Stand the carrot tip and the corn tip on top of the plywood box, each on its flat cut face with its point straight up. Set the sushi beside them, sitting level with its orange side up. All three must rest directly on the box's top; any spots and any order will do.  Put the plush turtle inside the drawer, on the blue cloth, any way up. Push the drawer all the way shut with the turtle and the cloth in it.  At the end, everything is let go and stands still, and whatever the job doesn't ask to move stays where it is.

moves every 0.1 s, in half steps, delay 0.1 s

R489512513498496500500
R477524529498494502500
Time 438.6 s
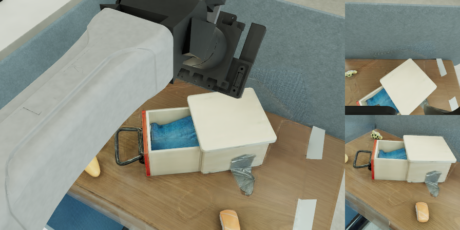C549 R521596349536567565588498453074

R462540546496490502500
R455560556492488504500
R468568546490494505500
R470580543486496505500
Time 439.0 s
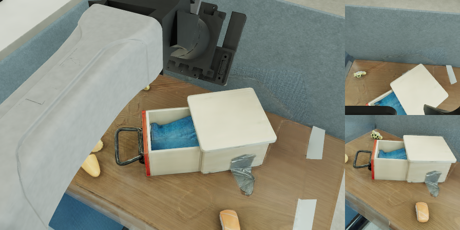C549 R514596356530565569592499461074

R466586542486496505500
R457590550486494503500
R468578534486498503500
R470578535486498503500
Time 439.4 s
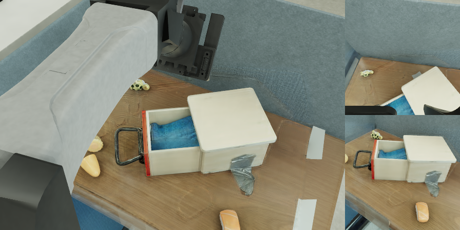C549 R508603364525568569594499467074

R470578539488498503500
R460586548488496503500
R468576534488496503500
R468576534488498503500
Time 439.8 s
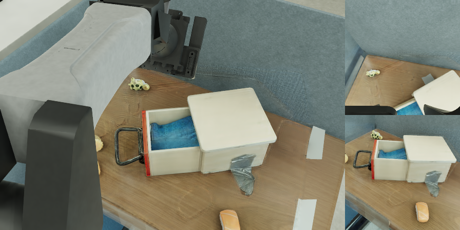C549 R502610372521570568596499471074

R468574538488498501500
R457582550488494501500
R466568536488496501500
R470556541492496502500
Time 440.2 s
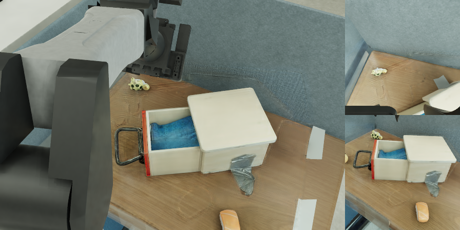C549 R496620378517574565597499476074

R471546551498498500500
R461552566498494500500
R466550548
R468556544494496502500
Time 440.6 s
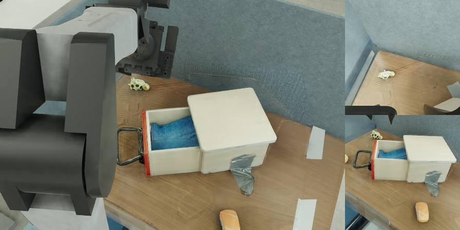C549 R490626385514575565598499480074

R472554543494498502500
R472554549494496502500
R468556542494496502500
R477546523494498502500
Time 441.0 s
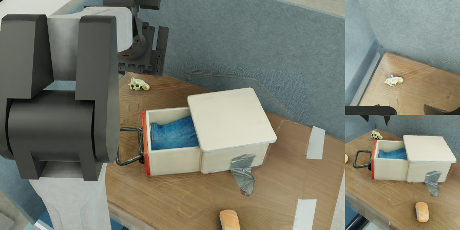C549 R486631392511576565599499484074

R485544517494498502500
R491540518
R491544520
R489546515494498502500
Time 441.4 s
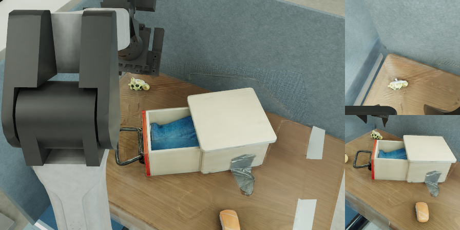C549 R484634395510576564599499485074

R489546511492496502500
R487542511494496502500
R487540513494496502500
R487542511494496502500
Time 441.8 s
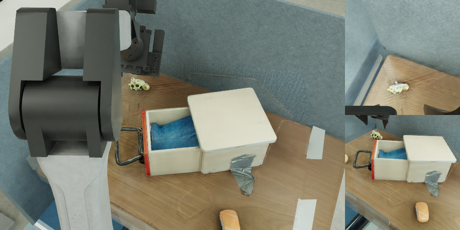C549 R484637397510576564599499485074

R488538509494496502500
R488536503494496502500
R488532499494496502500
R488530499494496502500
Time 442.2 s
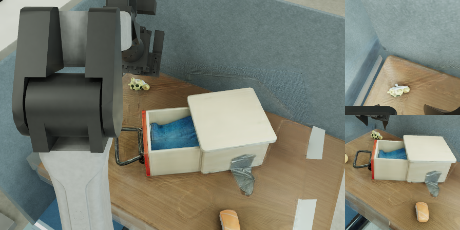C549 R484638399510576564599499485074

R488530499494496502500
R488530497492496502500
R488528497494496502500
R492518498
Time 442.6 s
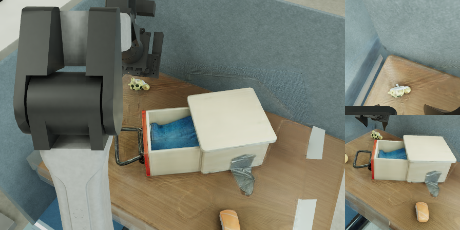C549 R483640399510577563599499486074

R496508498
hold
hold
hold
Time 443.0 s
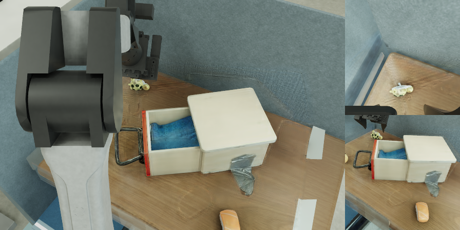C549 R482642399508578562599500487074

R503512516498490498500
R504522532498480498500
R504520530500480498500
R507526524500482500500
R509524516500486500500
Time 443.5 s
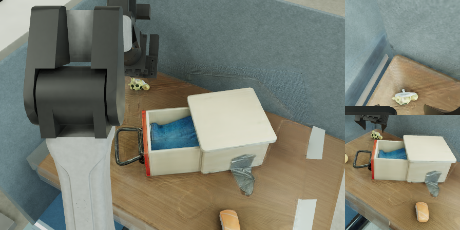C549 R481645402503578562600500495074

R513522521502490500500
R513522519502492500500
R511518515
R511514515
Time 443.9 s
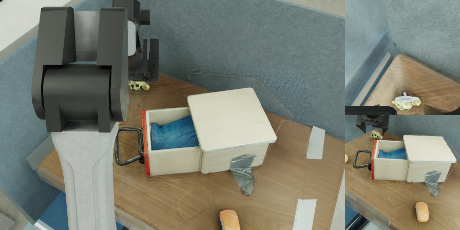C549 R481650404499579561600500501074

R513510513
R513510511
R514512509
R514516507
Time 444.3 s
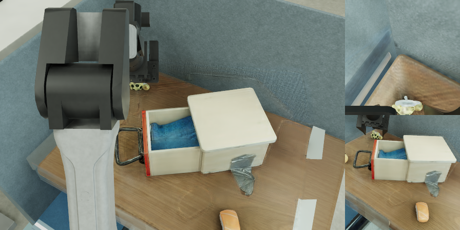C549 R480652405498578562600501502074

R514514505
R514510501
R514506501
R514504499
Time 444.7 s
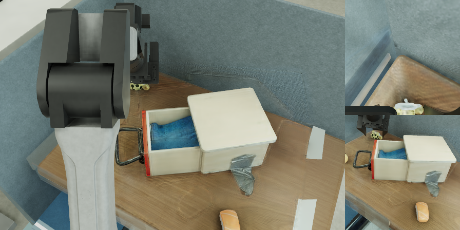C549 R480653406498578563600500502074

R514504499
R514504499
R512504499
R508504498
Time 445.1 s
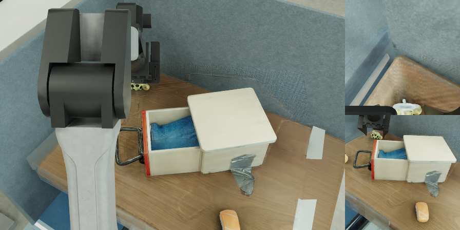C549 R481653406498578563600500502074

R502504498
hold
R498502498500498498495
R498500500500498498495
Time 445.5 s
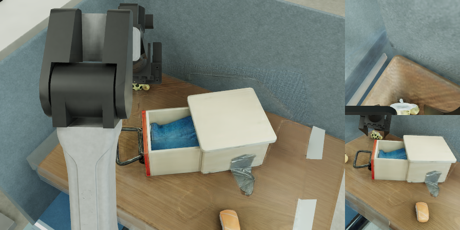C549 R482653406499578563600500502073

R498500498500500500489
R498500498498500500489
R500500498498500500489
R500500498500500500489
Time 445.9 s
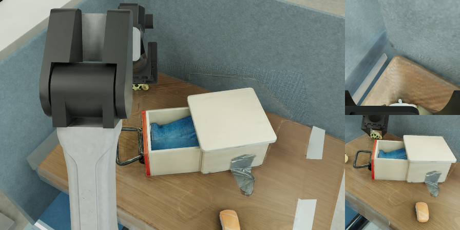C549 R482653406499578563600500502054

R500500498500500500489
R498500498500500500489
R498502498500500500495
R500500498500500500489
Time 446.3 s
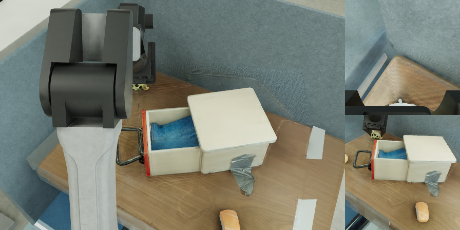C549 R482653406499578563600500502042

R502500498500500500495
R502480496500506500495
R502458494500510500495
R509434478498522500505
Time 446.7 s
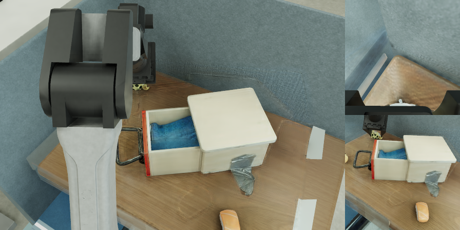C549 R482653406499578563600500502041

R520408461498536500500
R531396441502546498500
R538392430504554498500
R531422433502544498500
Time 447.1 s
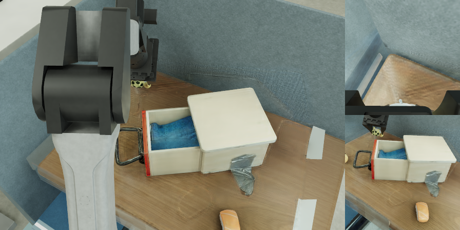C549 R485646402506578562599500490041

R534444422496548500500
R539456408492552500500
R546450390490558499500
R548430390494560498500
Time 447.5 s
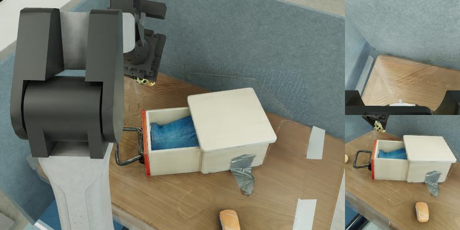C549 R488637394518577561595501470041

R547420394498562498500
R551422392498564498500
R554442387496564498500
R554458379492566498500
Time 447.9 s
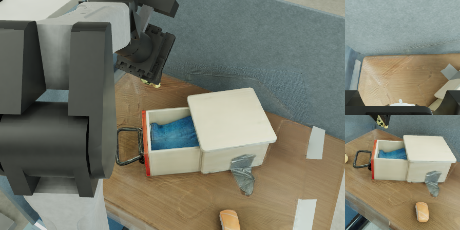C549 R493626382533576556585502447041

R541478402490550497500
R539492402490550497500
R541500398494552498500
R539526398494554498500
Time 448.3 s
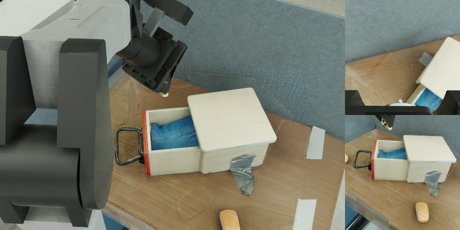C549 R499623372544577546571501430041

R539544408496554498500
R527534437498540496500
R518540459500530496500
R515536479504522496500
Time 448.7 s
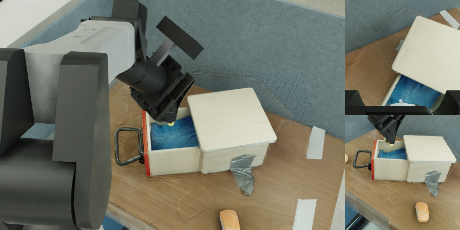C549 R502630360552579532556498417041

R513536487506518496500
R512536495506514496500
R512532503506510494500
R512530503506510494500
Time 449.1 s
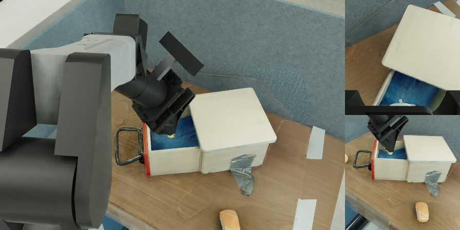C549 R503636358553580530551498414041

R512520501504508494500
R512516501504508494500
R510514501504508494500
R510516499504508496500
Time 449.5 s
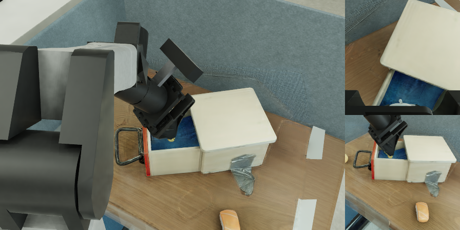C549 R503640359554579530551498414041

R510520495502508496500
R510520495502506496500
R508518494502506496500
R508518492500506496500
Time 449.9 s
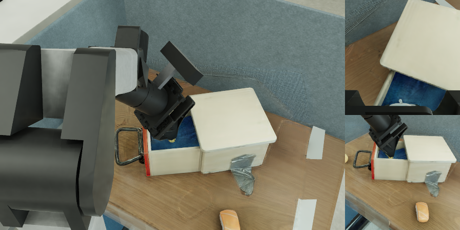C549 R503641359554578531550500413041

R506516490498506498500
R505514488496506498500
R505514486496506498500
R505512486496504498500
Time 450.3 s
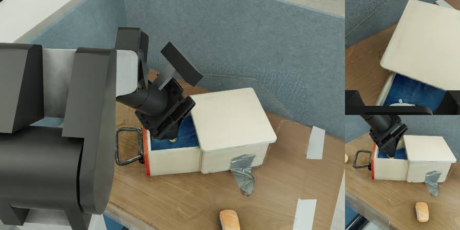C549 R504642360555577532550500413041

R503512486
R501510486
R501510488
R499508488
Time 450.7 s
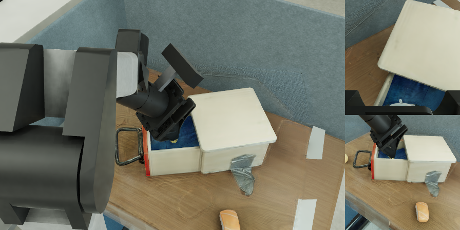C549 R504642360556576531548500412041

R499508488
R499508490
R499506490
R497506490
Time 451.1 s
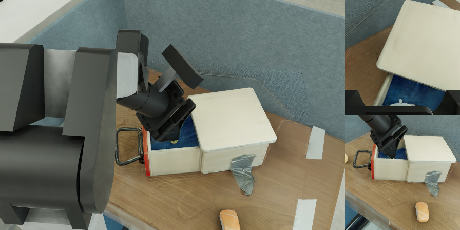C549 R504642359557576531547500412041

R497506490
R498502496496500502521
R500498502496500502521
R498496504496498502514
R494494508
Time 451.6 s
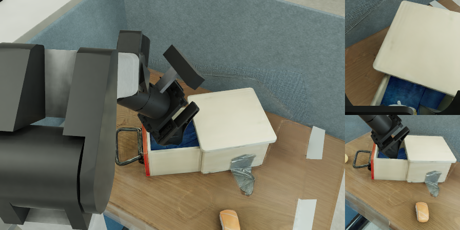C549 R505642359558576529546499411058

R494476508
R496456508
R492422508498500506500
R488390507498500508500
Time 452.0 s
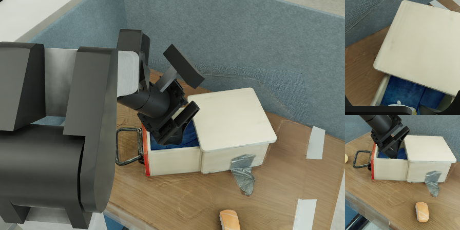C549 R505642358557577528547497412060

R461392514501502510500
R433404521505504512500
R413422518505506516500
R405458513503508516500
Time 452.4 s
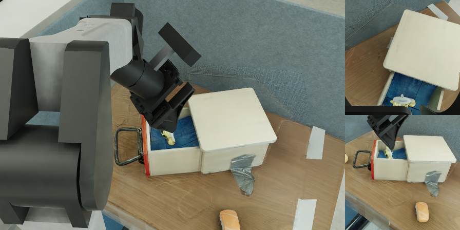C549 R500631359555580524547494412060

R409488513503512518500
R411508514503514518500
R435498519507512514500
R432494531513512515500
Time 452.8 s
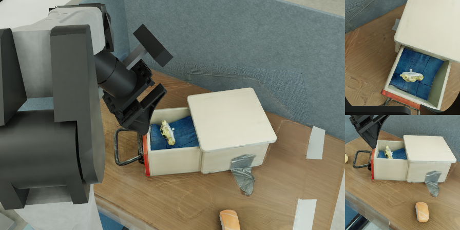C549 R487634357551584517545490411060

R428492538515512517500
R412502542515512519500
R428496540515510517500
R430500539515510517500
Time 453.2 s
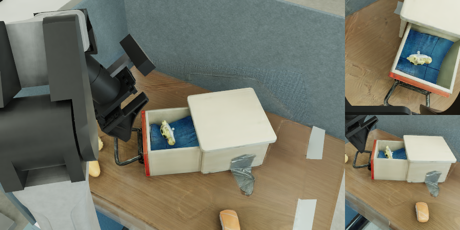C549 R478639357548587513543490410060

R436502541515512517500
R434504545515510517500
R436502543515508517500
R452500544517508515500
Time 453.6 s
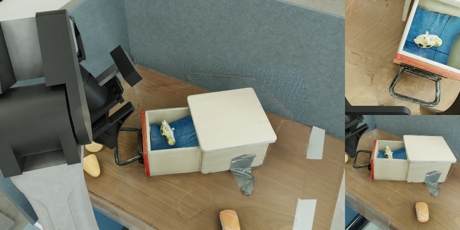C549 R471645357545589509540489409060

R468496546519508515500
R476496549521506513500
R477496551521504511500
R480500549521504511500
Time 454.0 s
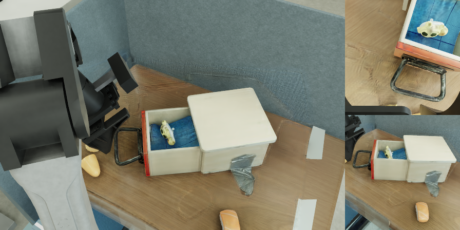C549 R468648357544590507538489408060

R484504543519504511500
R484504541517504511500
R484504541518502509500
R484498543520502509500
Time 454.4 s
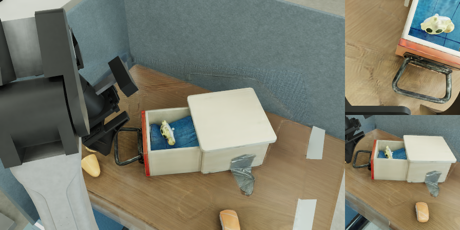C549 R468651357543590507538489408060

R484492543520502509500
R484488543518502509500
R484486543518502509500
R484484543518502509500
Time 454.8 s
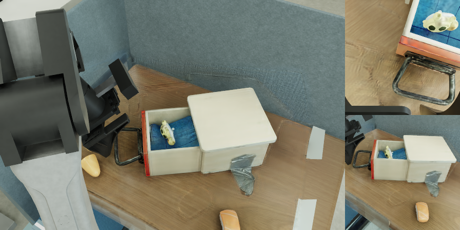C549 R468652357542590507538490408060

R486482543520502509500
R486482541518502507500
R490482536516502505500
R493482526512502505500
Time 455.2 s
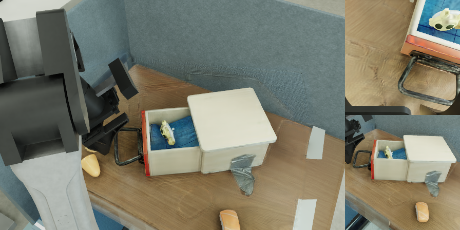C549 R466653359540591510538494408060

R495484520508502502500
R497486510
R500490504
R502494498
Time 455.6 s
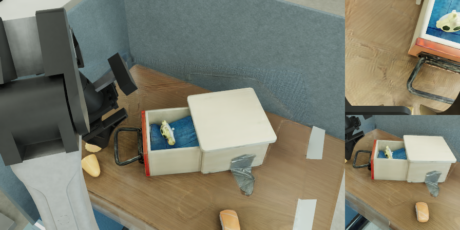C549 R465651363539591514537498407060

R502496494
R502496494
R502496494
R502496494
R502496496
R502496494
R502496494
R502498494
R502500494
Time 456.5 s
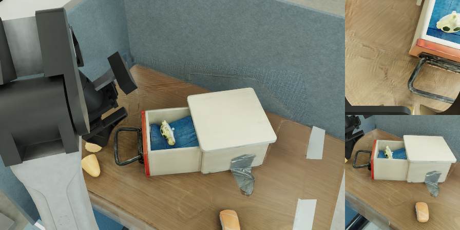C549 R465650363539591515537499407060

R502502494
R502502494
R502502496
hold
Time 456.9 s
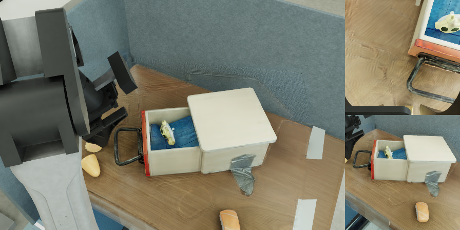C549 R465650362539591514537498407060

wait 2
R524502503
R546502506
R570502510
R581502512
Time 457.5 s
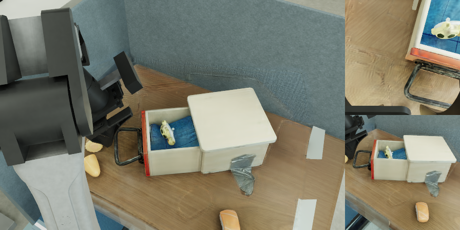C549 R469650363539591512535498406060

R572504512502492498500
R577504512502490496500
R576506512502490496500
R574506512502490496500
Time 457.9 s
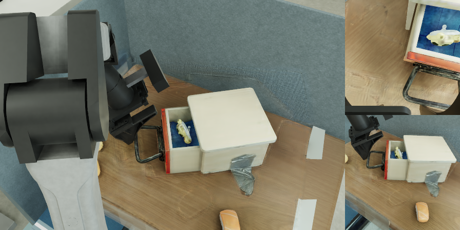C549 R481650364538592512533498406060

R568506511502490496500
R544506508500490496500
R534506506500490496500
R530508506500490496500
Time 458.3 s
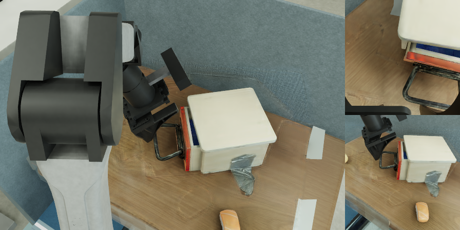C549 R490650366538592512533499406060

R532506508500492496500
R536508508500494496500
R532508508500494496500
R530508508500494496500
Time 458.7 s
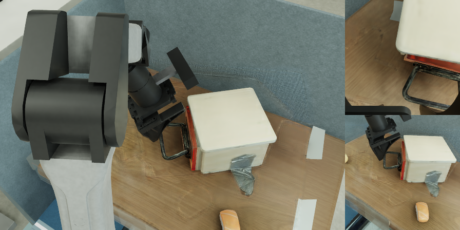C549 R493650366537592513534499406060

R528506509500494496500
R530508510500494496500
R526508509500494496500
R520508509500494496500
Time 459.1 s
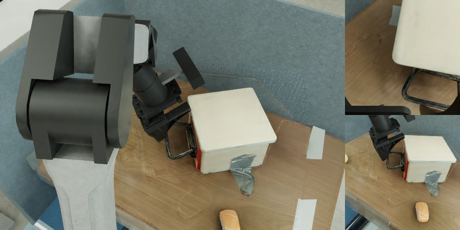C549 R496650366537592513535499406060

R514508509500494496500
R510508508500494496500
R510508508500496496500
R510508508500496496500
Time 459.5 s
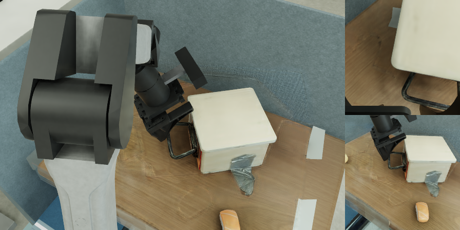C549 R497650366537592513536499407060

R510508508
R510508508
R510508508
R510506508
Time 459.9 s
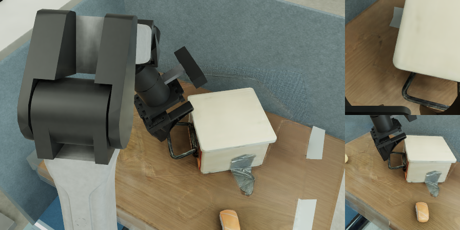C549 R497650366537592513537499407060

R510506508
R488488501498494498500
R468472496496486500500
R450460493490472501500
R436450491486462505500
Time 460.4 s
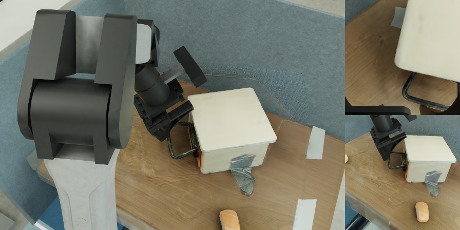C549 R497649366537592514540498408061

R429454486480454509500
R429464474473450513500
R432476467469450516500
R432488463465448518500
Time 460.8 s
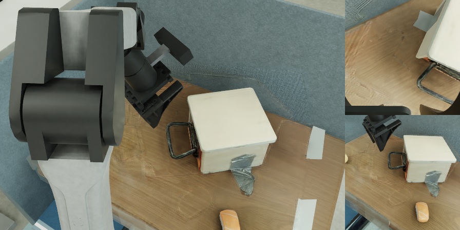C549 R491642370534592518558495418061

R428496460463448518500
R426500460461446520500
R426498460461446520500
R428494460463446520500
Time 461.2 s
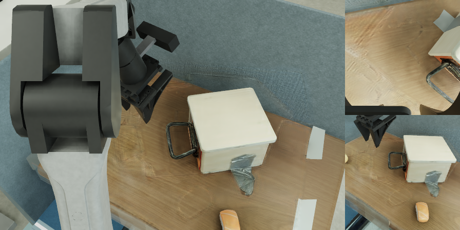C549 R485641370527595516576489435061

R430492460463448518500
R430492456463448518500
R430492458461448518500
R432492457461448518500
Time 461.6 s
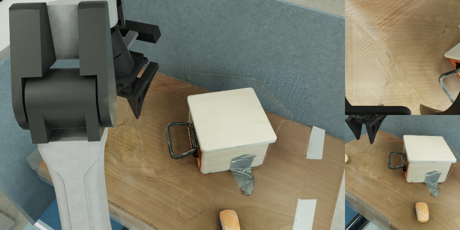C549 R479640370520597511589486457061

R432490457461448518500
R434488453461448518500
R434486453461448518500
R434486453459448518500
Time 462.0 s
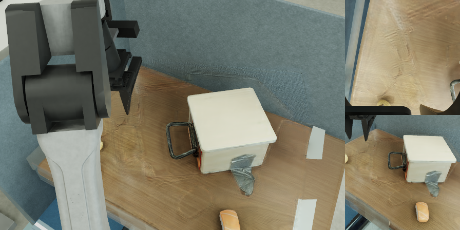C549 R472639370514599505597487482061

R436490451459448518500
R440496449461450516500
R451496447465464514500
R461500448469472512500
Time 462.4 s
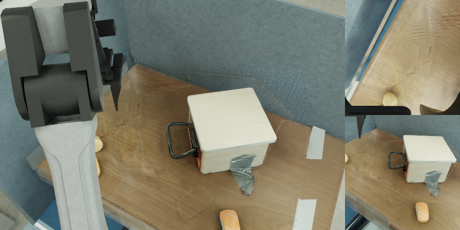C549 R466639370510599498599490508061

R468504454473478511500
R470508456475480511500
R470512460475482511500
R466514460475482511500
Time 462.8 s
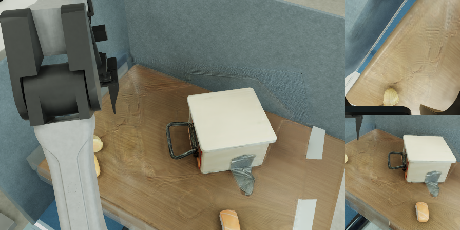C549 R465640368509599493598493519061

R466512460478484509500
R468504462480488509500
R470498464484492509500
R472496467484496507500
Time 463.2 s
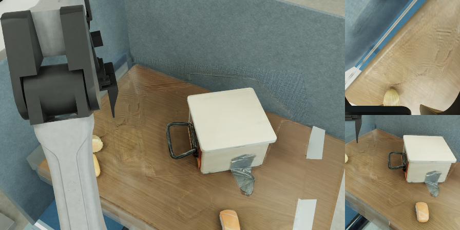C549 R464642368508599490596495526061

R474496467484498507500
R474496465484500507500
R474496467484500507500
R476496469486500505500
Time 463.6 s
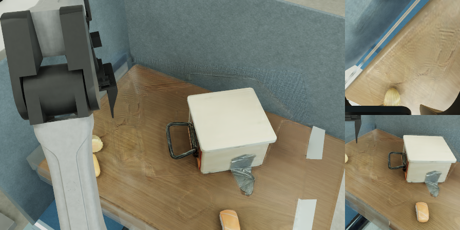C549 R463642367507599488596497527061

R483496477490500503500
R491496488494502502500
R498496496
hold
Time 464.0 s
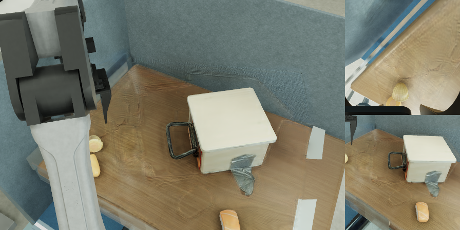C549 R460642363505598482596501529061

R502500504
R502500504
R504500504
R504502504
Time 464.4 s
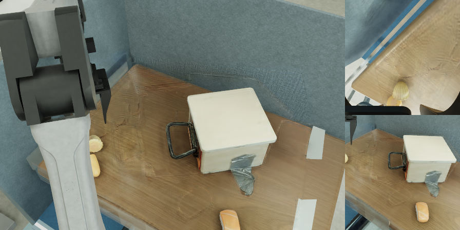C549 R460642363505598482596501528061

R504502504
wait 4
R503516490494504498500
R503530478488508495500
R503530480488508495500
R503538478488506495500
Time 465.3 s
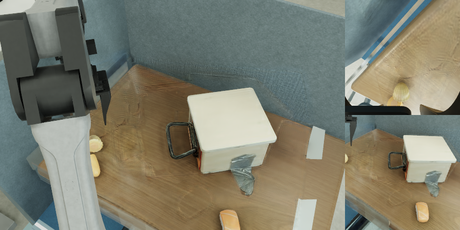C549 R460643362505598480596500526061

R503542478490506497500
R503542480492504498500
R503542486494504498500
R502538492
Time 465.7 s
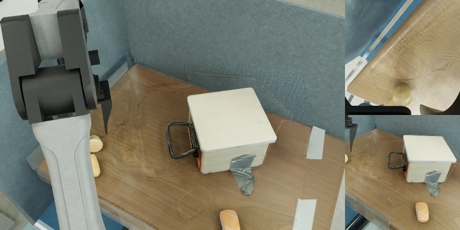C549 R461647360506597475597500524061

R502536494
R502530494
R502530494
R502532494
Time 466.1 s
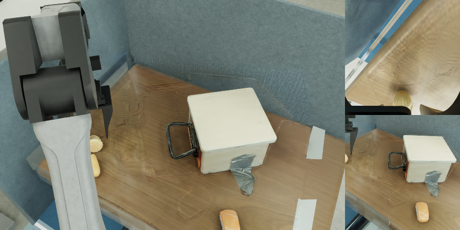C549 R460651360506597475597500523061

R502532494
R502526494
R502520494
R502516494
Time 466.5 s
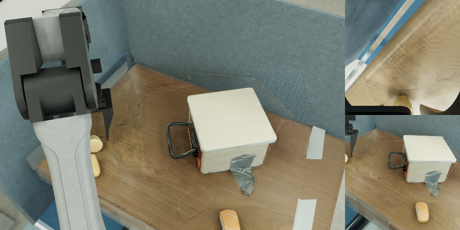C549 R460653360506597475597500523061

R502514492
R502514492
R502512492
R502506498
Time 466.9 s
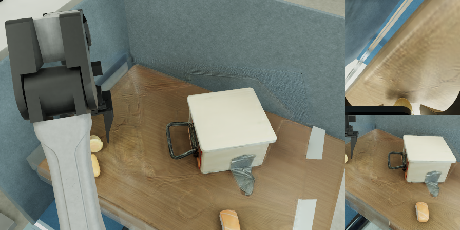C549 R461654359507596474597500523061

hold
hold
hold
hold
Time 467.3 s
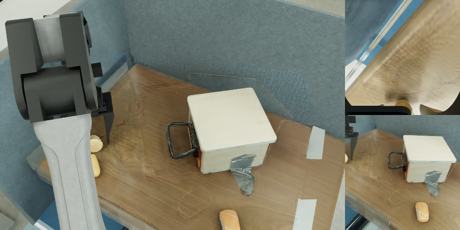C549 R461655359506596474597500523061

R502498498500500500495
R502498498500500500495
R500496500500500500489
R500496502500500500489
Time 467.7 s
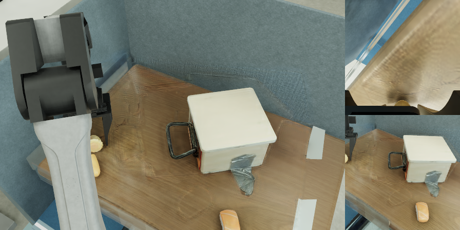C549 R461655359506596474597500523052

R500496502500500500495
R500496502500500500489
R500496502500500500489
R500496502500500500489
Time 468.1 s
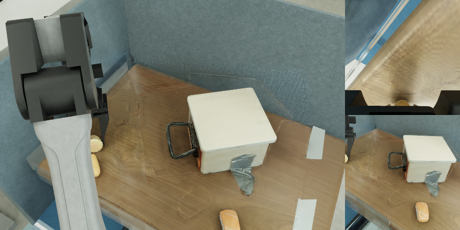C549 R461655358506596474597500523035

R500496502500500500489
R500496502500500500495
R500496502500500500489
R500496502500500500495
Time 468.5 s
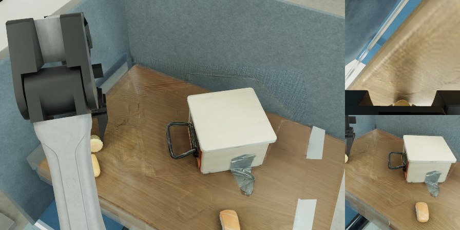C549 R461655359506596474597500523030

R500496502500500500495
R500496498500500500495
R500498496498500500505
R500498496
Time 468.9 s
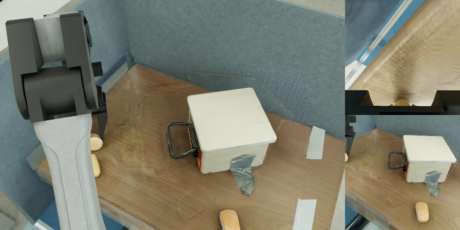C549 R461655359506597475597500523030

R500498496
hold
hold
hold
hold
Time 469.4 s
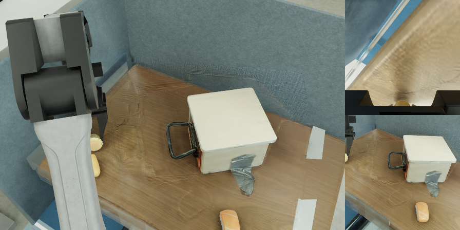C549 R461655359506596474597500523030

R502480502516500503500
R506460504530502504500
R514444505546502506500
R519428521560504507500
R522432537570504510500
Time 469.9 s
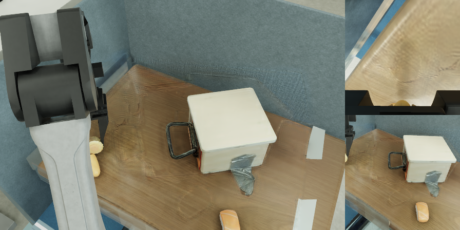C549 R462650355505598480598500522030

R528444543572504508500
R534460542570504506500
R538464540570504506500
R544462544570502504500
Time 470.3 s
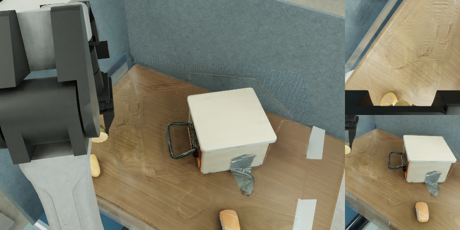C549 R467641355499600507599499517030

R546458546572500504500
R550456549574500502500
R552456547572498502500
R556454545572498504500
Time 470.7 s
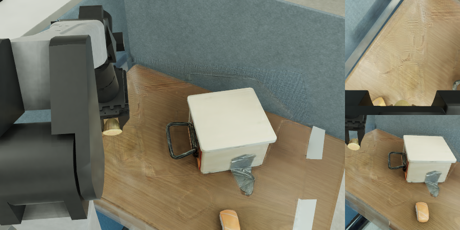C549 R475637357498594535599497512030

R556450547572496504500
R560448545572496504500
R562444543572494504500
R568442541570492504500
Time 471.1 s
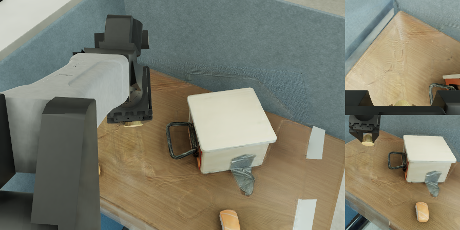C549 R486633359499580560600497506030

R570442540568492501500
R548448536556488499500
R546450534554486497500
R553448531554488497500
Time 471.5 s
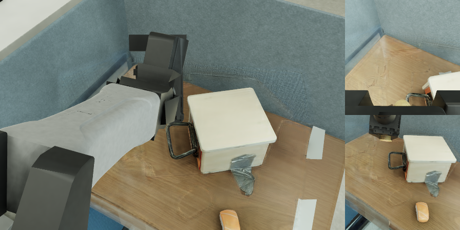C549 R499628362499563577600500501030

R555450525552488497500
R567450521550492495500
R565452525550488493500
R567460523548488494500
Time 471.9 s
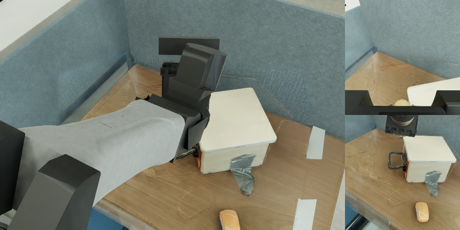C549 R511623365500546589600502499030

R541476518534488494500
R539482514530488494500
R545482516530488494500
R563484515532490496500
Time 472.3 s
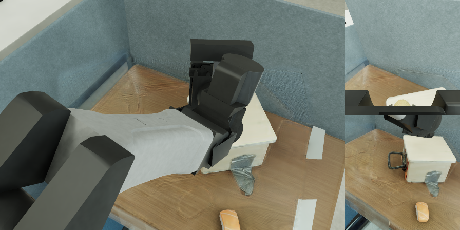C549 R522620367499533594600502500030

R571492514530494496500
R559482517532492494500
R545470524533490490500
R531470524531492488500
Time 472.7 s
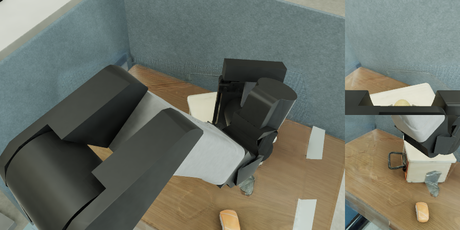C549 R534626367499526597600507499030

R521474519527492485500
R511480517523494487500
R507484512521494489500
R504488508516496491500
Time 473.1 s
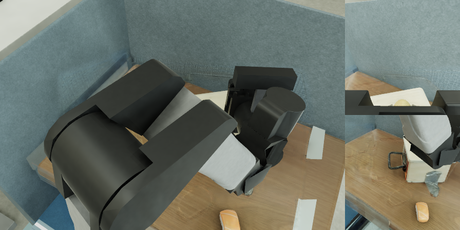C549 R537627369498518598600505501030

R500494504512496491500
R496498502510496493500
R492502500508496492500
R492506498506496494500
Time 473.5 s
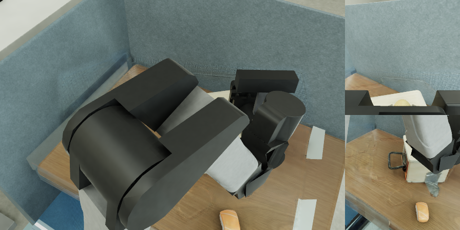C549 R539627370498514599600503501030

R490502497506498496500
R488502495504498496500
R488500495504498496500
R488502495
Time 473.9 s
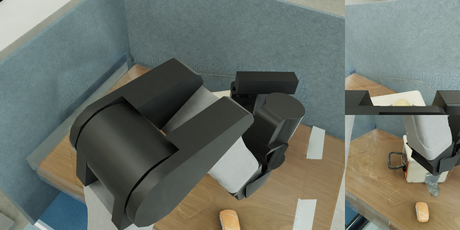C549 R539627370498513599600502502030

R488502493
R488502493
R490502496
R492500498
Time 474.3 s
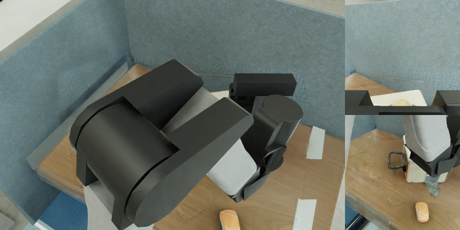C549 R538628370498513599600501502030

R494500500
R496500500
hold
hold
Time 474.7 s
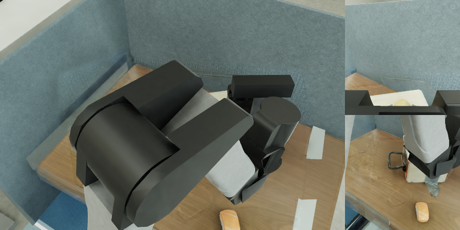C549 R538628369498512599600501502030

R500498500500500500530
R500498500500500500530
R502496500500500500520
hold
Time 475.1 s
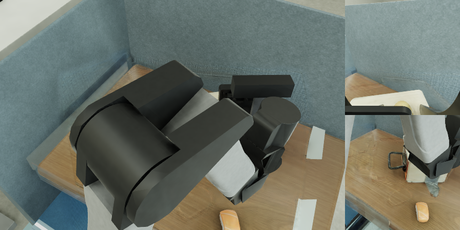C549 R538628369497512599600501502060

R501486482
R502476466
R501460442498496502500
R498440428496494500500
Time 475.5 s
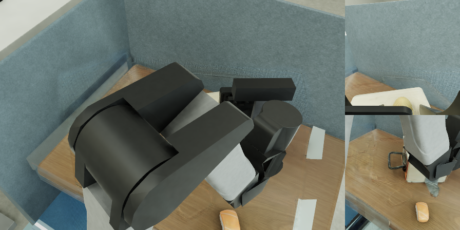C549 R538627367497512599600502502059

R467444434490488499500
R433464443484482501500
R428494458482482505500
R416516466478480509500
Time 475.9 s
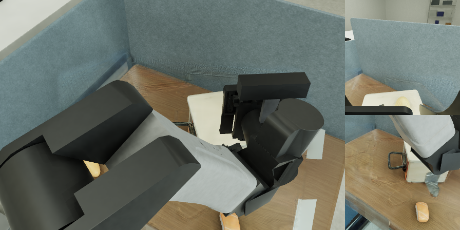C549 R536616357495512599600497505059

R408526467476480509500
R399524469476480507500
R396520467478478503500
R400524467478478501500
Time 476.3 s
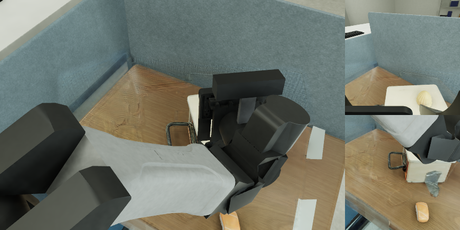C549 R524616354486520597599500514059

R400530465476480501500
R398538463476480501500
R400540461474480499500
R408544461474482497500
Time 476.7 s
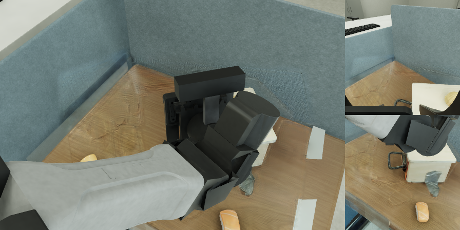C549 R509618350474527593596501527059

R414546462472484493500
R416550460472486493500
R420552458472486491500
R424556458475488489500
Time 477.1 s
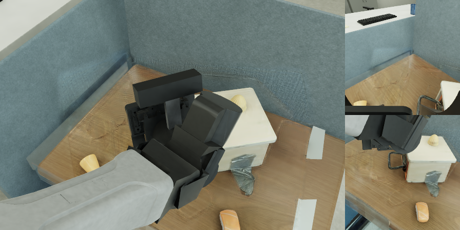C549 R493622347463535586592502539059

R428560460475488487500
R432560463475488487500
R440560467477488485500
R449558471479492485500
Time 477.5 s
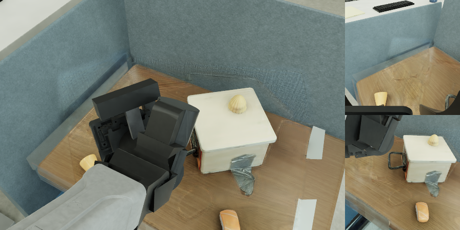C549 R479629342454543578587502550059

R459554476481496485500
R471544483485498487500
R492526492493504490500
R500520502497504490500
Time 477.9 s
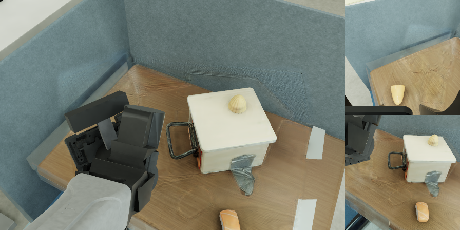C549 R470637338449552569582504557059

R502518508497504488500
R495520512497500490500
R497520510497500490500
R501516510499502490500
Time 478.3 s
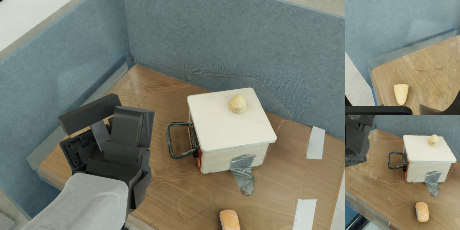C549 R467640338449555566581504559059

R499514510501502490500
R499514510501502490500
R500516508498502492500
R504510508498504492500
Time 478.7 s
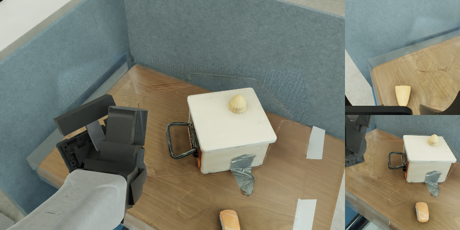C549 R465642339448557564579503561059

R508506506500504492500
R510502506500504492500
R510502504500504494500
R510502504500504494500
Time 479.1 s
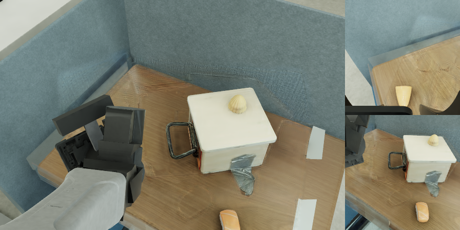C549 R465643339448557564579503561059

R510500504502504494500
R508500504502504494500
R506500504
R504498502
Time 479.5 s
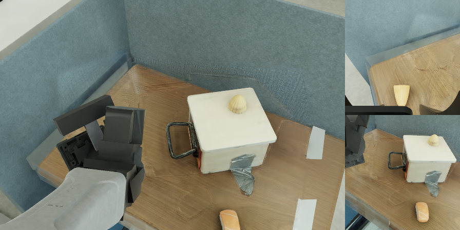C549 R466644339451558564580502560059

hold
hold
hold
R487504513500500500495
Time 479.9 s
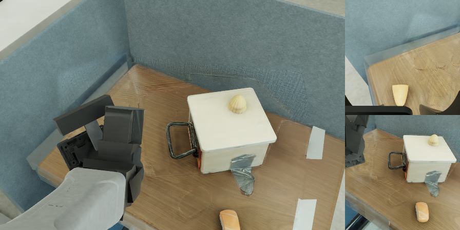C549 R466644340452559565580501559059

R475510527500498500495
R477510527500500502491
R483516527500502502494
R490512532504506502500
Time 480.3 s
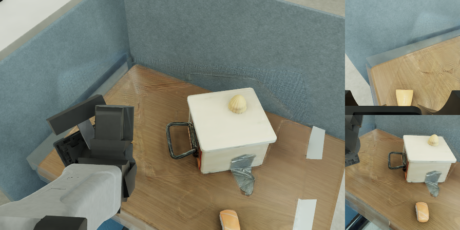C549 R463646341450560563579501561047

R489516529
R491518522
R493518516
R495520512
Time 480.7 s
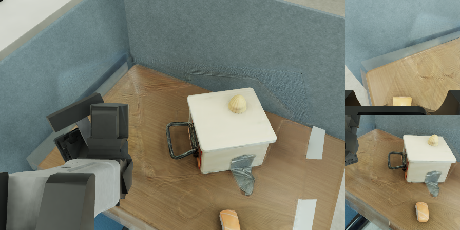C549 R461648345451559564580500561047

R496518508
R496518506
R496520504
R496520504
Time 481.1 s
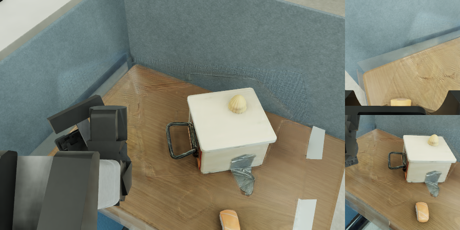C549 R461650346451558565580500560047

R498516500
R498508500
R498506500
R498506500
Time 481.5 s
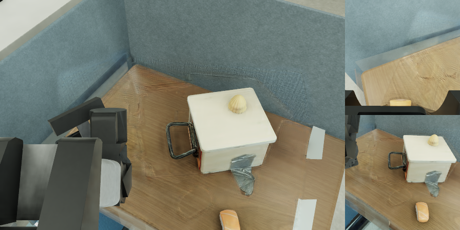C549 R461652347451558566580499560047

R498508498
R498508496
R498506496
R498504498
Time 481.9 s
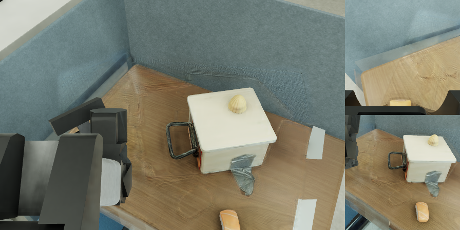C549 R461652347451558565580500560047

hold
R500500498498498500495
R500498500500498500495
R500498500500498500489
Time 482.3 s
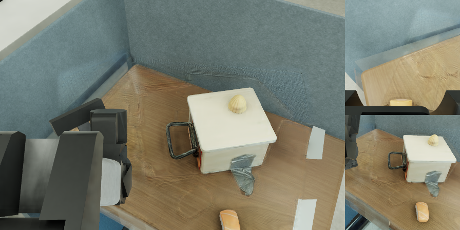C549 R461653346451558565580501560042

R500498500500498500489
R500498500500498500489
R500498500500498500489
R500498500500500500489
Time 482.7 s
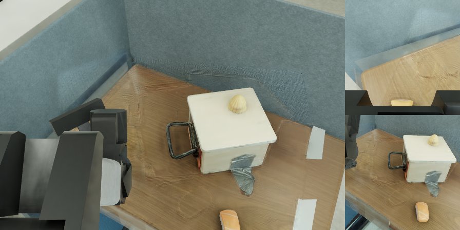C549 R461653346451558565580501560030

R500498500500500500489
R500498500500498500489
R500498500500500500495
R502480500496496494495
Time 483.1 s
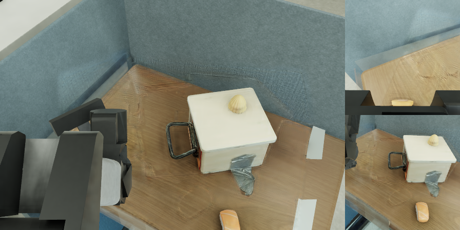C549 R460653346451558565580501560027

R502460500491494486495
R514444507487492477505
R523436511486490469500
R542452508478490461500
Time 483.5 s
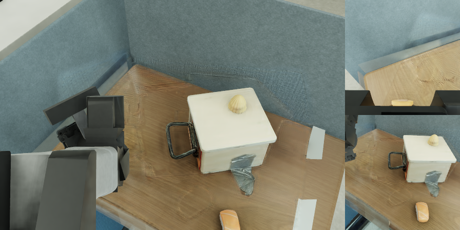C549 R461646348452562562578498562028

R554472495468488454500
R565486491462488450500
R573496492461488448500
R577500490459486448500
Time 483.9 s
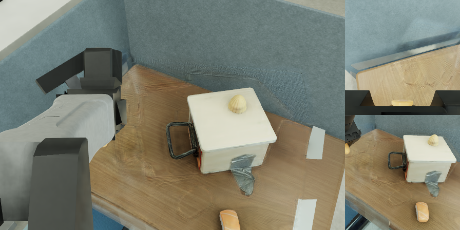C549 R466637353461574554573489568028

R581494492461486446500
R582486496465486446500
R584478498467486446500
R584474498467486446500
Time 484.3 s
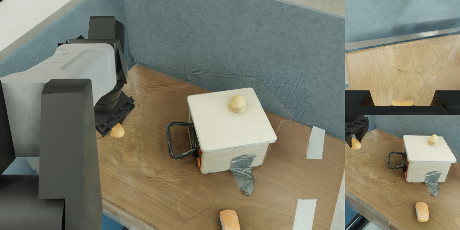C549 R475634356475589539564485575028

R586472500465486446500
R586470502465486446500
R586468502465486446500
R586466500467486446500
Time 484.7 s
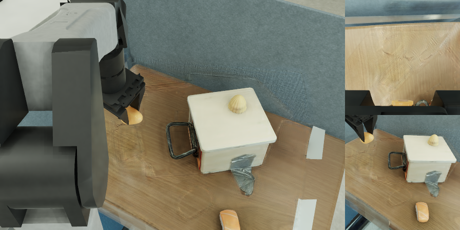C549 R484629359494597525554482582028

R586464500467484446500
R586464502467484446500
R586464506467484446500
R586468508467484446500
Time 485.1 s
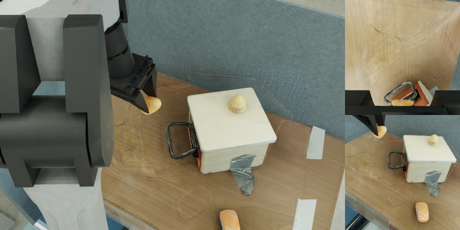C549 R494625362514598513543482588028

R586468510467484446500
R586472510467484446500
R585476514467484446500
R585482516469484444500
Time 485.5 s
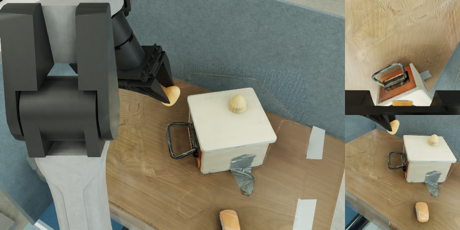C549 R504622365535593502533486594028

R583488520469484444500
R577496520471484446500
R571502524473484449500
R553498519480488459500
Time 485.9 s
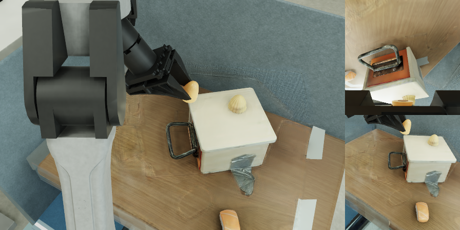C549 R514622367556583492523494597028

R539504516484488463500
R529510513488490469500
R525518513489490471500
R519526511491492476500
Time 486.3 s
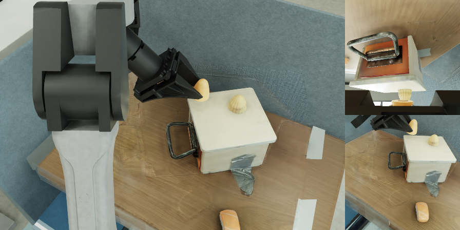C549 R519623368568573488517500598028

R515530511495494482500
R511528513499496488500
R509528512501498490500
R507524510500498492500
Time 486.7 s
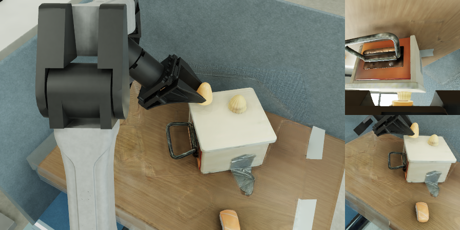C549 R521625368572569487515502599028

R508526508500498492500
R508526506500498492500
R506522508500498492500
R506520508500498492500
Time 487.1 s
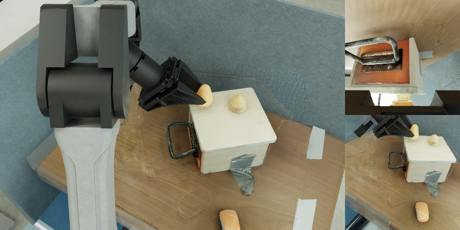C549 R521627368572568488515502599028

R506516508500500494500
R508516506500500494500
R506516506498500494500
R506514506500500494500
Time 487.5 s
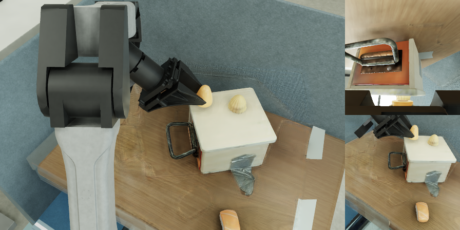C549 R521627369572568488515502599028

R504512506
R504506504
hold
hold
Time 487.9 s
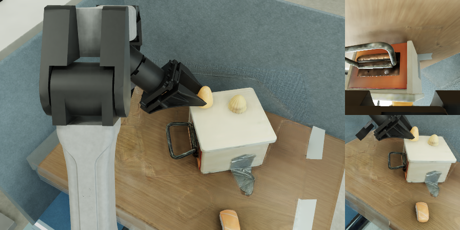C549 R521629369574566488515502599028

hold
hold
hold
R500500500498500500532
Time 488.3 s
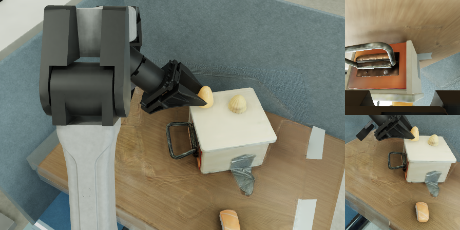C549 R522629370574566488515501599028

R500498500498500500532
R500498500500500500522
R500496500
R488480501
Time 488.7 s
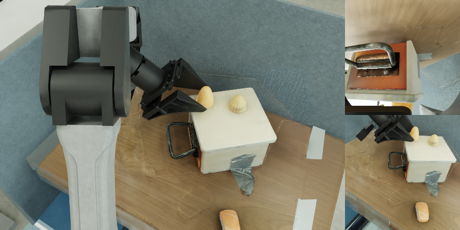C549 R522629370574566488515501599060

R478462503
R466434502506508506500
R452410504511514511500
R461410482519524517500
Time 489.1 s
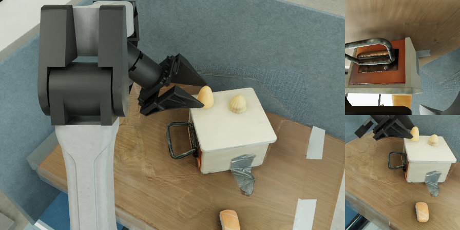C549 R520624371574566489516498599060

R474428453523530525500
R492448423520534531500
R500438414528536533500
R511438402530540534500
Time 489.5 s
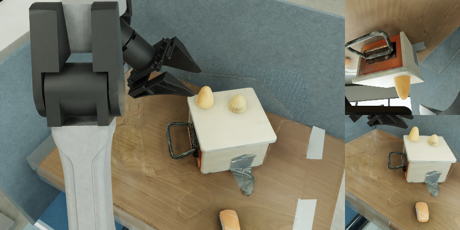C549 R516617369568573489527490596060

R513452397526542535500
R509484396520542537500
R505512400518542539500
R501530406520542539500
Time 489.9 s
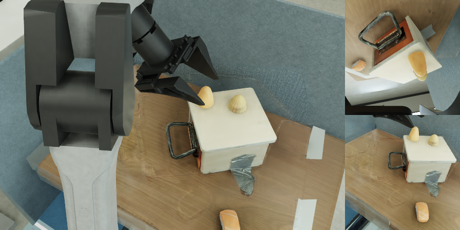C549 R521611355555582486548483586060

R498536416528542537500
R497540432536540534500
R499544444542538532500
R495528472539528524500
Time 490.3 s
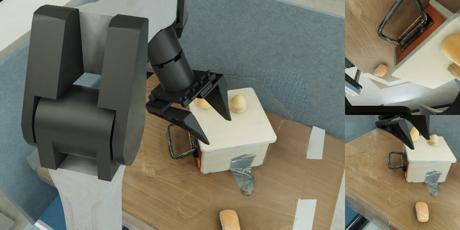C549 R524619339538590478567489573060

R497528476539528522500
R501532474541530522500
R497522480535524520500
R503520472537528520500
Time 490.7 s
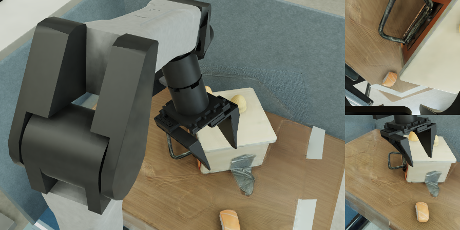C549 R526626330526595483579489560060

R505522472541530522500
R504526458543534524500
R508520454541534526500
R505506480535522518500
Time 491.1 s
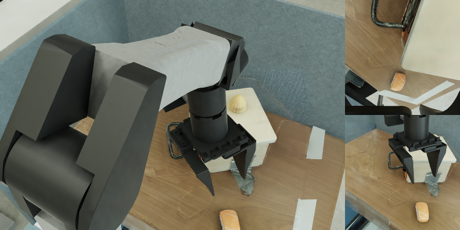C549 R529632320514599490590491543060

R502504492535516516500
R502504496533514514500
R500506492531514516500
R502498496527510511500
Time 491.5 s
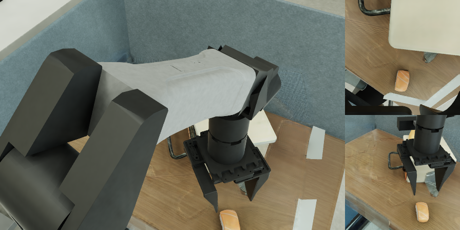C549 R530636314505600499596495528060

R500500508526506507500
R495500514524506507500
R497502514524506505500
R499502512522508505500
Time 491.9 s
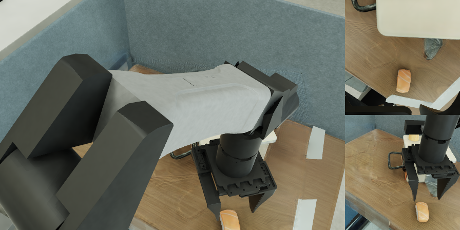C549 R531638312500600505598499522060

R499502512522508505500
R499502512522508505500
R499502512520506505500
R499496514518504503500
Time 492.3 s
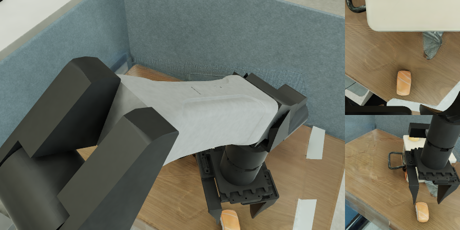C549 R531641311497600509599501516060

R499492516516500501500
R497490518514500501500
R497490516512500501500
R497488514510500501500
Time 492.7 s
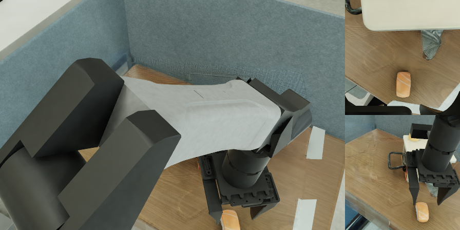C549 R531641311497599512599502515060

R497488512510500501500
R497488510510500499500
R500488508508500498500
R502490506
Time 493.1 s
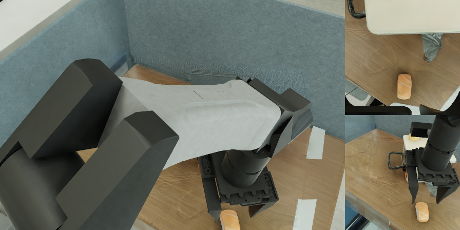C549 R531641312496599515599502515060

hold
hold
hold
hold
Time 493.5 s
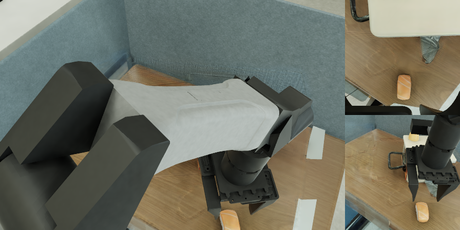C549 R531640313496599517599501515060

R504518500498504500500
R508536502498508500500
R506536502498508500500
R502546498496508502500
R500548498496506502500
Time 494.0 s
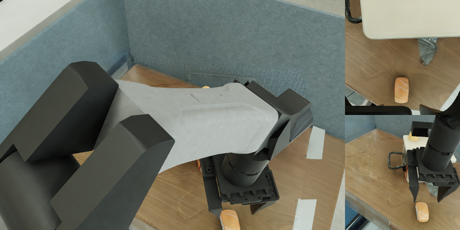C549 R532642314498598518599499514060

R500548498496506502500
R500546496496506504500
R500540498496506502500
R500536498496504502500
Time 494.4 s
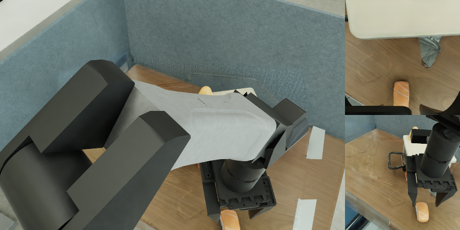C549 R532647314498598518599499513060

R498532496496504504500
R496532496496504504500
R496534494494504504500
R494534492494504504500
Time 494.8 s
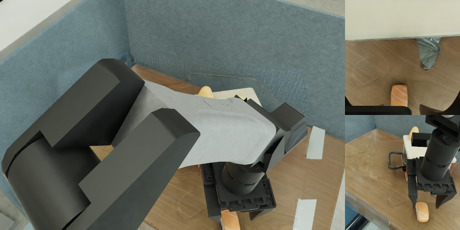C549 R532650314499598519599499512060

R494528492494504506500
R494522492494504504500
R494518494494504504500
R492516492494504504500
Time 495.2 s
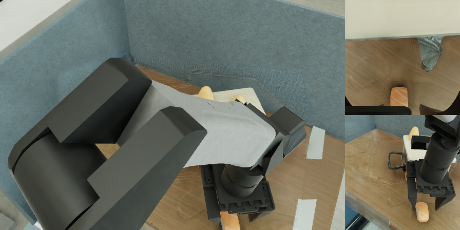C549 R533651314499598519599499512060

R492516492494502506500
R492516492494502506500
R492514492494502504500
R494510494
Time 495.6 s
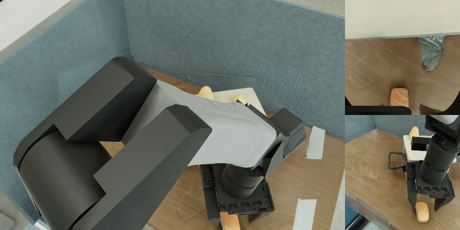C549 R532653314498598518599500511060

R498504496
hold
hold
R502500500500500500495
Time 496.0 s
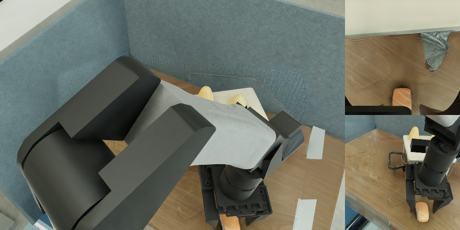C549 R531654313497599517599501510060

R502498498500500500495
R502498500500500500489
R502498500500500500489
R502498500500500500489
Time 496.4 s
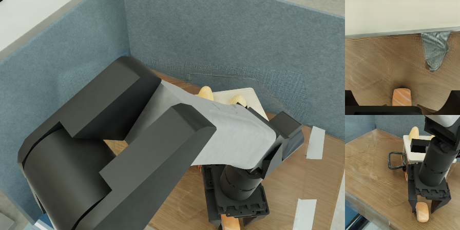C549 R531654313497599517599502510044

R502498500500500500489
R502498500500500500489
R502498500500500500489
R502498500500500500495
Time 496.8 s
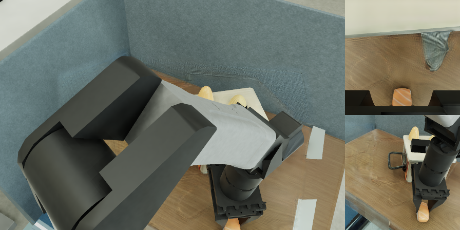C549 R531654313497599517599502510028

R502498500500500498489
R502498500500500498489
R502476502500498498495
R502456504500498498489
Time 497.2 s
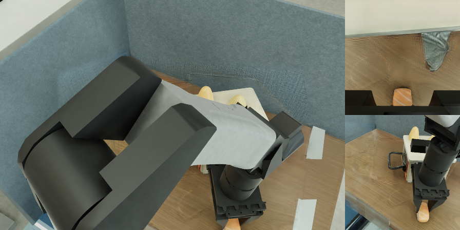C549 R531654313497599517599502510025

R499424512500498498495
R499396518500496498495
R492372530500496498495
R478360539500496500505
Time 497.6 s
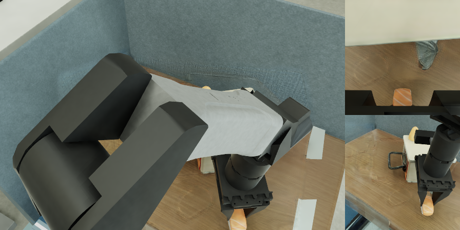C549 R533645316498598517599501511026

R465364550
R455372556496496506500
R451404558494498508500
R451442560490498509500
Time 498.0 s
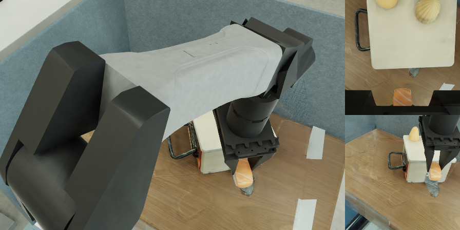C549 R533624328501598522599496515026

R453474554485500511500
R457490556485500511500
R463488564490500507500
R469486561494500504500
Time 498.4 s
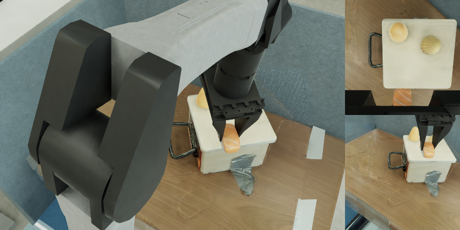C549 R528620341497598519598499518026

R471496555
R474506543494500502500
R478510531494500502500
R485518519
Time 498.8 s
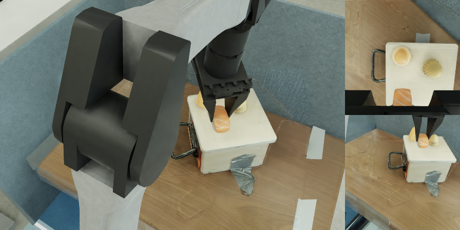C549 R525621351496598518598500520026

R490518509
R494518508
R494518508
R494524506
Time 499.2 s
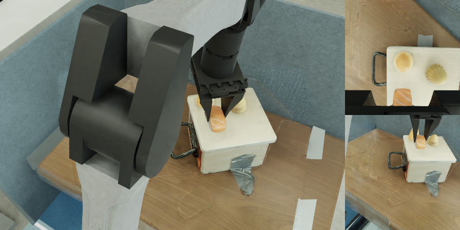C549 R524623352496599516598501520026

R492528504
R492530504
R492526504
R494524506
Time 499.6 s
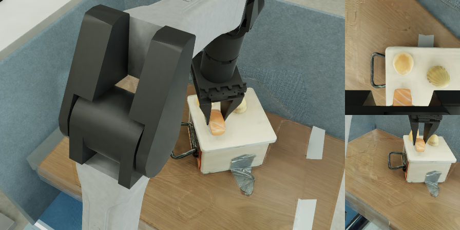C549 R524626352496599516598501519026

R494518506
R492516506
R492512504
R492512502
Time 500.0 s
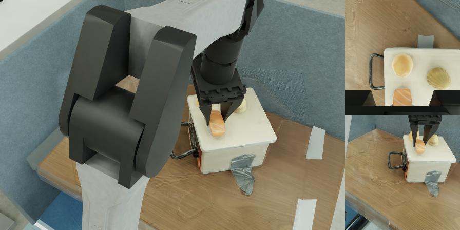C549 R524627353496599517598500519026

R492512502
R492512502
R492510502
R494508500
hold
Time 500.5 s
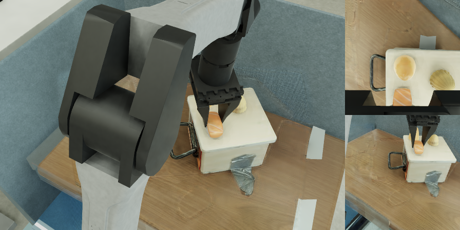C549 R523628353496599516598501520026

hold
R500498500500500500540
R500498500500500500540
R500496500500498500529
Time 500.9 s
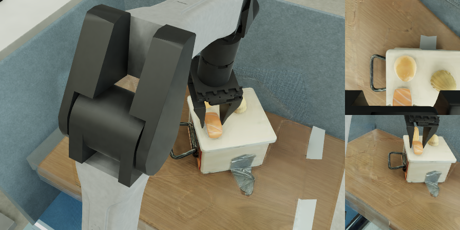C549 R523628353496599516598501520047

R500496500500498500507
R500476496
R500458494
R500424492
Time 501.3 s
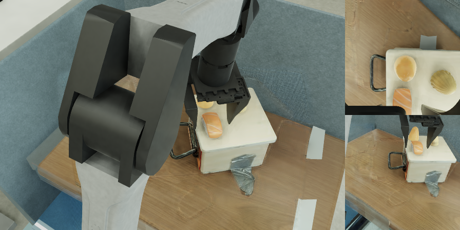C549 R523628353496599516598501520065

R503394488502498500500
R503380484
R497386472
R490424465494498504500
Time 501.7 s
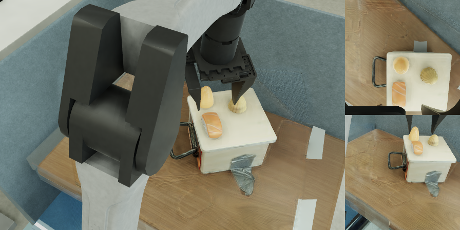C549 R524615355499598521598497520065

R490460465490498505500
R490488465488498507500
R493488474492498506500
R497488480494498504500
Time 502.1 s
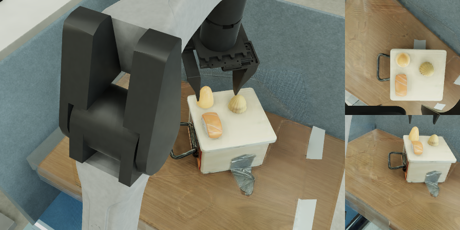C549 R523609354498598519598498520065

R499488484
R501488488
R502488494
R500494496
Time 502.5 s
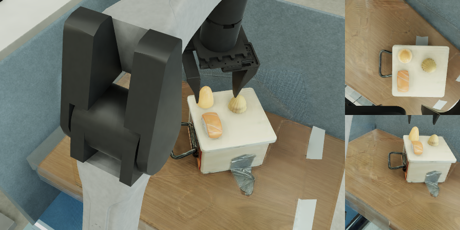C549 R523608352497598517598500520065

R500498500
hold
hold
hold
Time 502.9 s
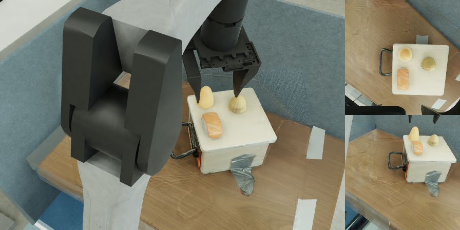C549 R523607351497599516598500521065

hold
hold
hold
hold
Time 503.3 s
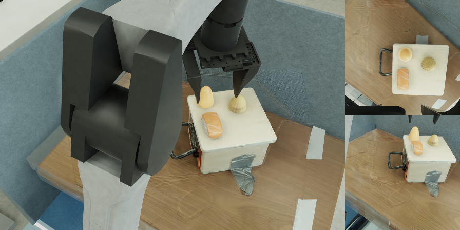C549 R523607351497599516598500521065

hold
hold
hold
hold
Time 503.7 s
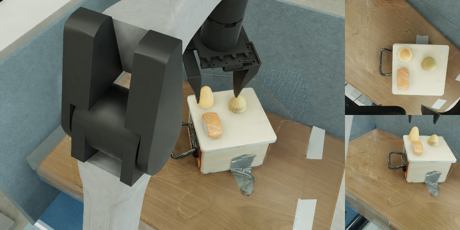C549 R523607351497599516598500521065

hold
hold
hold
hold
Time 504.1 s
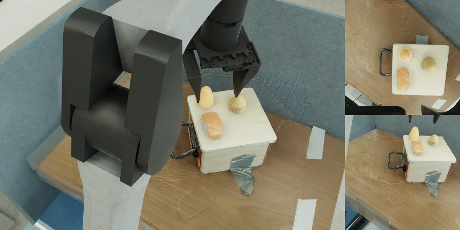C549 R523607351497599516598500521065

done
